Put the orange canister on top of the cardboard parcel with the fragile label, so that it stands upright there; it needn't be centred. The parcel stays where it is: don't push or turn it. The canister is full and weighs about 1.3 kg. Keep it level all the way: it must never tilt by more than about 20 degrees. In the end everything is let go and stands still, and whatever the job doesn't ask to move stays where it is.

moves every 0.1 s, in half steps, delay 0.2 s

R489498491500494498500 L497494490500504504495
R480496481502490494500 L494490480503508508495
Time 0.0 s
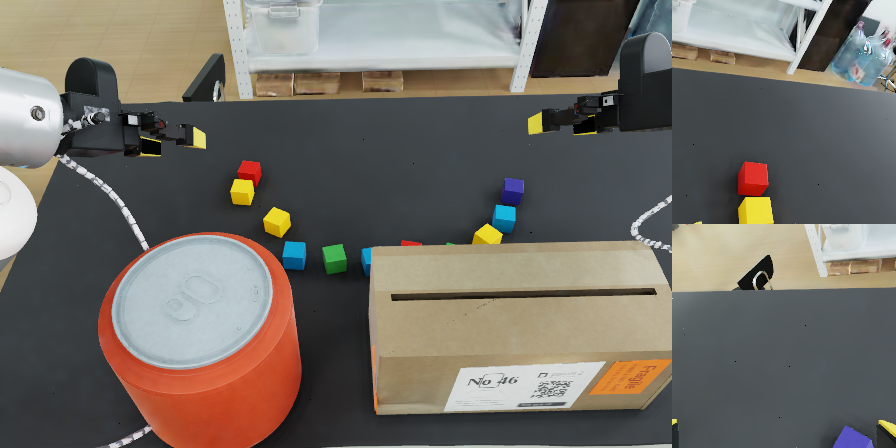C548 R569624403444560557583536543085e642529277 L443626399554560559584457467085e360546270

R463488467503482490487 L487478467505512512488
R450488454503476488487 L484474453505516516490
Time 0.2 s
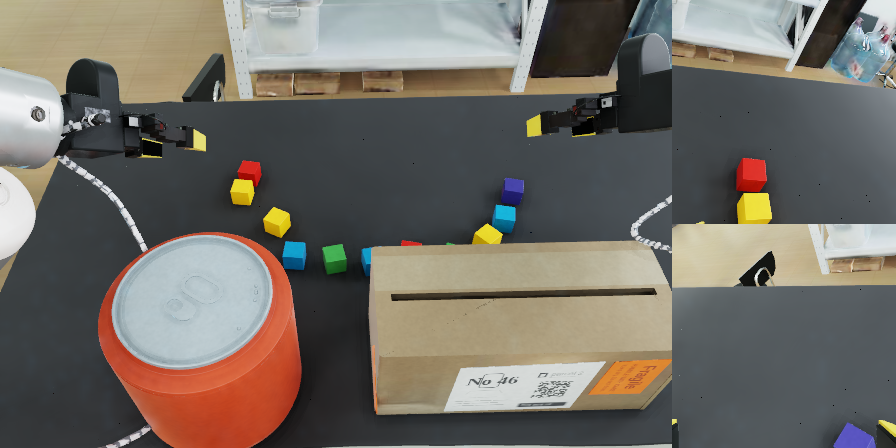C548 R568624402444561556582535545085e642529276 L443626398555560558584458465082e360546269

R444484450505474488483 L480468447505518518486
R444484450505474488490 L478466450505518518490
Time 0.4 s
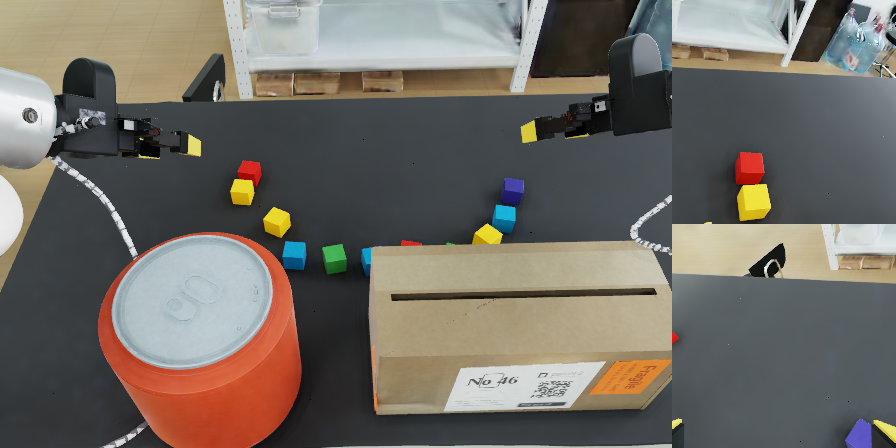C548 R565623399443563552580531551077e642528275 L443625394555562556583462460074e359543266

R442484448505472486486 L476468450507518517486
R442484450505472486490 L478470450507518517490
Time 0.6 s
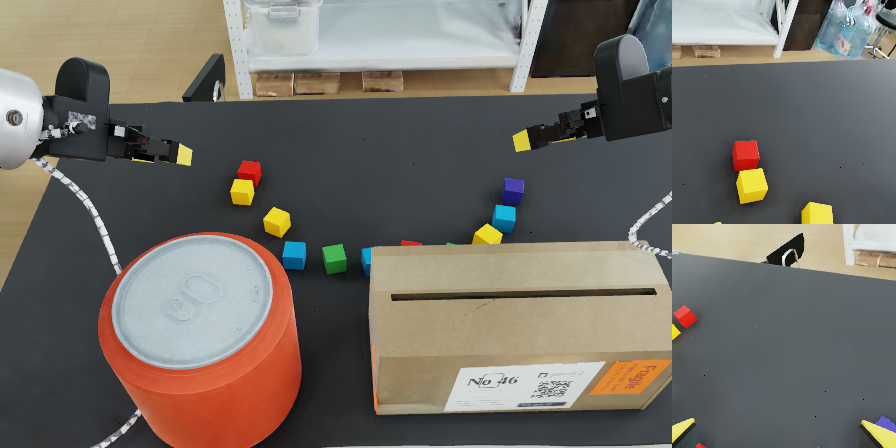C548 R558622393441565547576526560065e642526273 L442622388555566552582469452063e359539259

R442482450505472488485 L480474445505516518486
R442484448505474488490 L478472446506516520490
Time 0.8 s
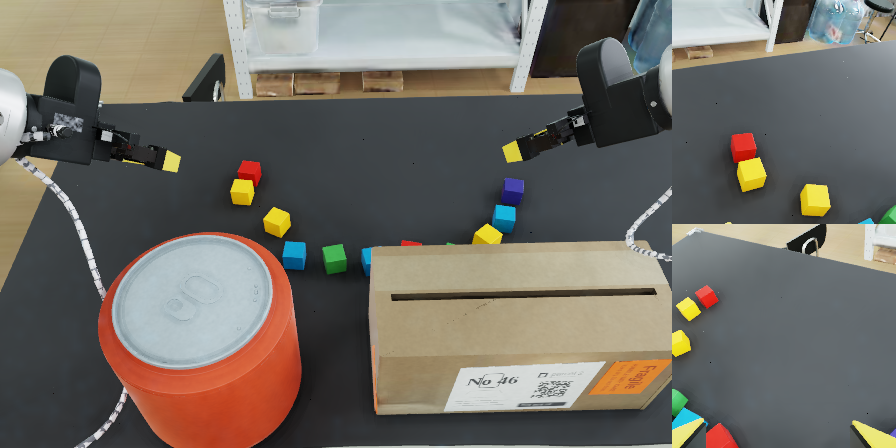C548 R554622389440568543572522566059e642526272 L441620384555567550580474447057e359537254

R442484450505474488485 L478474446506518520486
R440486449505472486490 L478472448507518517490
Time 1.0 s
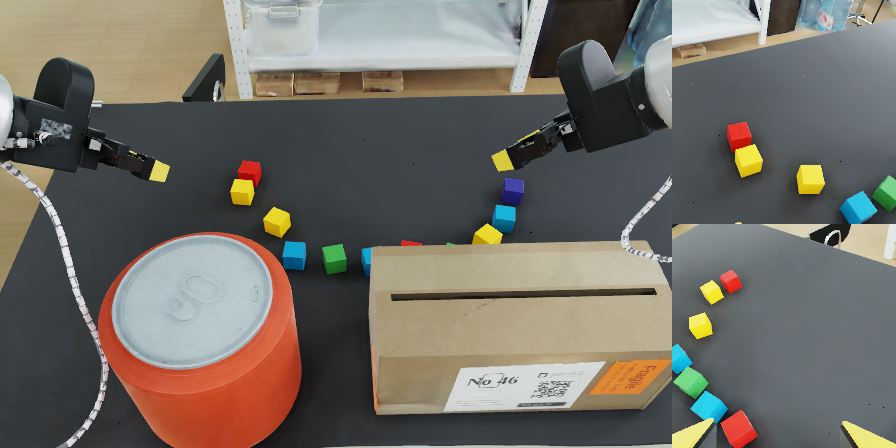C548 R548620384440570538566516574047e642525270 L439618377553571546578482440046e359534247

R442484450505472486486 L480476447507516517486
R440484449505472486490 L480480443505516518491
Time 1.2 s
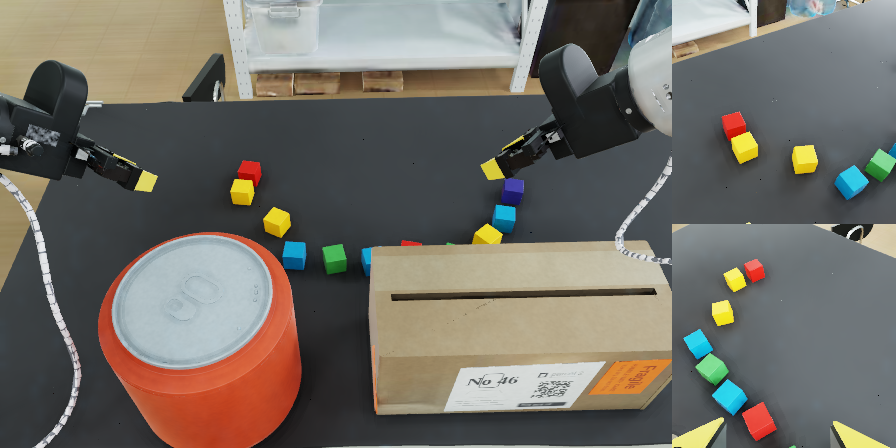C548 R543620379440573533559512580038e641524269 L437616372552573544574488434037e359532241

R440486449505472488485 L482482443505518518486
R438486449505472488490 L480480445507518517490
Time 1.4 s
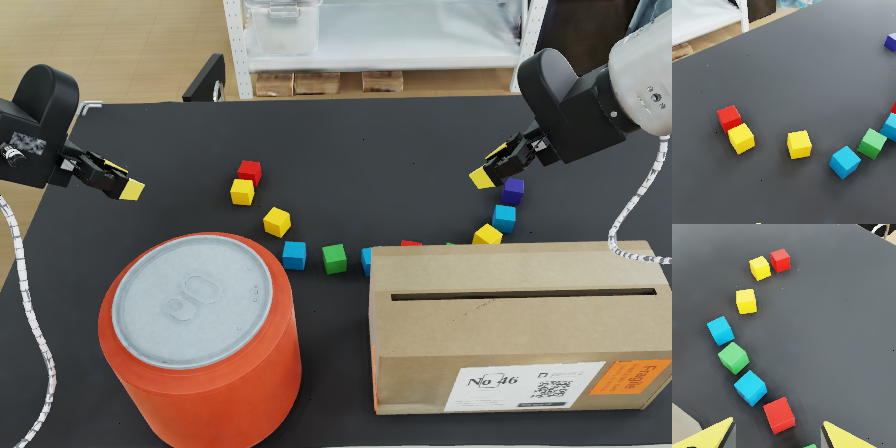C548 R539619375441575529554509584032e641523269 L436615368550575543571492430031e360531237

R440488449505474486486 L480484443507518517486
R438486451505472486490 L480486443505518516490
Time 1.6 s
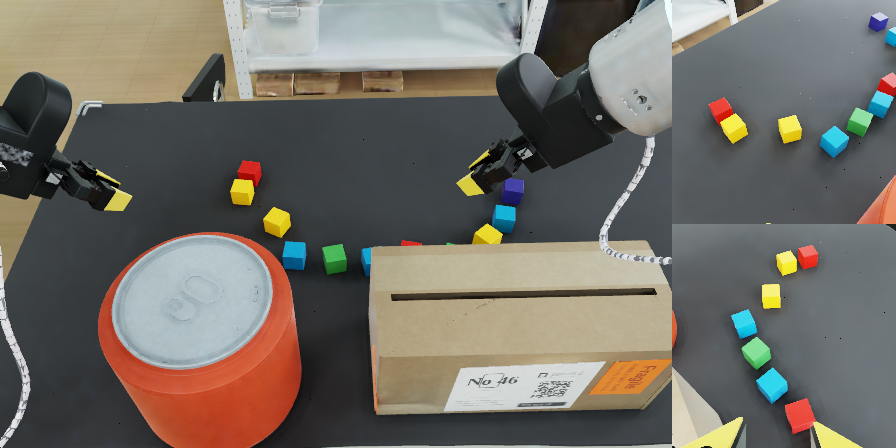C548 R534618370442578525546506589024e640523268 L435614362548578540566498425022e360529231

R438488451505472486489 L481488441505516516490
R438488453505474488494 L482490443505516518494
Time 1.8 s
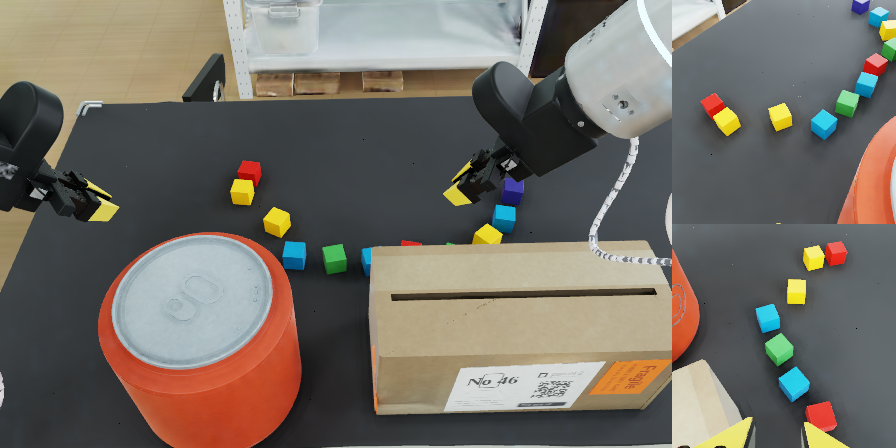C548 R528618364445581519535501594013e638522268 L433613355546580538559504419012e361528223

R438488451505472488492 L483492441505518518492
R438490451505472486500 L482492443507518517500
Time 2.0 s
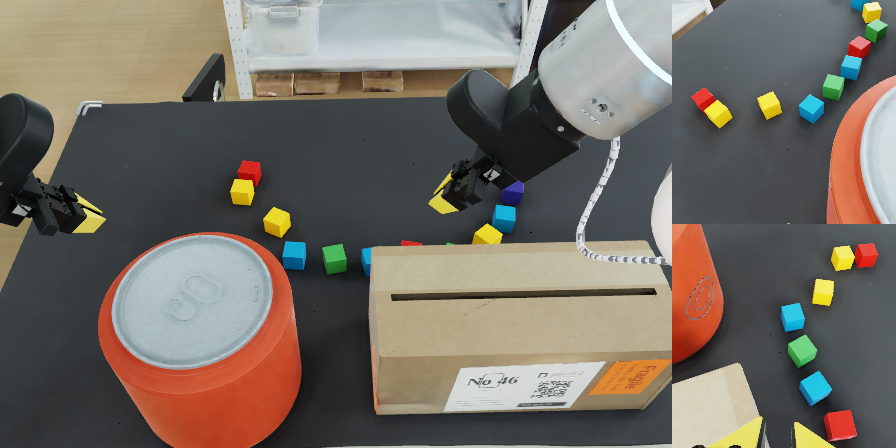C548 R523617359447584516527499596004e636521268 L431613349543583536553509416003e362528217

R438488451505472486500 L481496441507518517500
R436490449505472488500 L483498441505518518500
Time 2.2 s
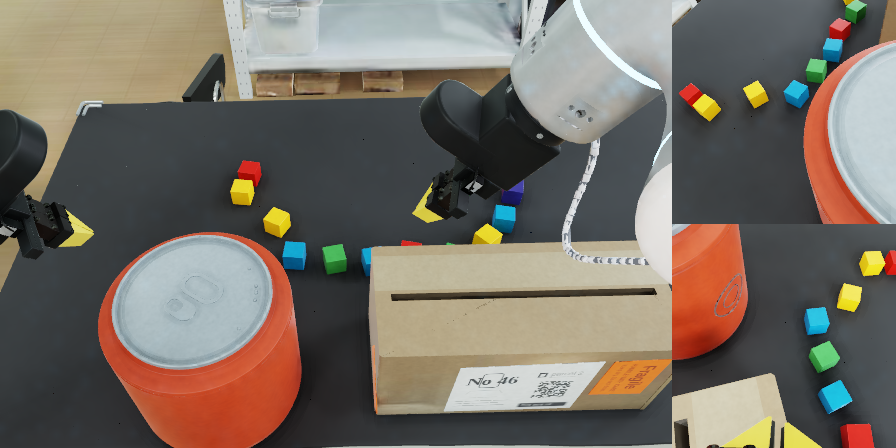C548 R519617356450585513520497598000e634520268 L430613345541584535548513413000e363527213

R436490451505472488500 L484500443505516518500
R442492454505474488500 L484498449505514516500
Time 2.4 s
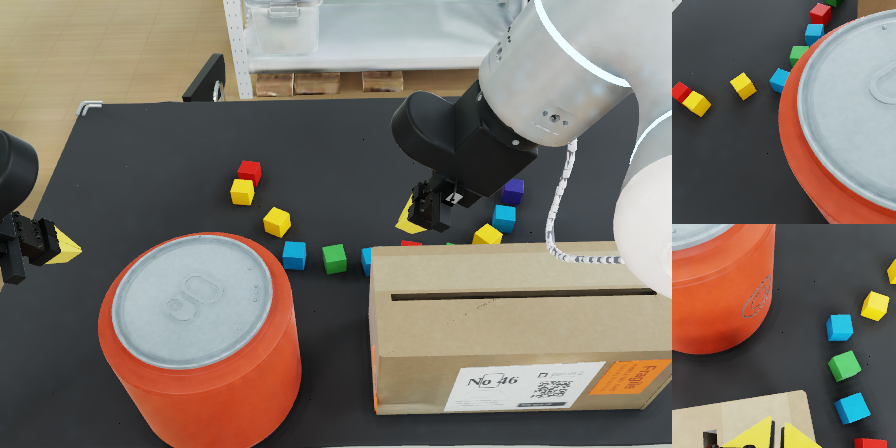C548 R512616350454588509508494600000e630519269 L428613338538586533538518409000e365528205

R457492469503484492500 L489498463503510510500
R466494475502486494500 L490500471505508508500
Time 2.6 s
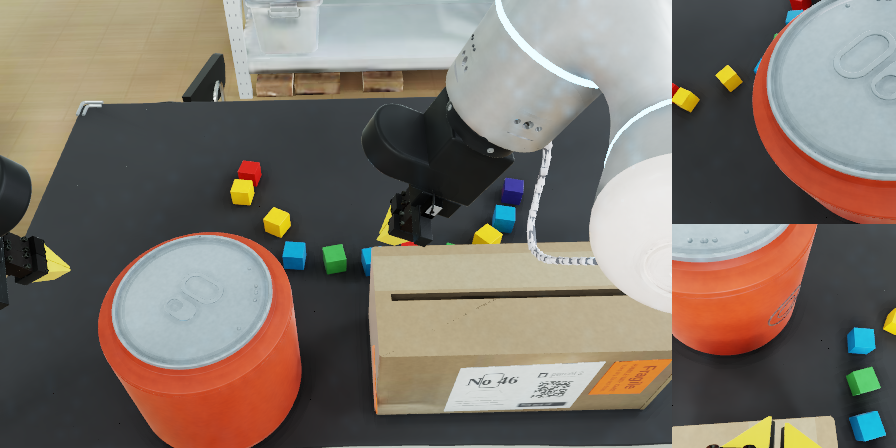C548 R508616346458590506498493600000e627518269 L427614333534588533532522408000e366528200

R470498476502486494500 L492504473505508508500
R470496476502488494500 L494504472503508508500
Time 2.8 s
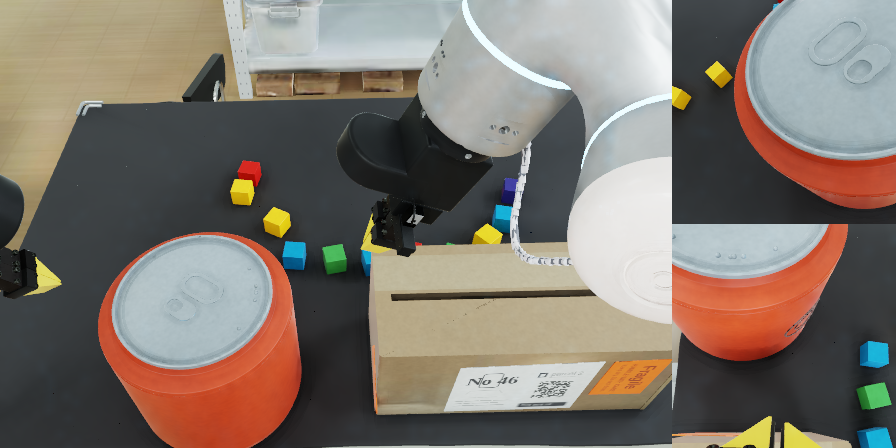C548 R505616343459591505494492599000e625517270 L426614331533589533528524407000e367528196

R474496480502490496500 L494502476500506506500
R479496484502492496500 L495500482500504504500
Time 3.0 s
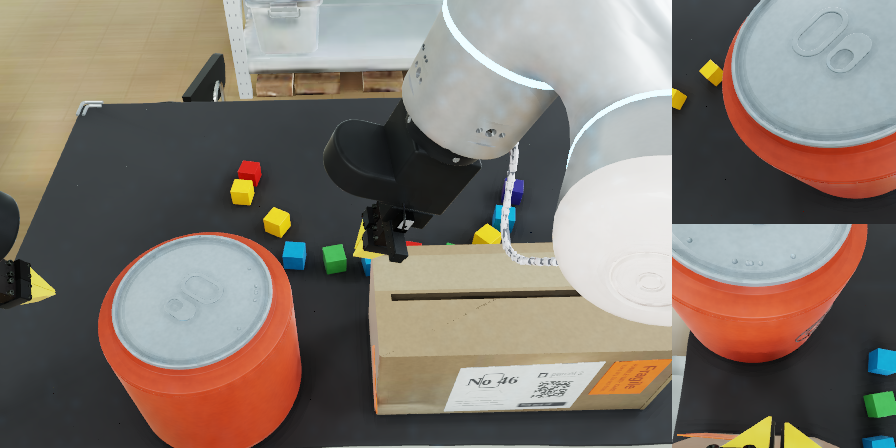C548 R503616342461592504490492599000e623517270 L426614329532589533526525407000e367529194

R487498489 L497500488
R487498491502496498500 L497502490502504504500
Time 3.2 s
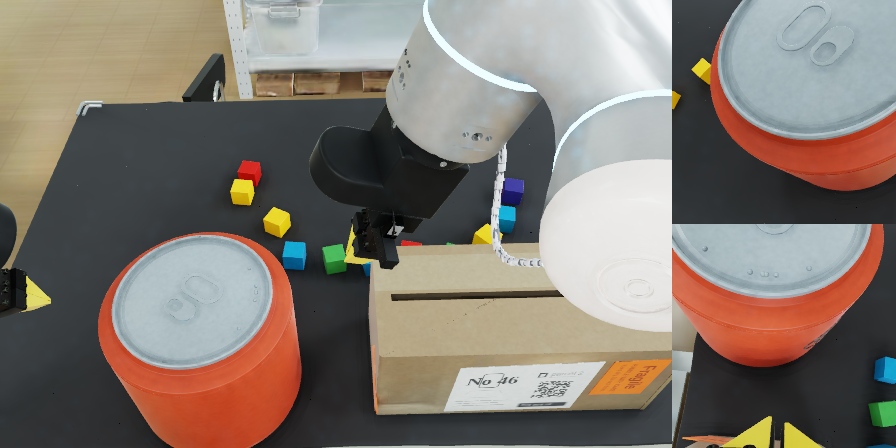C548 R501615340463593503487492599000e622517270 L425614326531590532523526406000e368529192

R487498493502496498500 L497502490e493510489
R487498491502494498500 L499502488500502502500e491512489
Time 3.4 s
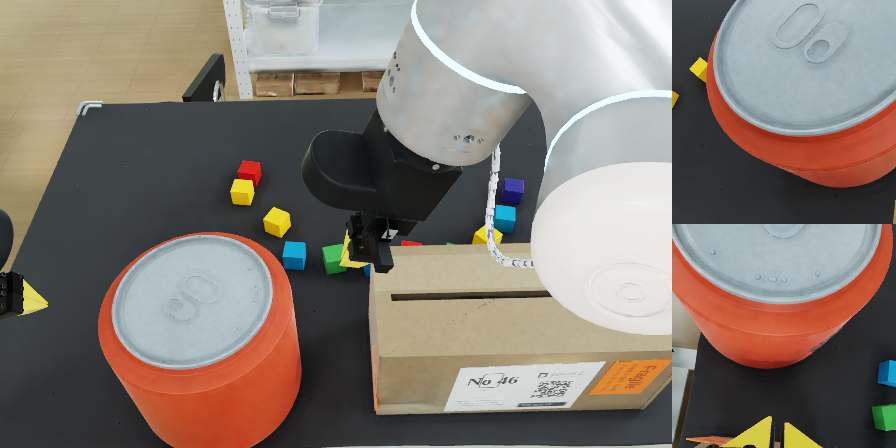C548 R500615339463593503486492599000e621517270 L425614326530590532522526406000e368530191

R487498491502494498500 L499500492502504502500
R489498491 L497500492
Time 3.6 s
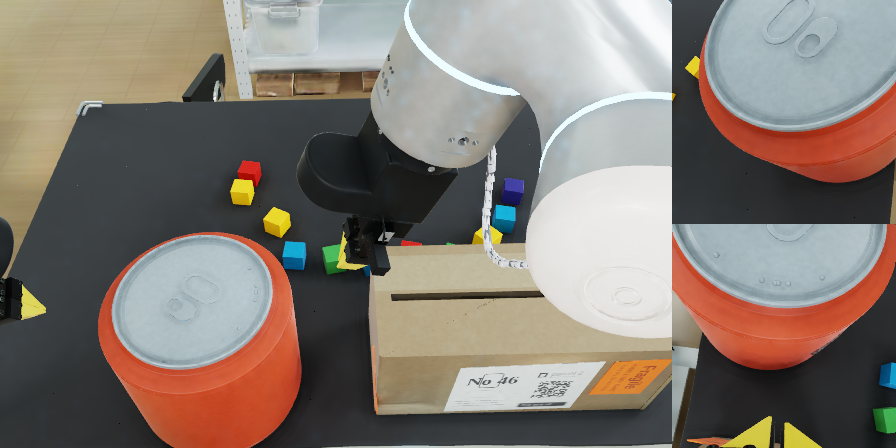C548 R499615338464593502484491598000e620516270 L425615324529590532520526406000e368531189

R489498493500496498500 L497500492500502502500
R494498494 L498500494
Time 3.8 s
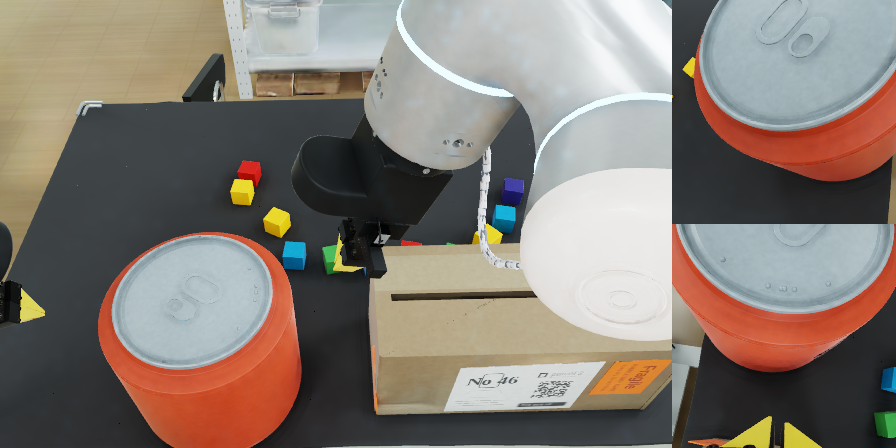C548 R498615337464593502483491598000e619516271 L424615324529590532519527406000e367531189

R494498498
hold
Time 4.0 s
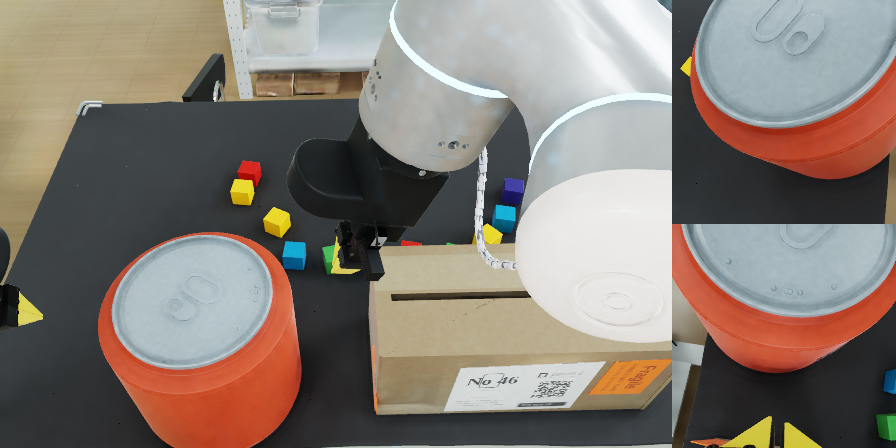C548 R498615337465594502482491598000e619516271 L424615323529590531519527406000e367531188

hold
hold
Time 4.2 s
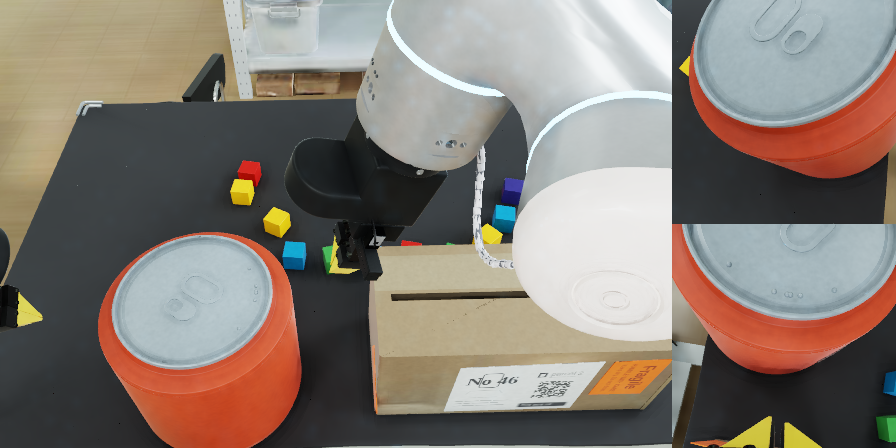C548 R497615337465594502482491598000e619516271 L424615323529590532518527406000e367531188

R492512501 L504512504
R486524501 L509526507
R480548506 L513552509
R481568508 L517568509
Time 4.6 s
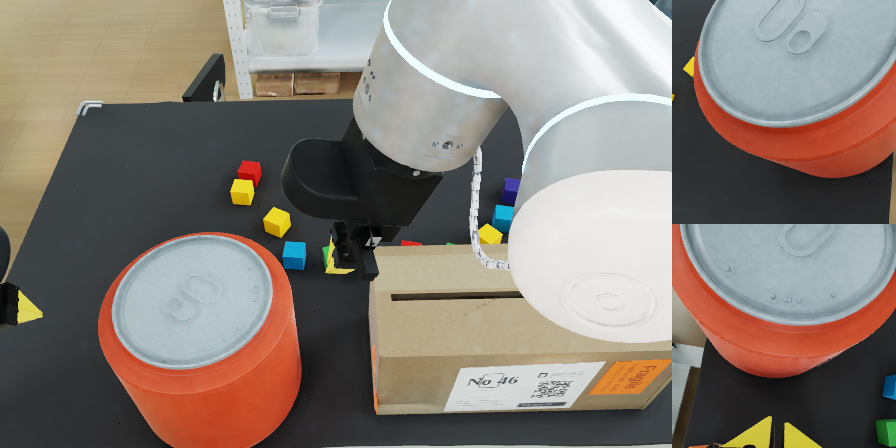C548 R495616337464593502481491598000e617516272 L424616324528590533518529406000e367531190

R485578507 L519576507
R490574505 L516570505
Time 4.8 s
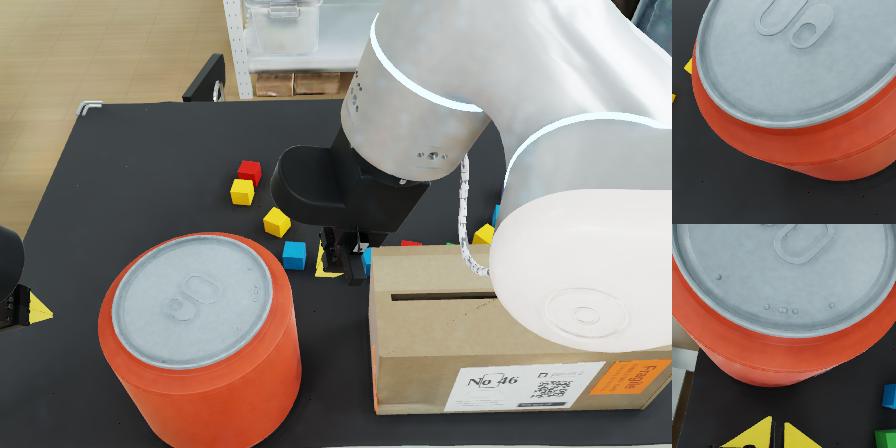C548 R492620338463593503482490598000e614517274 L425621326528590534518530406000e366530194

R492558505 L514558503
R492546503 L514546503
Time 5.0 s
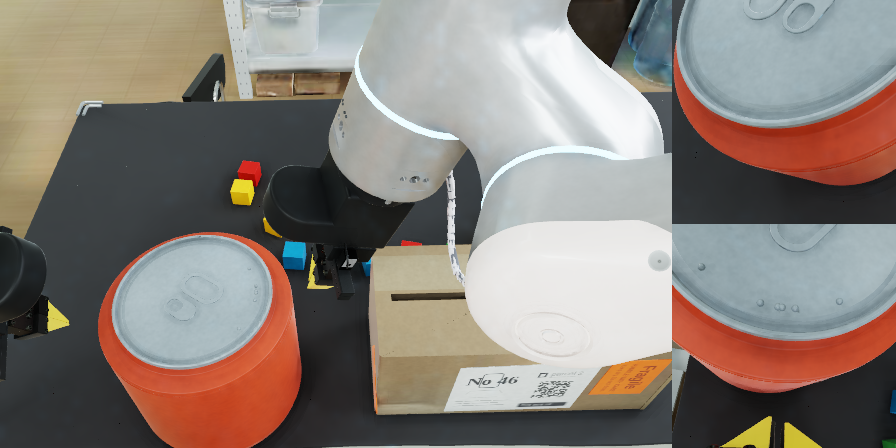C548 R491627339464593502481490598000e610518276 L427627327528590534518529406000e365529200

R490536503 L514536503
R492530503 L514530503
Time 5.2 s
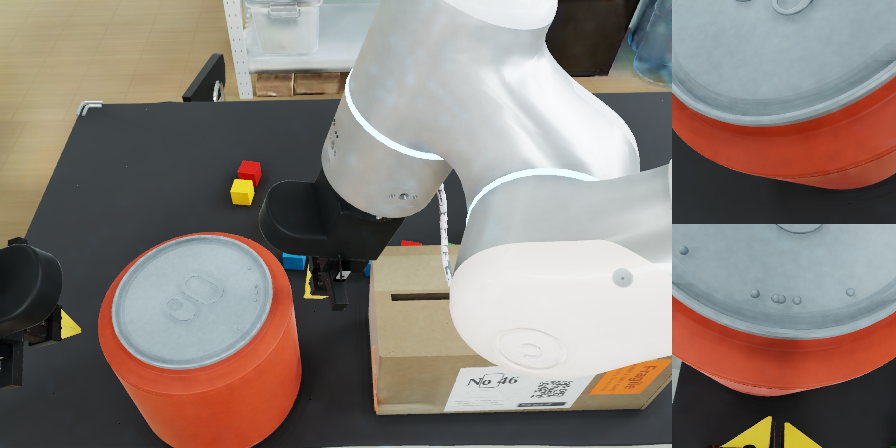C548 R490630339464593502481491598000e607518278 L427630328528590533518529406000e364528203

R494524504 L510526503
R494518504 L508522501
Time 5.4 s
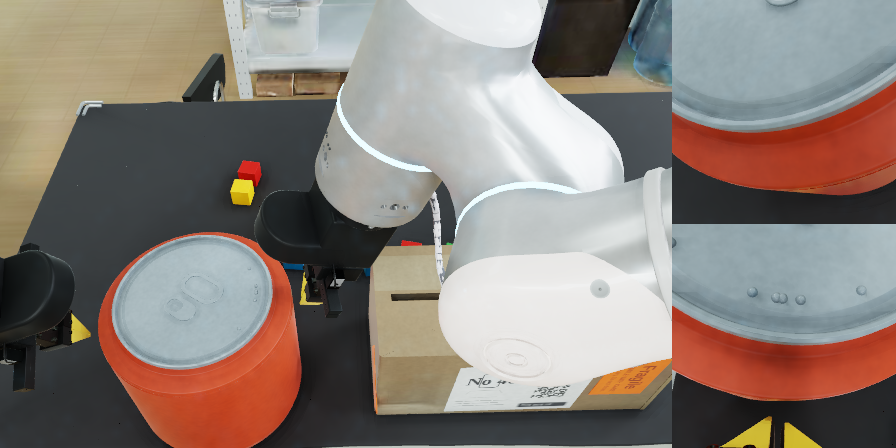C548 R489633339464593502481491598000e605519279 L429632328529590533518528406000e364528207

R496514504 L504516502
R494508504 L506510502
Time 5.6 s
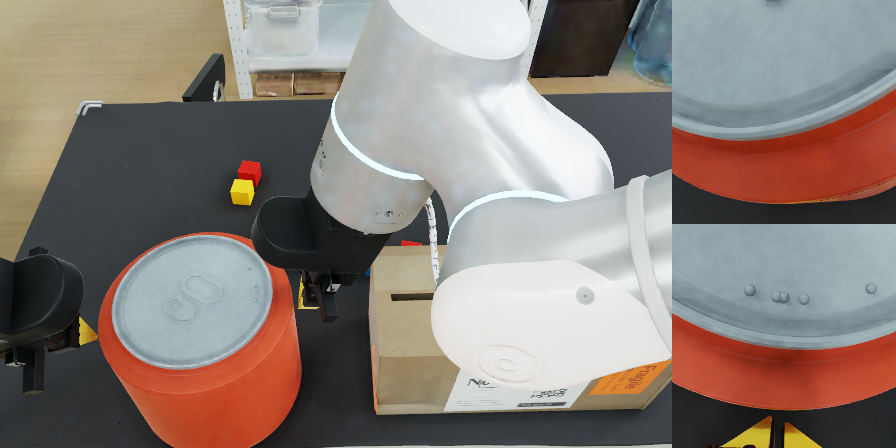C548 R488635339465594502481491598000e603519280 L430635329529590532518528406000e363528210

R494506504 L508506503
R490504503 L510504503
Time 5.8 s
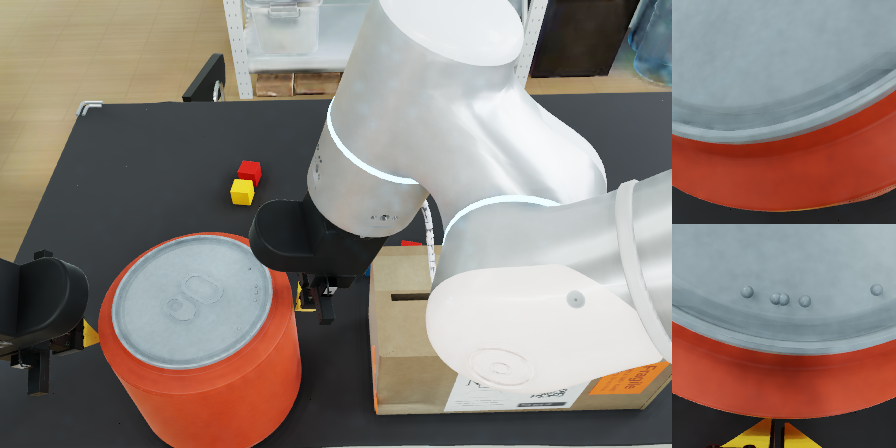C548 R487635339465594502481491598000e602519280 L430635329529590532518528406000e363528211

R490504501 L512504503
R492502501 L510502503
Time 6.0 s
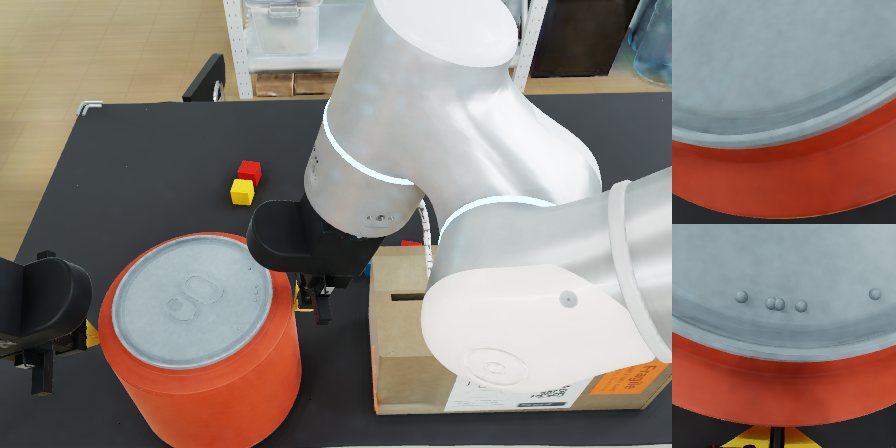C548 R486636339465594502481491598000e601519281 L431636329529590532518527406000e363528212

R496502498 L506502502
R496500498 L506502500
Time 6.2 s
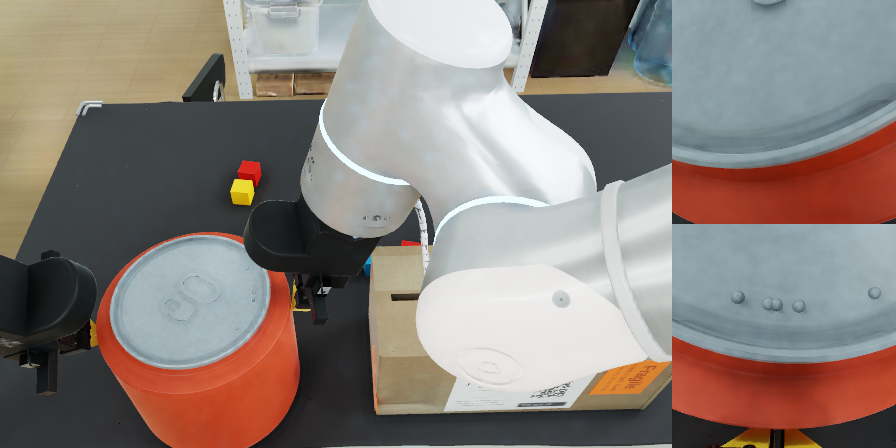C548 R486636340465594502482491598000e601519281 L432636330528590532519528406000e363528213

R496500498 L506502500
R496500498 L506502500
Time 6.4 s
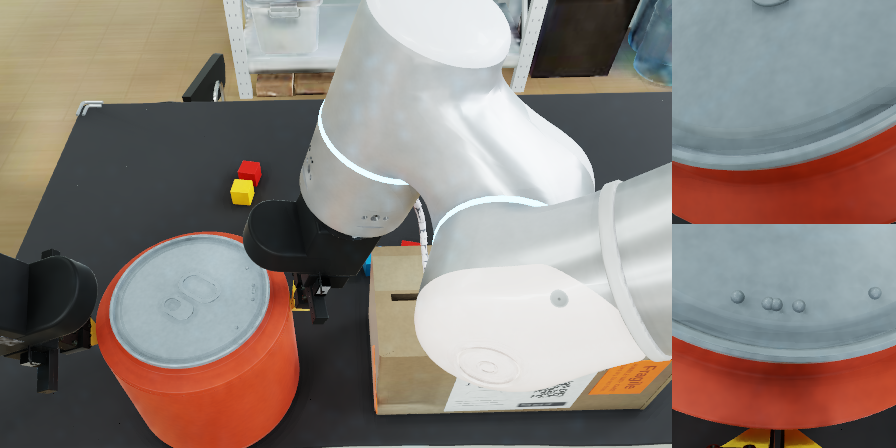C548 R486636340465594502482491598000e601519281 L431636330528590532519528406000e363528213

R496500498 L506502500
L506502500
L506502498
L506502498
R496498498 L506500498
R494496498 L510498499
R492494497 L512494499
R488490495 L514492501
R486486495 L516488501
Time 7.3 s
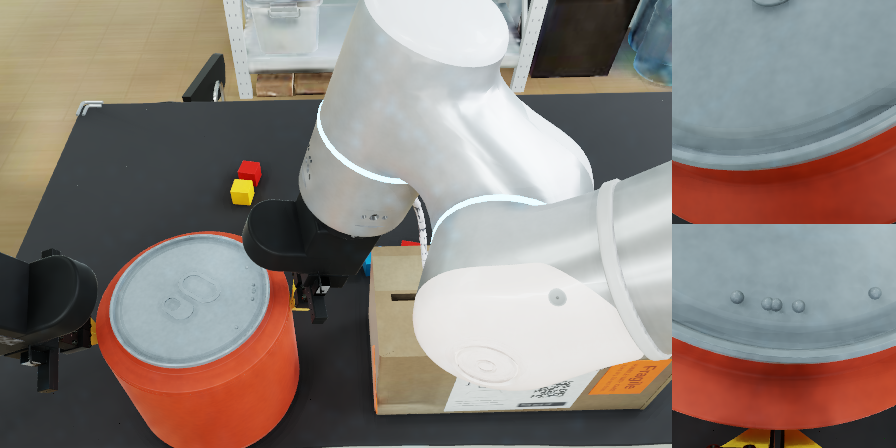C548 R486636340465594502482492598000e601519281 L432636330528591532519527406000e363528213

R484484495 L516486501
R481476493 L514480503
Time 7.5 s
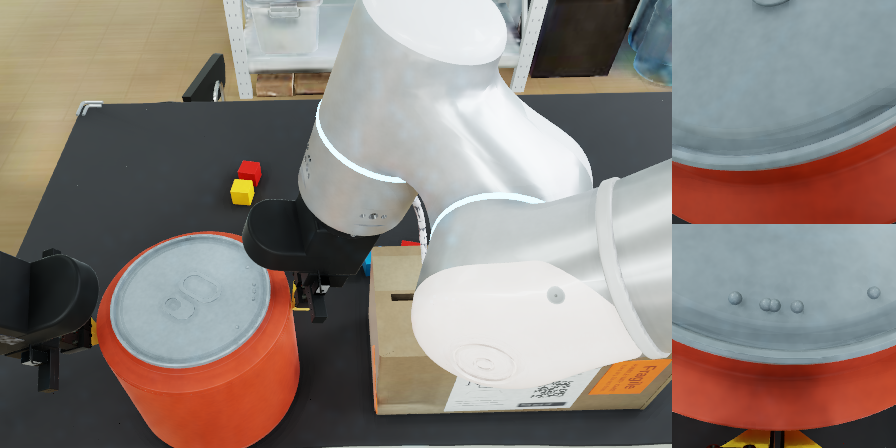C548 R486636340466594501482492598000e600519281 L432636330528591531519527405000e363528213

R479470494 L514474503
R477458494502496504500 L514466505
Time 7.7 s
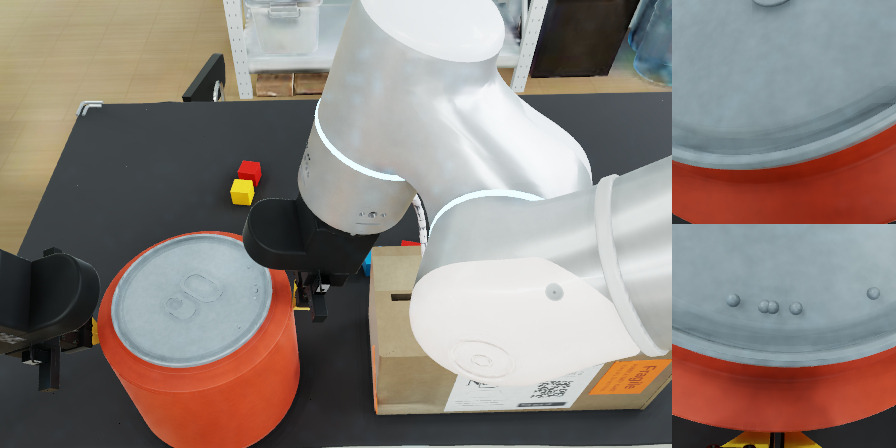C548 R486636340467594501483493598000e600519281 L432635329528591531519526405000e363528213

R478448498504496506500 L514460503
R476440500504498506500 L512456505
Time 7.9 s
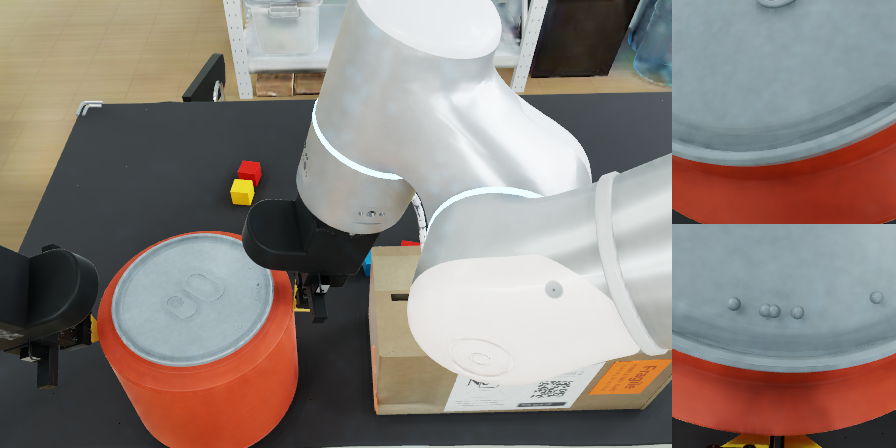C548 R487636339468595500482494598000e601519281 L432634329528591531519526405000e363528212

R476436498504498506500 L512454503
R476440498504498506500 L512458505
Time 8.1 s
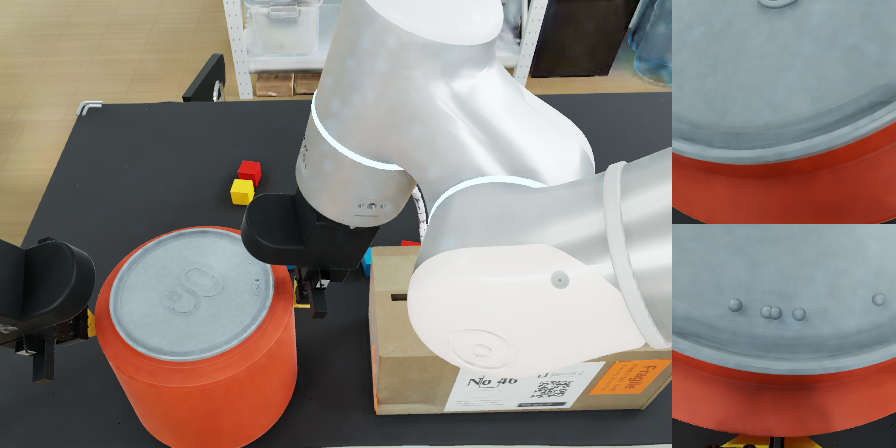C548 R487632339468595500482494598000e602519280 L432630329528591530519526405000e363528209

R476446498505498508500 L514464505
R478458498504498506500 L514476503
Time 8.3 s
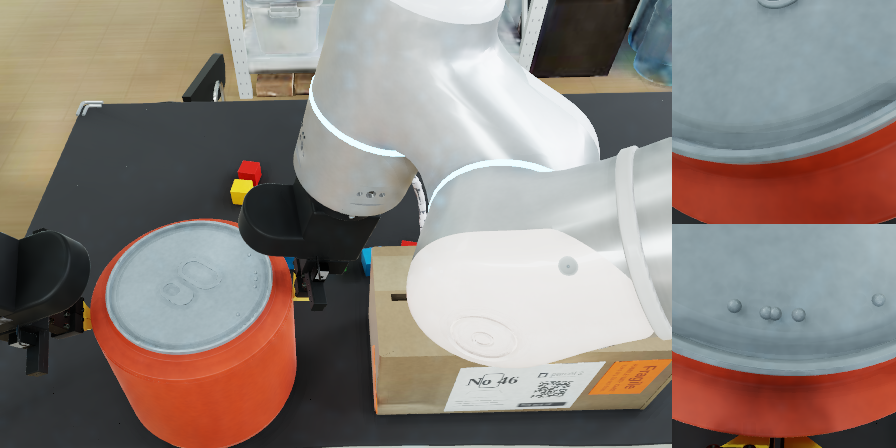C548 R487629339468595501482493598000e603518279 L432627330528591531519526405000e363528207

R478468496502496506500 L514484501
R478474496502496506500 L514490499
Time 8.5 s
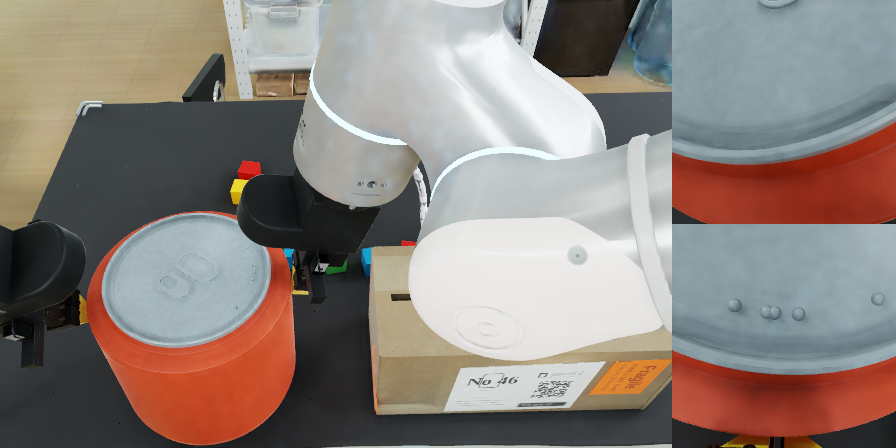C548 R487627340467595501483493598000e604518278 L432625330528591531519527406000e364528206

R480476496502498506500 L514492501
R480476496502498506500 L514492501
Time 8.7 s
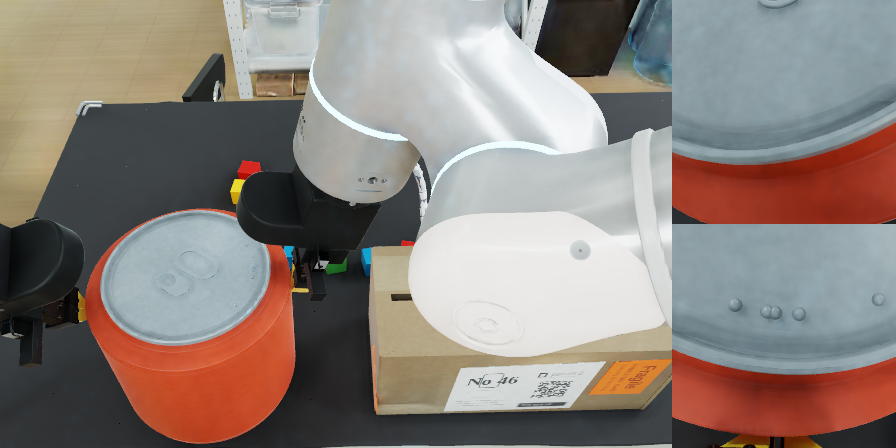C548 R486627340467594501482493598000e604518278 L432625330528591531519527406000e364528206

R480476496504498506500 L514494501
R480476496504498506500 L514494499
R480478496502498504500 L516494499
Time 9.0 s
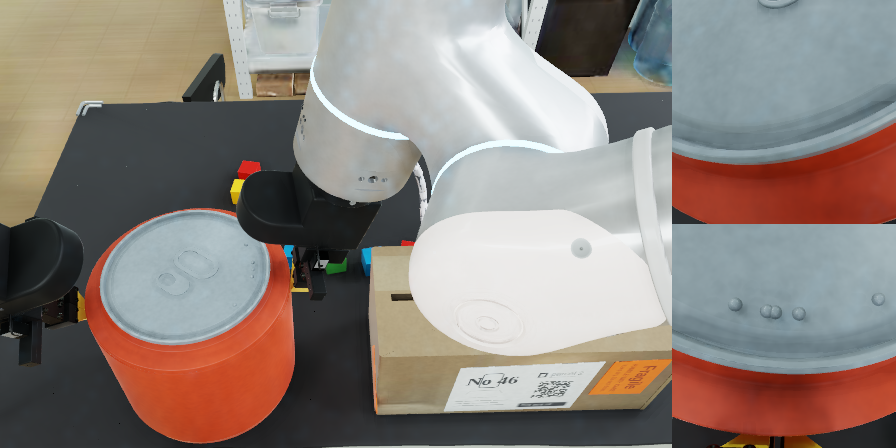C548 R486627340467594501482493598000e604518278 L432624330528591531519527406000e364528206

R480478496 L516494499
R480478496502496504500 L516494499
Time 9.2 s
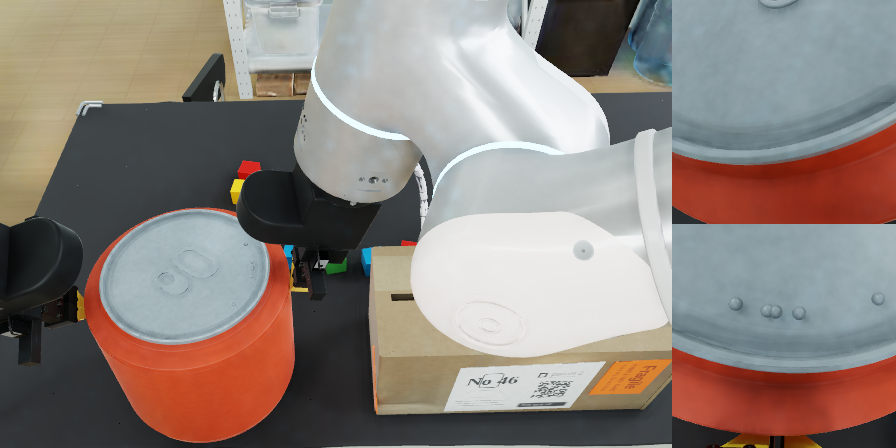C548 R486627340467594501482493598000e604518278 L432624330528591532519527406000e364528206

R480478496504496506500 L514494499
R480480496504498506500 L514494499
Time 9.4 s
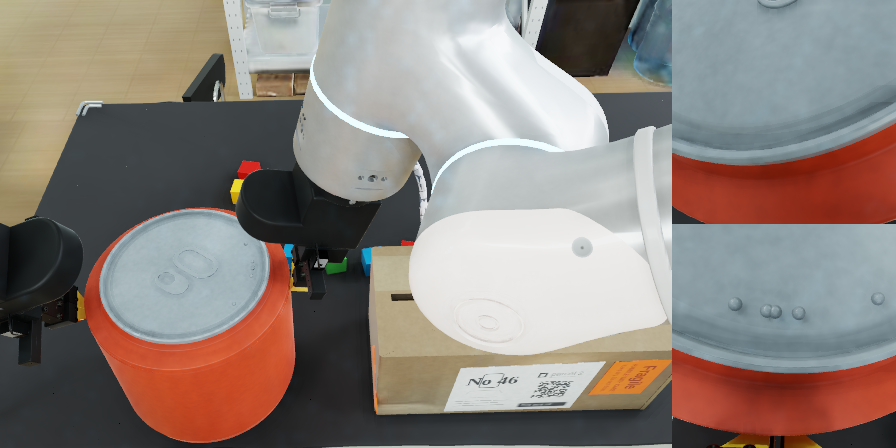C548 R486626340467594501482493598000e604518278 L432624330528591532519527406000e364528206

R480480496 L516494499
R482478495 L516496499
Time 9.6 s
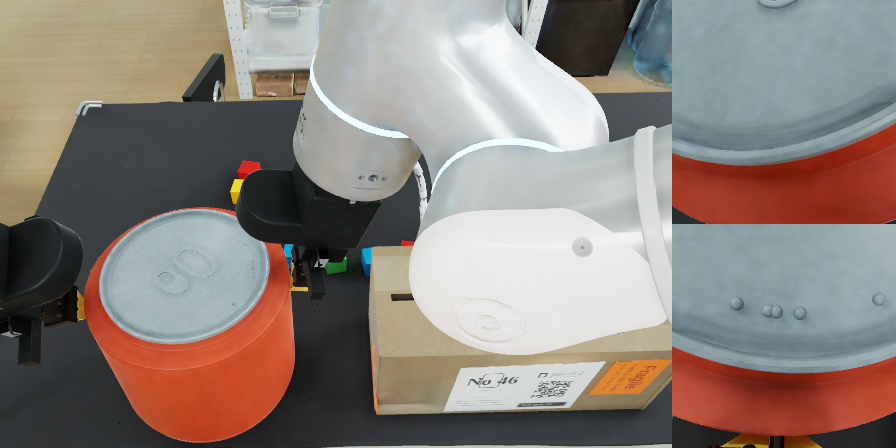C548 R486626340467594501482493598000e604518278 L432624330528591532519527406000e364528206

R482478495 L516496499
R484470495 L518488499
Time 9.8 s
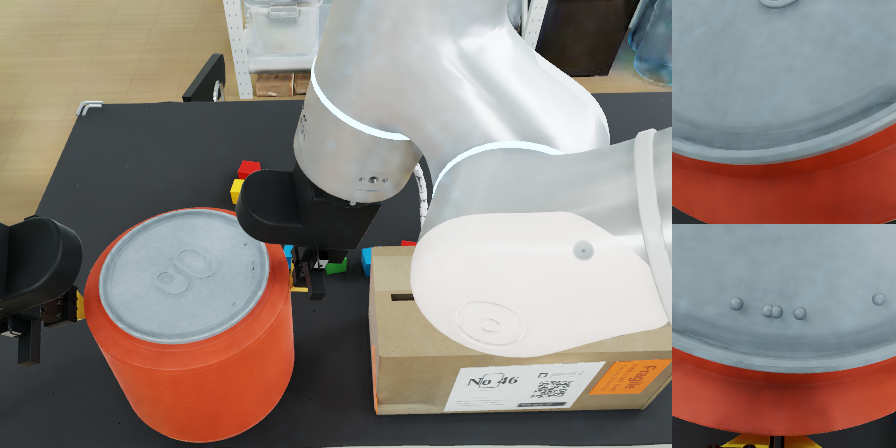C548 R486626340467594501482493598000e604518278 L432624330528591532519527406000e364528206

R486462497 L520480498
R490444497 L524460500
R492430499502498506500 L526444504
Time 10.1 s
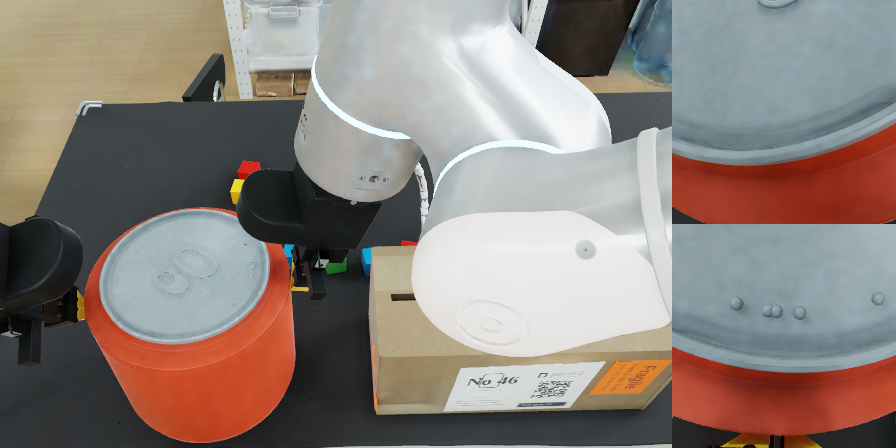C548 R487626339467594501482493598000e605518278 L433624330528591531519526405000e364528205

R494418500502498506500 L531432508
R496412502504498506500 L533428509506502500500
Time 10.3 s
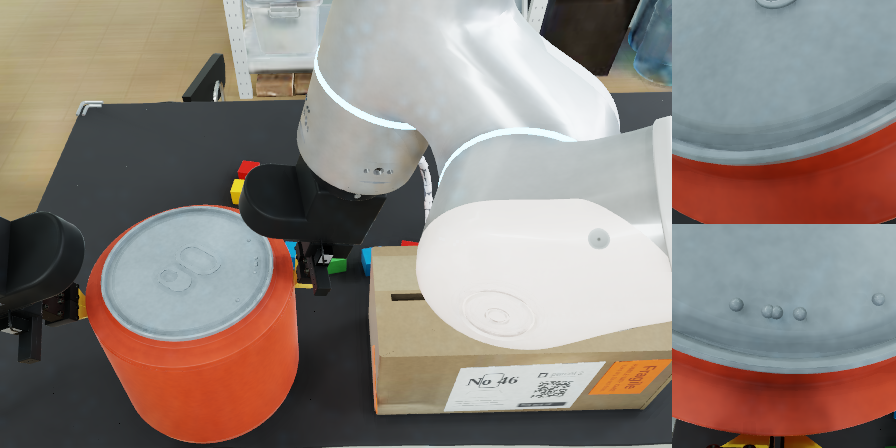C548 R488623339468595500482493598000e606517277 L434621329528591530519525405000e364528205

R498410502505498508500 L535426507506502500500
R500410500505498508500 L537426507
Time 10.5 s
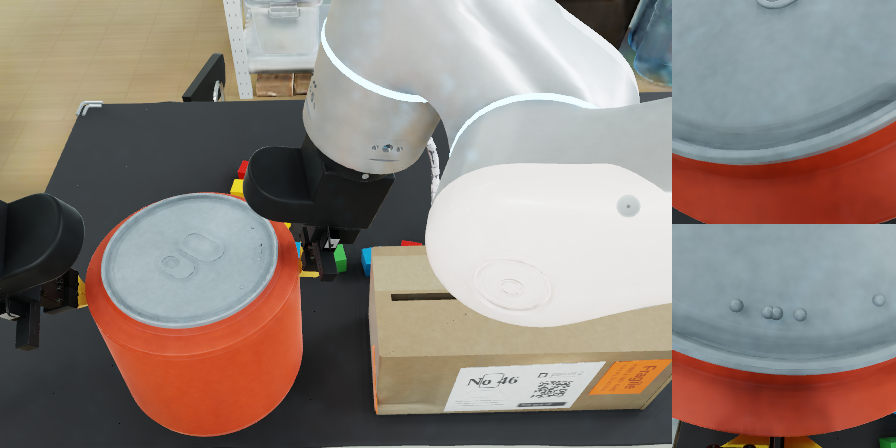C548 R490618339468595500482494598000e609517275 L435616329528591530519525405000e364529203

R504412500504498506500 L541428507504504498500
R504412500504498506500 L543428507504504498500
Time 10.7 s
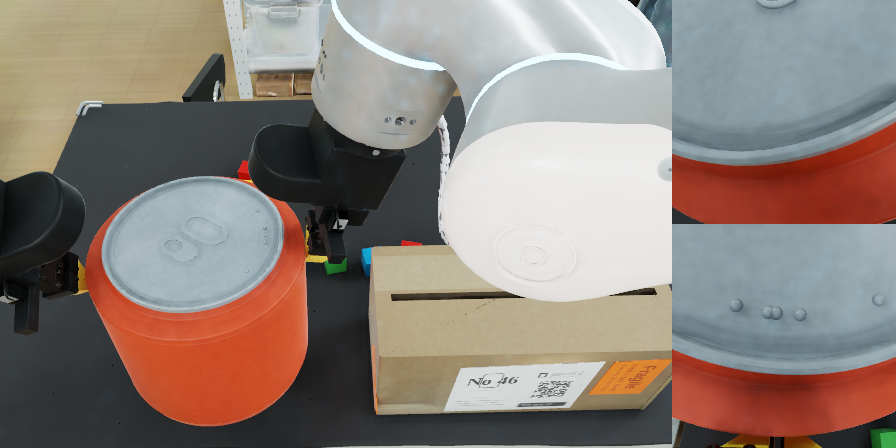C548 R491613340468595500482494598000e612516274 L437610330528591531520526405000e364529203

R508414501505498508500 L545432509
R512418501505498508500 L549434508
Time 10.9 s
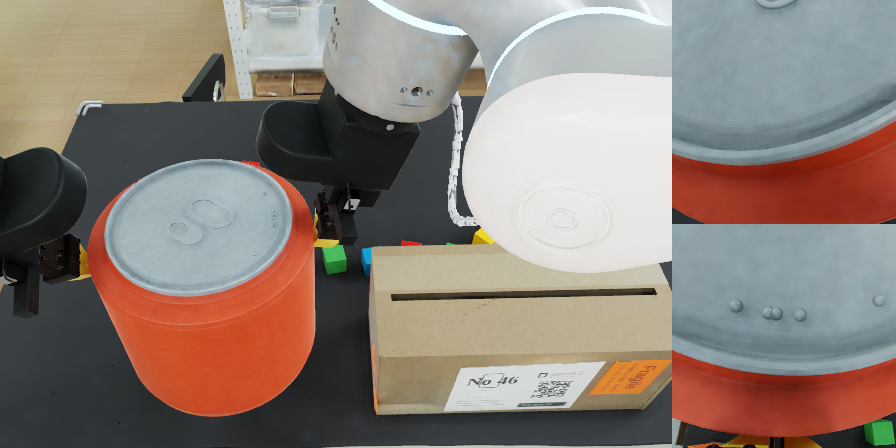C548 R494607340468595500482494598000e615516272 L440605330528591530519526405000e363529203

R518422499504498506500 L555438506
R520424498504498506500 L559438505
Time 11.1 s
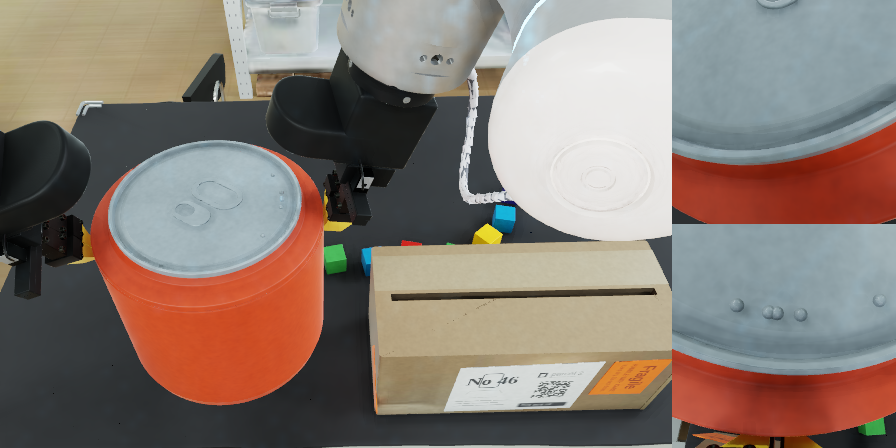C548 R497600341468595500482493598000e619516269 L443598331528591531520526405000e363529204

R524428500503500508500 L563442507
R528430500503500508500 L567446507504504500500
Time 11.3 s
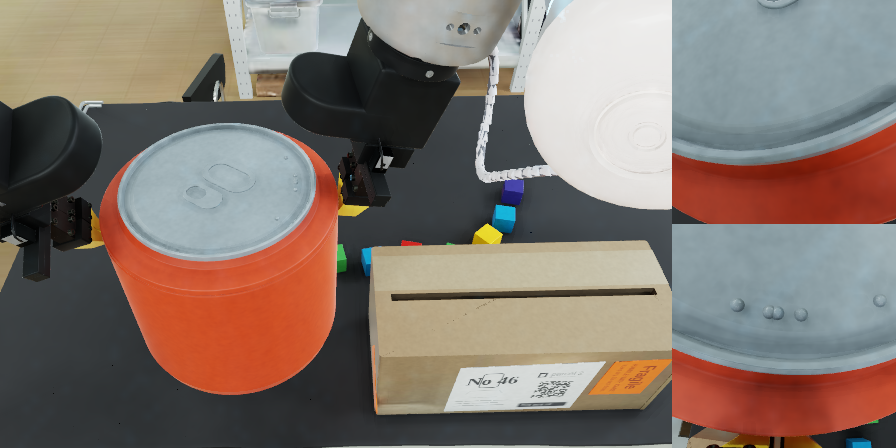C548 R500597341468595500481493598000e622516268 L446595331528591531520526405000e363528206

R534436501504498506500 L571452505504504500500
R536442501504498506500 L575456504504506498500
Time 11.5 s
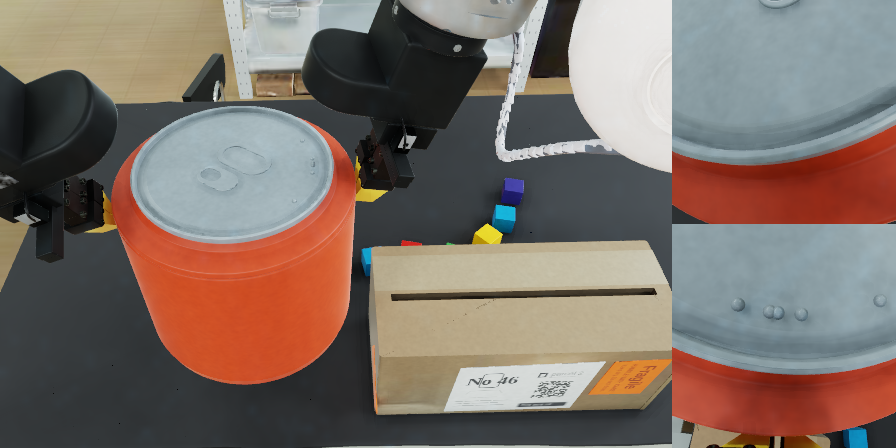C548 R504592341467595500482493598000e625516266 L450590331527591531520526406000e363528209

R540450501502500506500 L577464504504506498500
R544456503502500506500 L579470504502506498500
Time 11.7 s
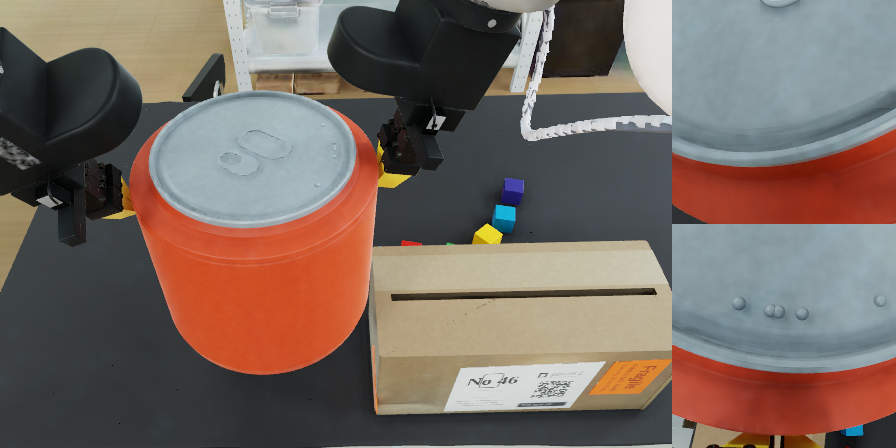C548 R510588342467595501481493598000e630517264 L456586332527591532521527406000e363527214

R548466502502498506500 L582476502502506498500
R552472502 L582480502502506498500
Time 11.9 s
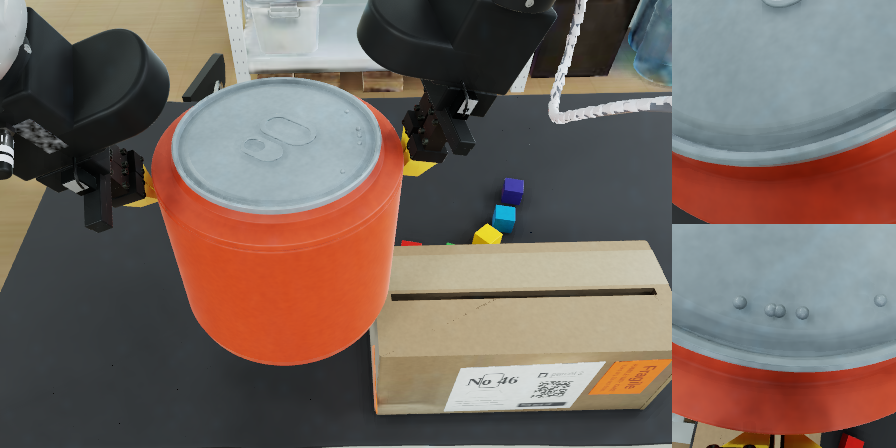C548 R514586342467594501482493598000e633517262 L460585333527591532521527406000e363527217

R554482502 L584484499502508498500
R554486504 L584488501502506498500
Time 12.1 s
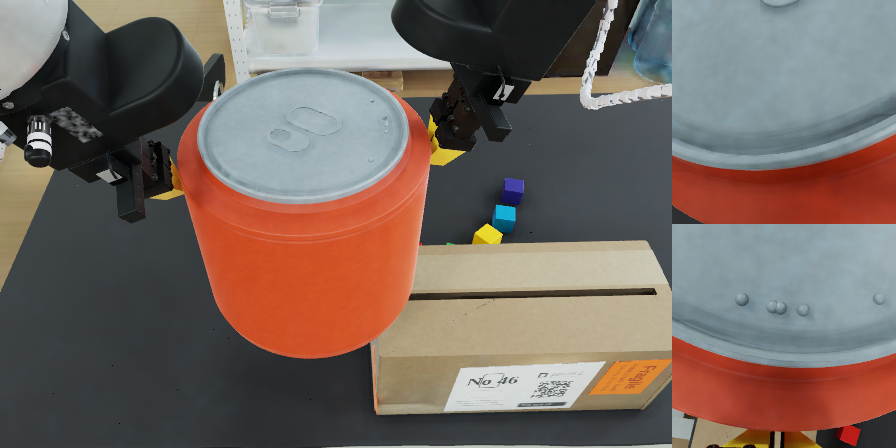C548 R521583343466594501481493598000e638519260 L467583333527591532521527406000e363526224

R556492504 L584492501502506498500
R556494502 L584496499502508498500
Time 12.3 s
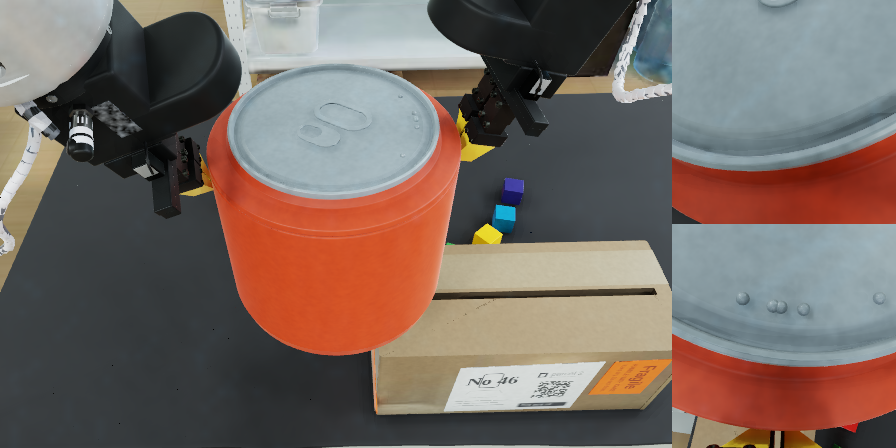C548 R527583343466594501481492598000e642520258 L473583334527591532521527406000e364526230

R554498502 L584500499502506498500
R554500504 L584502499
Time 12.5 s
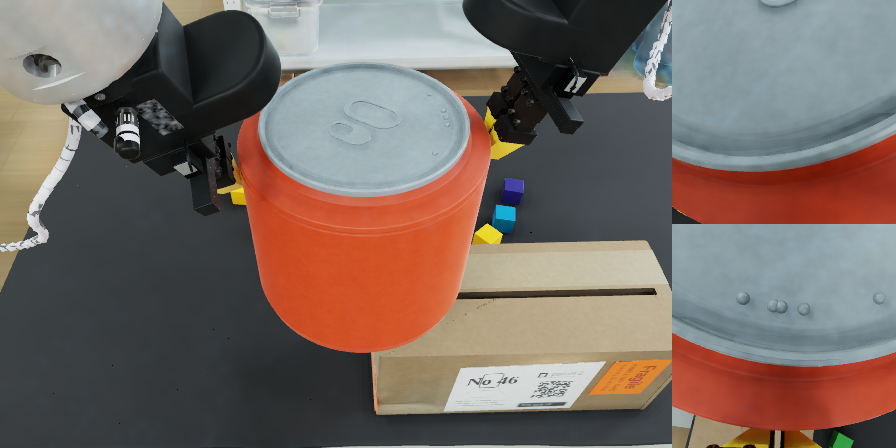C548 R533583344466594501481492598000e646521256 L479583335527591532520527406000e365525236

R554504502 L584504499500506498500
R554506502 L584504499500506498500
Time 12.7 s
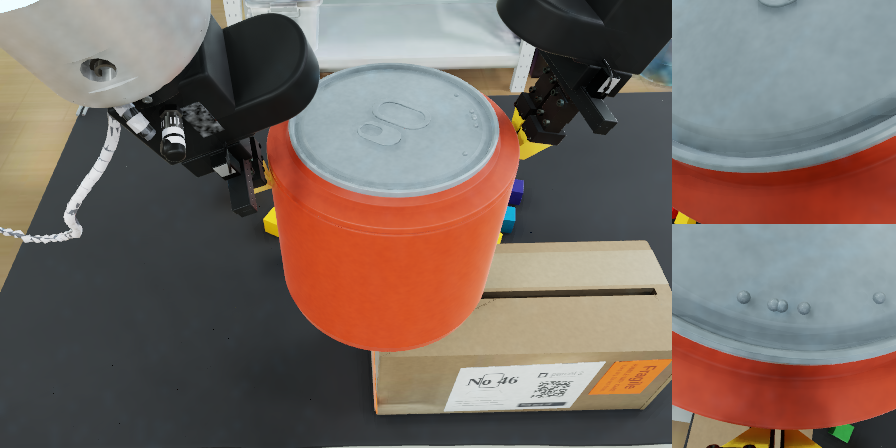C548 R539584344466594501481492598000e650523254 L485585335527591533521528406000e367525242

R552510502 L584506499502506498500
R552512502 L584508497502506496500
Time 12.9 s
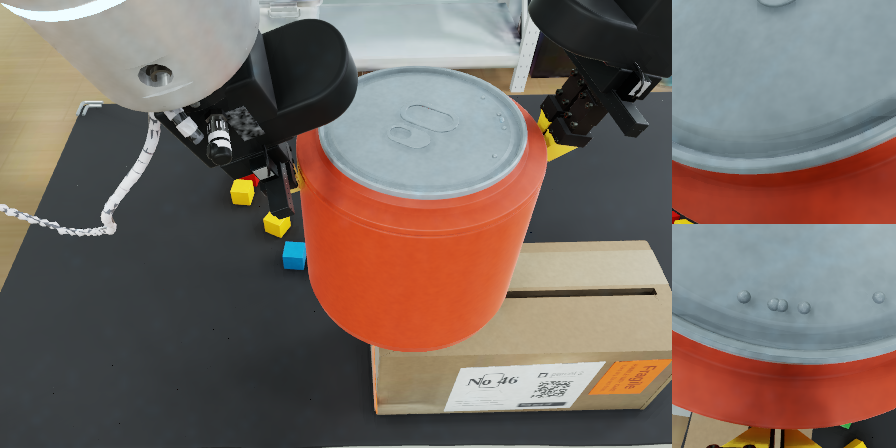C548 R545585345466594501481492598000e653525252 L490586336526591532520527406000e370526249

R552514502 L584508495500506496500
R546512500 L578506496500506496500
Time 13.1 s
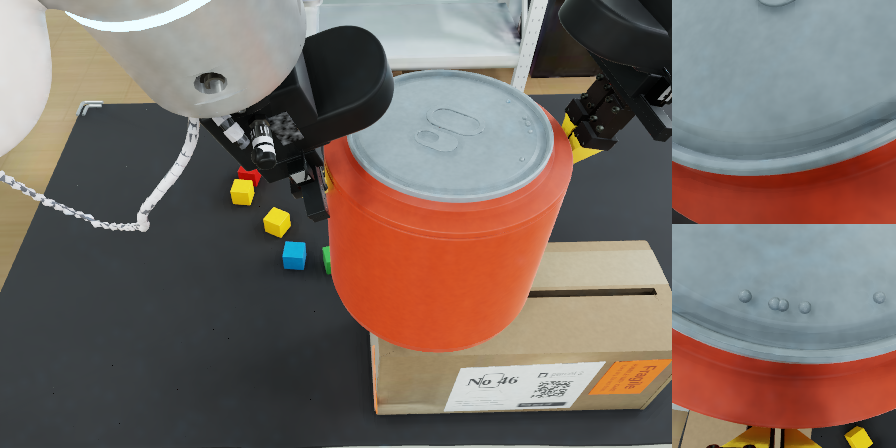C548 R550587345466594501481492598000e656526250 L496588337526591532520528406000e372526255

R530506500 L562500495502506496500
R522504498 L552500496
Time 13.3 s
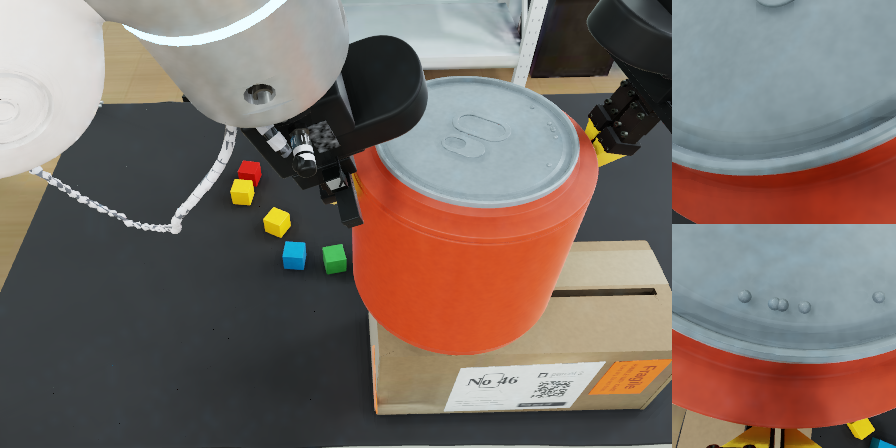C548 R556589346466594501481492598000e659528248 L501590337527591532520527406000e375526259

R518504499 L548498498
R518504499 L544498499
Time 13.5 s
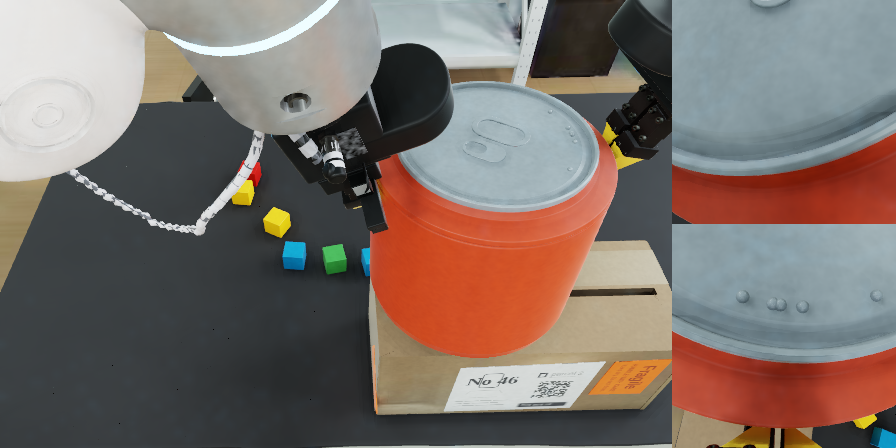C548 R559590346465594501481492598000e661529246 L505591337527591532519528406000e377526263

R514502497 L540496497
R510500497 L536494497
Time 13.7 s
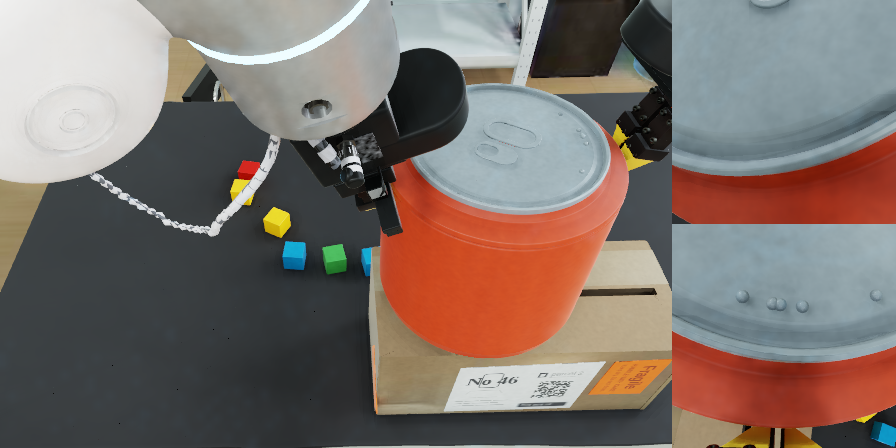C548 R561591346465594501481492598000e662530245 L507592337527591532519527406000e378527265

R504498498 L530492498
R500498498 L528492498
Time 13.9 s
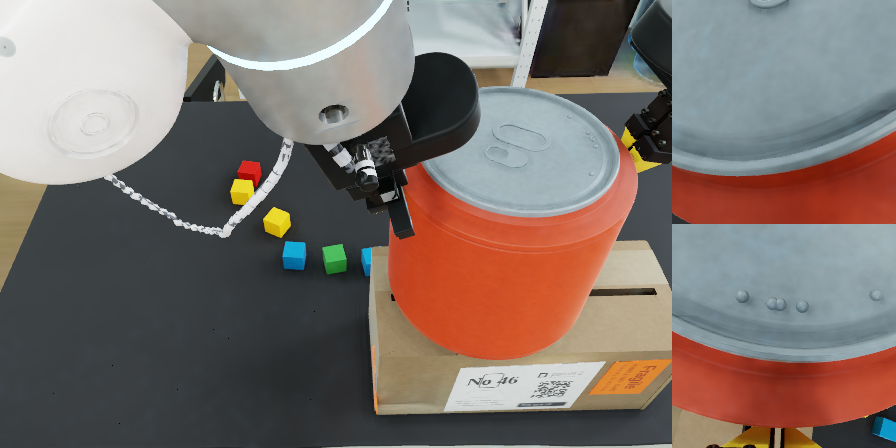C548 R563592346465594501481492598000e663530245 L509593337527591532519527406000e379527266

R500498498 L526492498
R500500498 L528492498
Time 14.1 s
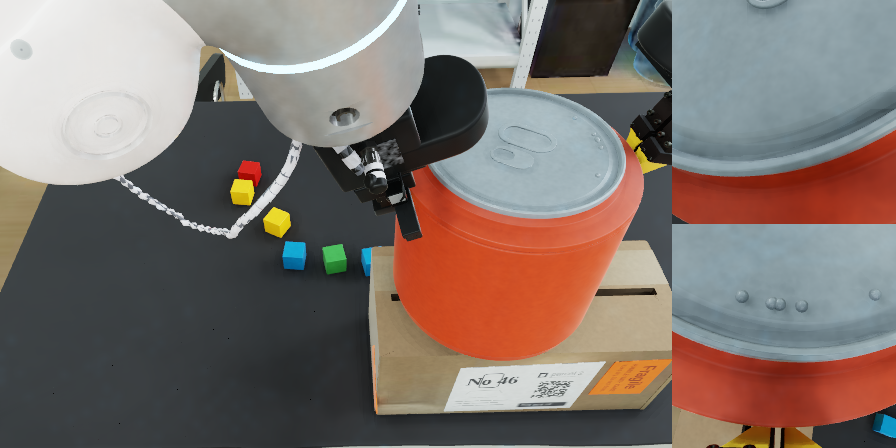C548 R564592346465594501482492598000e663530244 L510593337527591532519527406000e380527267

R502500498 L528492498
R502500498 L528490498
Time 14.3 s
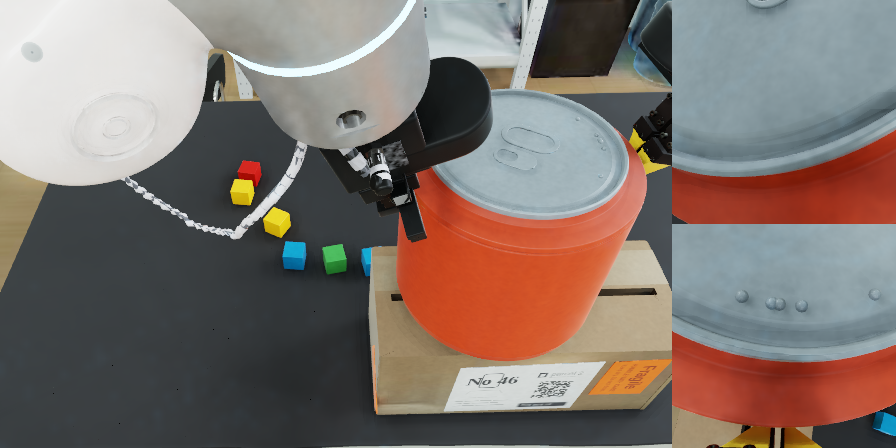C548 R565592347465594501481492598000e663531244 L511593337527591532519527406000e381527268

R498496496 L524488498
R492494497 L520488498
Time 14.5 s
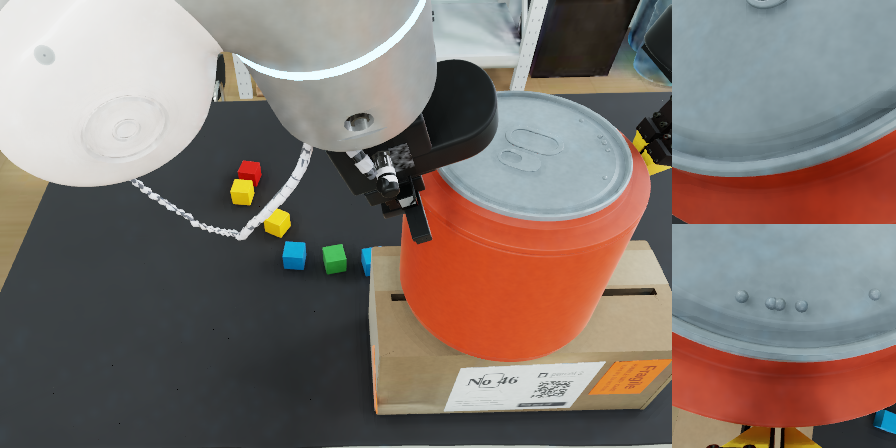C548 R566593347465594501481492598000e664531244 L512594337527591532518527406000e381527269

R490494497 L516488499
R490494497 L516488499
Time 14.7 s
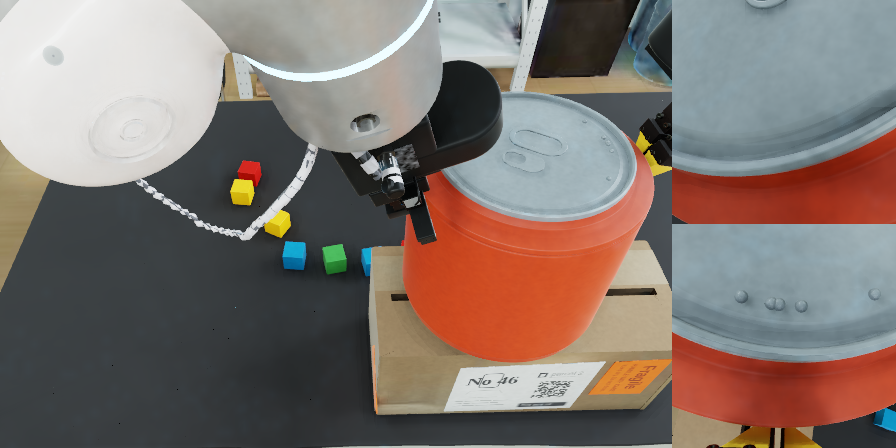C548 R566593347465594501482492598000e664531243 L512594337527591532518527406000e382527269

R490494497 L516486499
R490494497 L516486499
R490494497 L516486499
R490494497 L516486499
R490494497 L516486499
R490494497 L516486499
R490494497 L516486499
R490494497 L516486499
R490498497 L516492499
R490504497 L516496499
R490504495 L516496497
R490504495 L516496495
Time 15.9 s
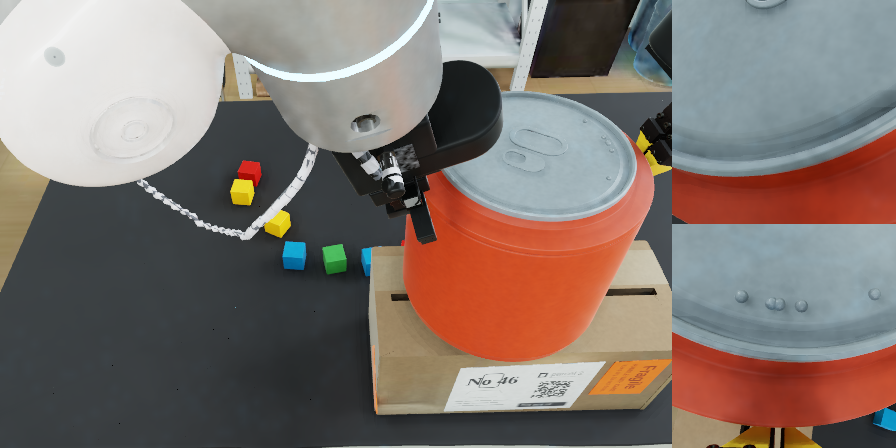C548 R566593347465594501482492598000e664531243 L512594337527591532518528406000e382527269

R490504497 L516498497
R490502497 L516496497
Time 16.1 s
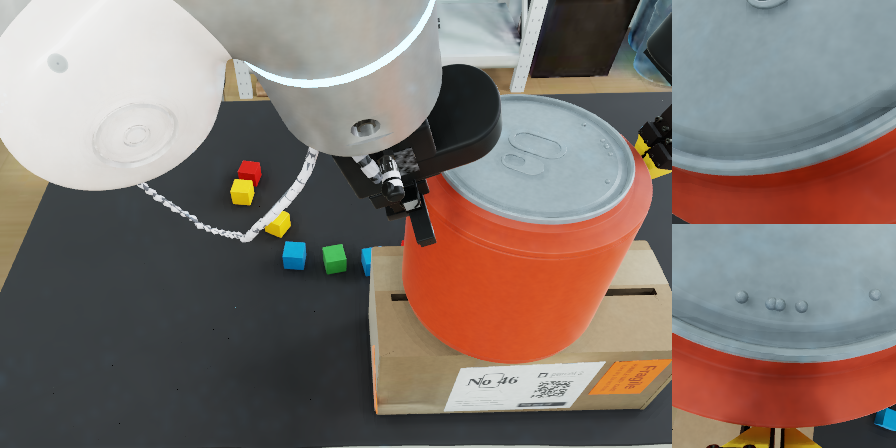C548 R566594347465594501482492598000e664531243 L512595337527591532518528406000e382527269

R490502495 L516498497
R490502495 L516498497
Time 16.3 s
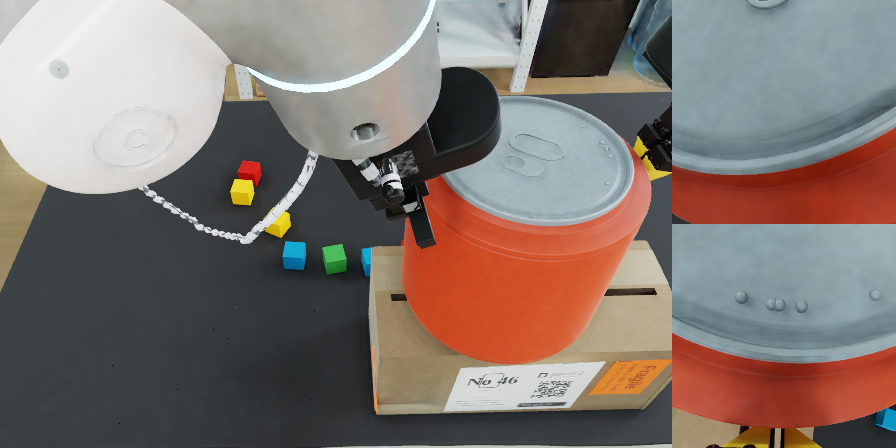C548 R567595347465594501482492598000e664531243 L512596337527591532518528406000e382527269

R490504495 L516498497
R490504497 L516498497
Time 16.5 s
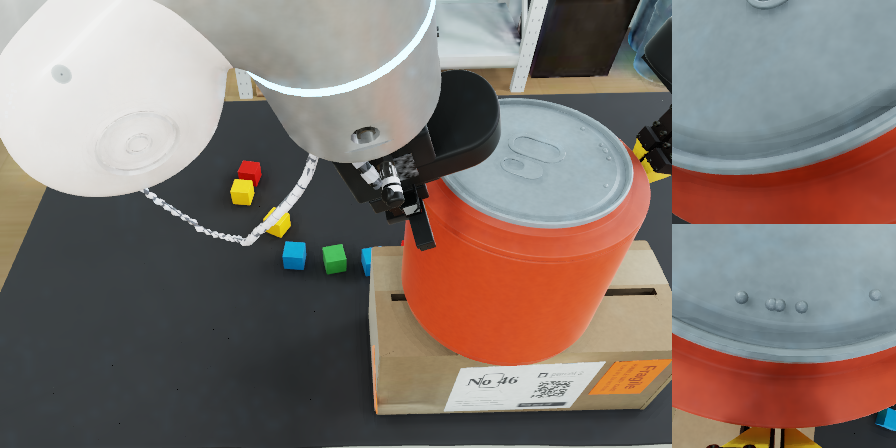C548 R567596347465594501482492598000e664531243 L512596337527591532518528406000e382527270

R490502497 L516498497
R490502497 L516498497
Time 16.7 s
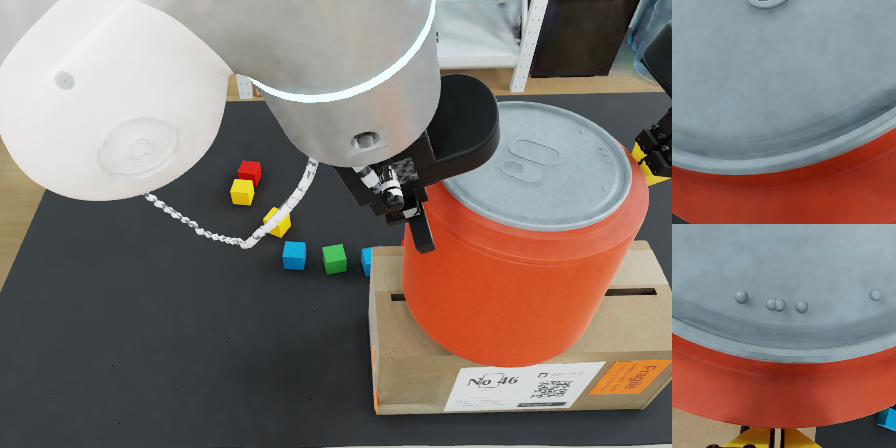C548 R567596347465594501482492598000e664531243 L512597337527591532518528406000e382527270

R488504495 L516500497
R487506493 L514504495
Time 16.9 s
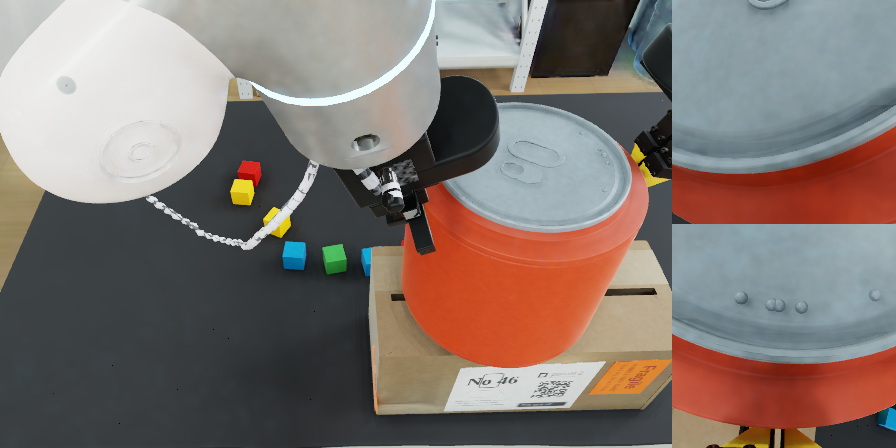C548 R567597347465594501482492598000e664531243 L512597337527591532519528406000e382528270

R500500500500500500500 L500500500500500500500
R500500500 L500500500
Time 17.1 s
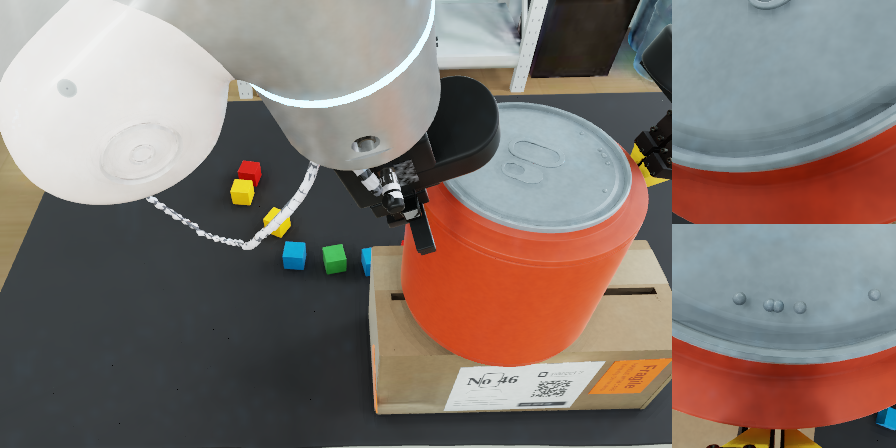C548 R566597347465594502482491598000e664531243 L512597338527591532518528406000e382528270

hold
hold
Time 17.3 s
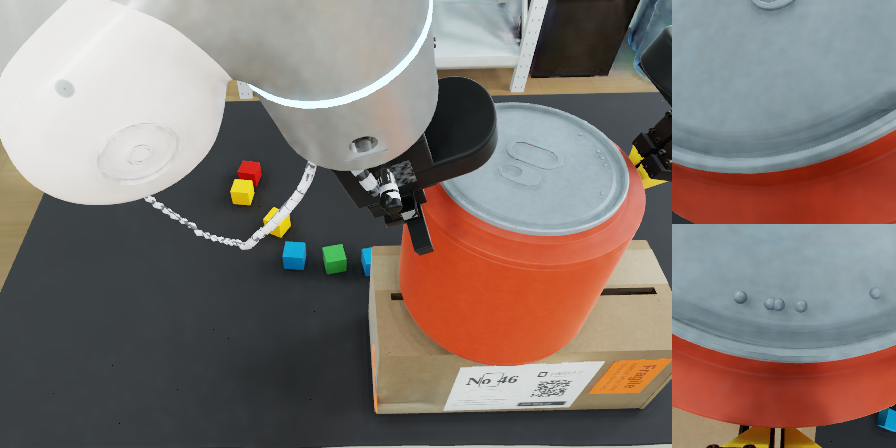C548 R567597347465594501482492598000e664531243 L512597338527591533519528406000e382528270

hold
hold
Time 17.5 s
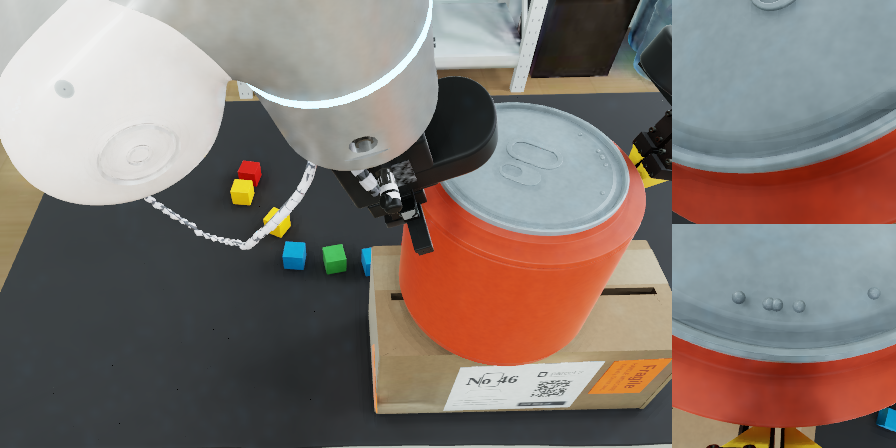C548 R566597347465594501482492598000e664531244 L512597338527591533519528406000e382528270

R508498501 L492500497
R518498503 L484498495
R538486501500500502534 L465488487500500502534
R554476498500502502534 L452478480500498502534
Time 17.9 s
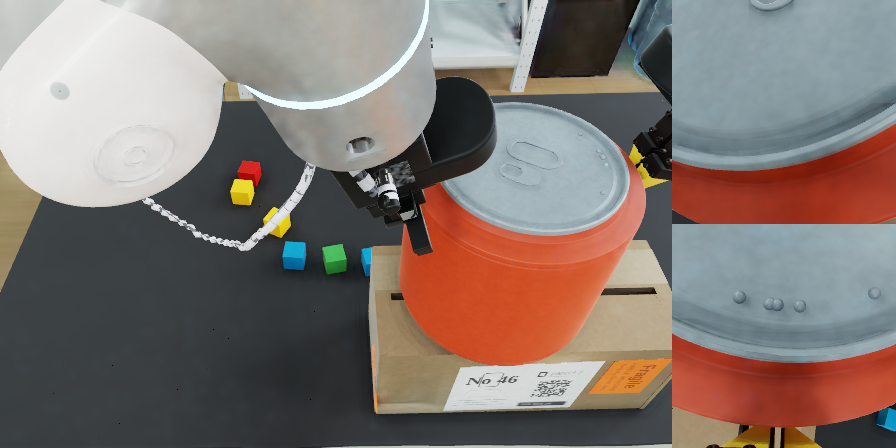C548 R567597347465594501481492598000e665532243 L511597337528590532518528406000e380527268

R558460491500504502540 L452460472500498500540
R551450486502502502540 L457450469502498500539
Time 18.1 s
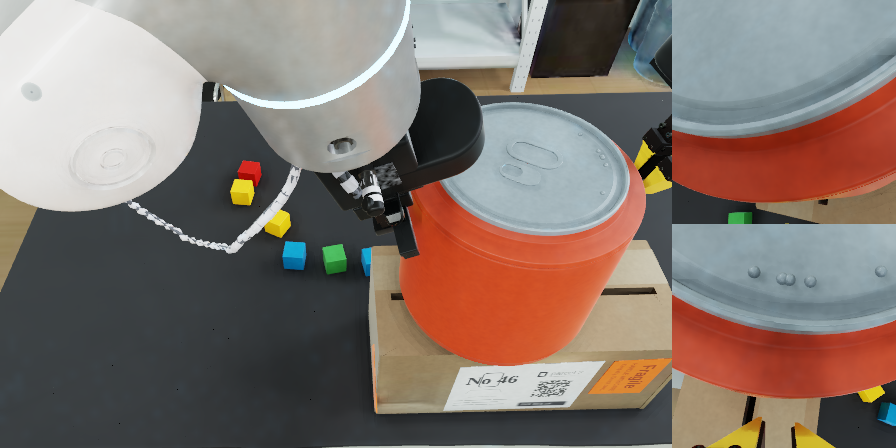C548 R570596347465594501480492598018e666532242 L508596336527591532518528406018e379527266

R539438481502500502540 L467442468502498500540
R530432476502500502530 L477438464502500500528
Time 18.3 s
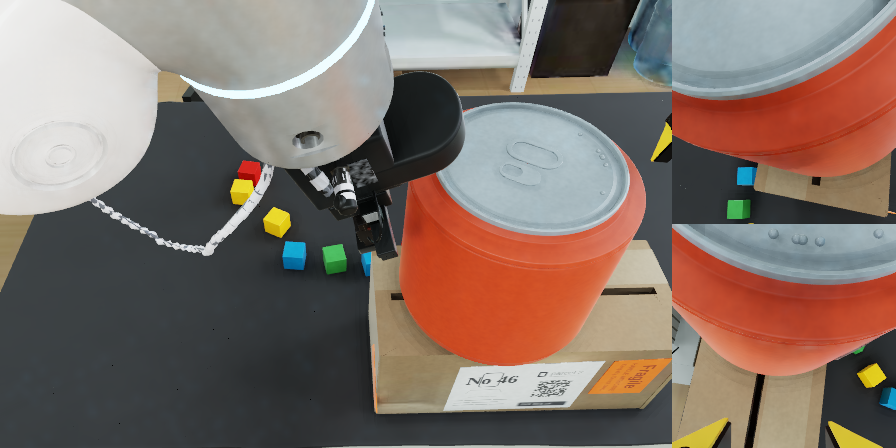C548 R577592345466594500482493598055e669535238 L503591332527591532518527406056e375525259

R518436479504500504514 L490442469502500500513
R509446481504502504505 L496452474
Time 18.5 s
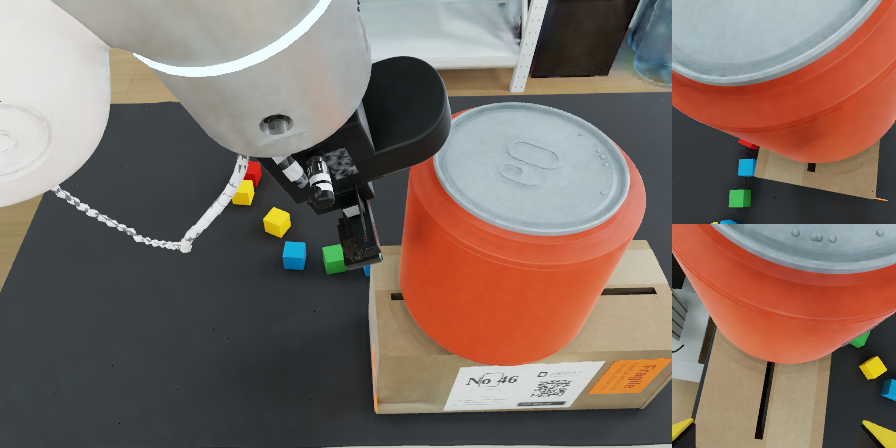C548 R581586342466594500481493598080e670536236 L501586328527591531518527405080e374524254

R503468488 L499472488
R500486496 L500486496
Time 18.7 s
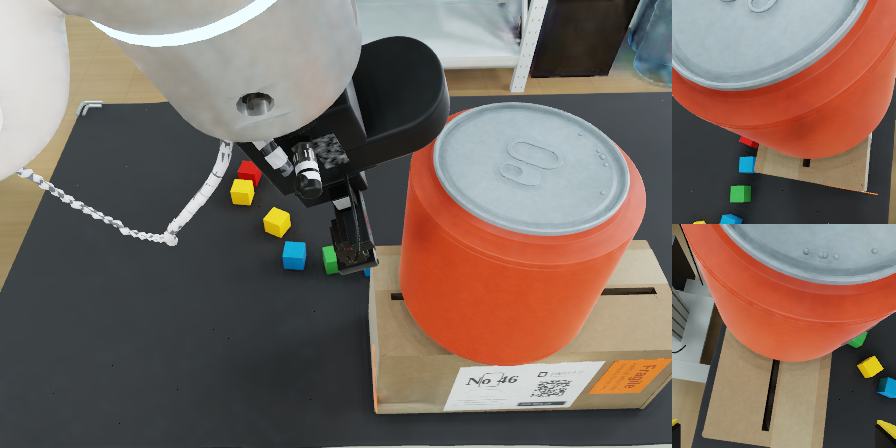C548 R581582341465594501482492598083e671537234 L501582326527591531518527406083e373524251

hold
hold
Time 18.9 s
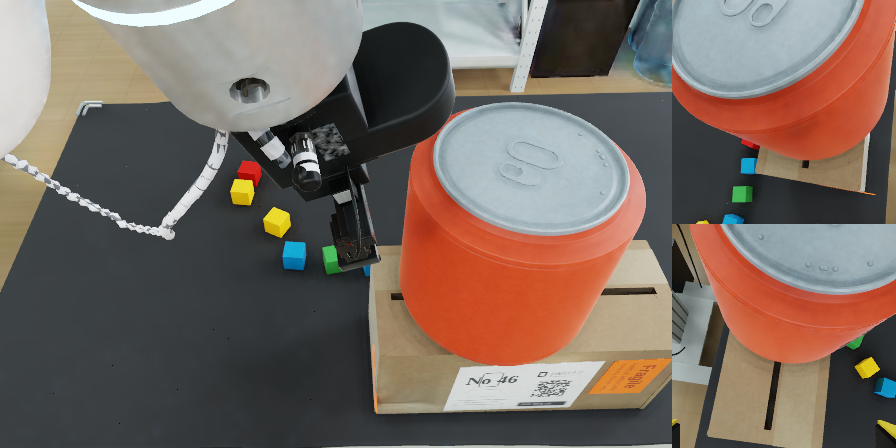C548 R582580340465594502482491598084e672537233 L501580325527591532518528406083e373524250

hold
hold
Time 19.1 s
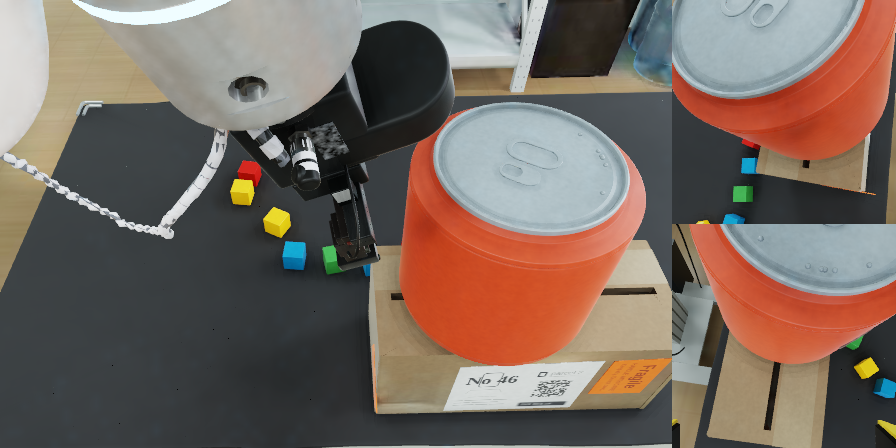C548 R581580340465594502482491598084e672538233 L501580325527591532518528406083e373524250

hold
hold
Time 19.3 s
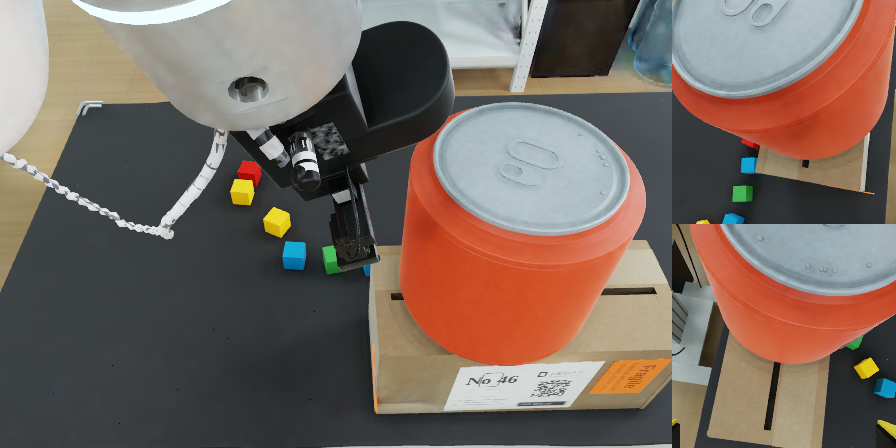C548 R582580340465593502482491598084e672538233 L501580325527591532518528406083e373524250

hold
hold
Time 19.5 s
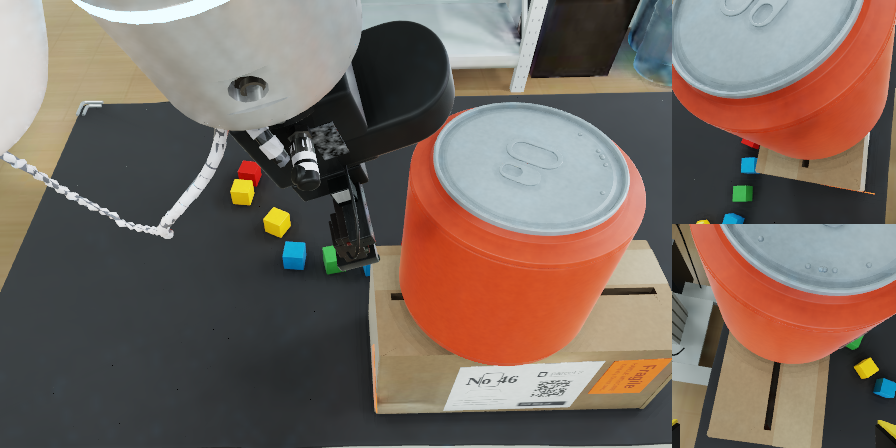C548 R582579340464593502482491598084e672538233 L501580325527591532518528406083e373524250

hold
hold
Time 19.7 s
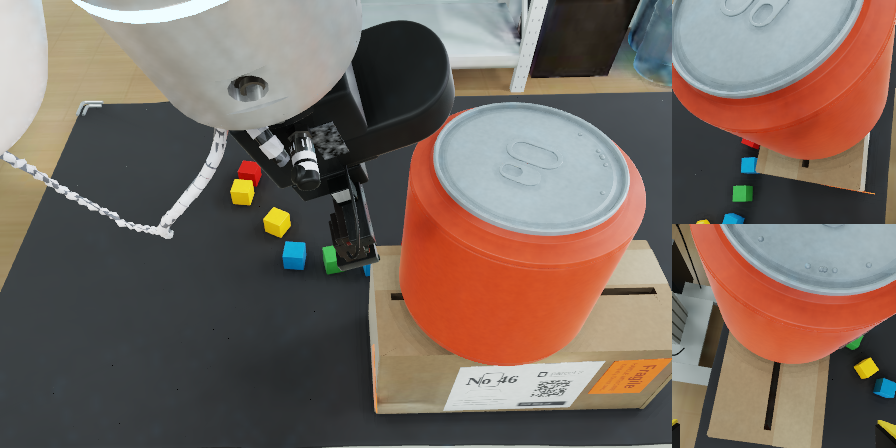C548 R582579340464593502482491598084e672538233 L501580325527591532518528406083e373524250

hold
hold
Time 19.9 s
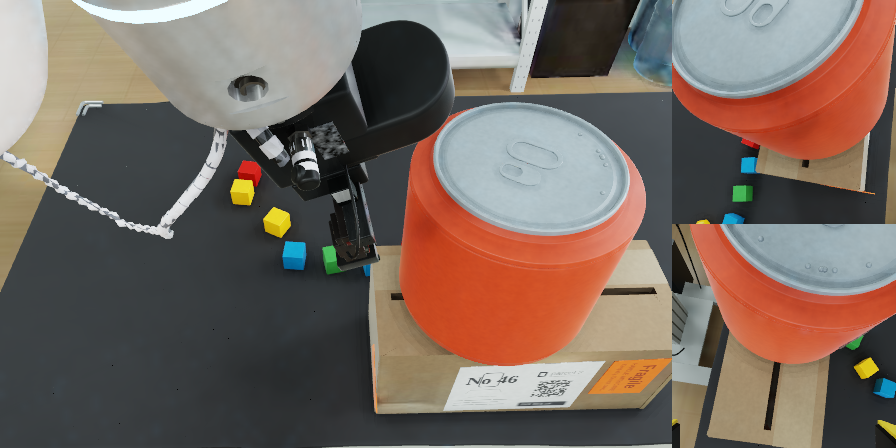C548 R582579340464593502482491598084e672538233 L501580325527591532518528406083e373524250

hold
hold
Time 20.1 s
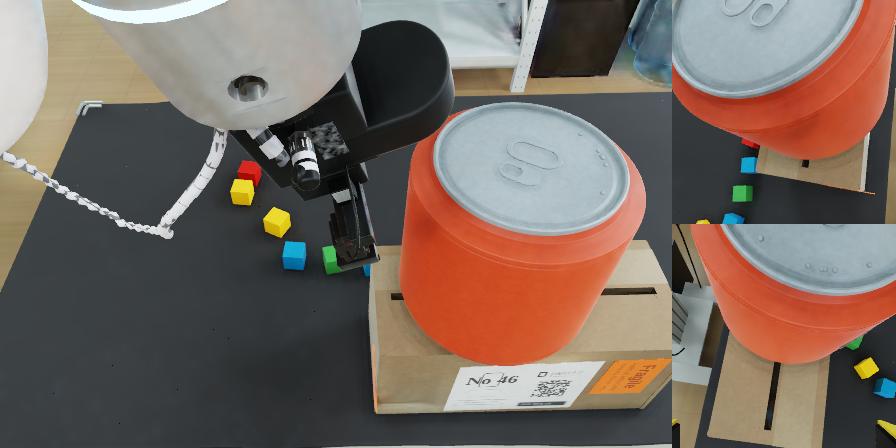C548 R582580340465593502482491598084e672538233 L501580325527591532518528406083e373524250

done
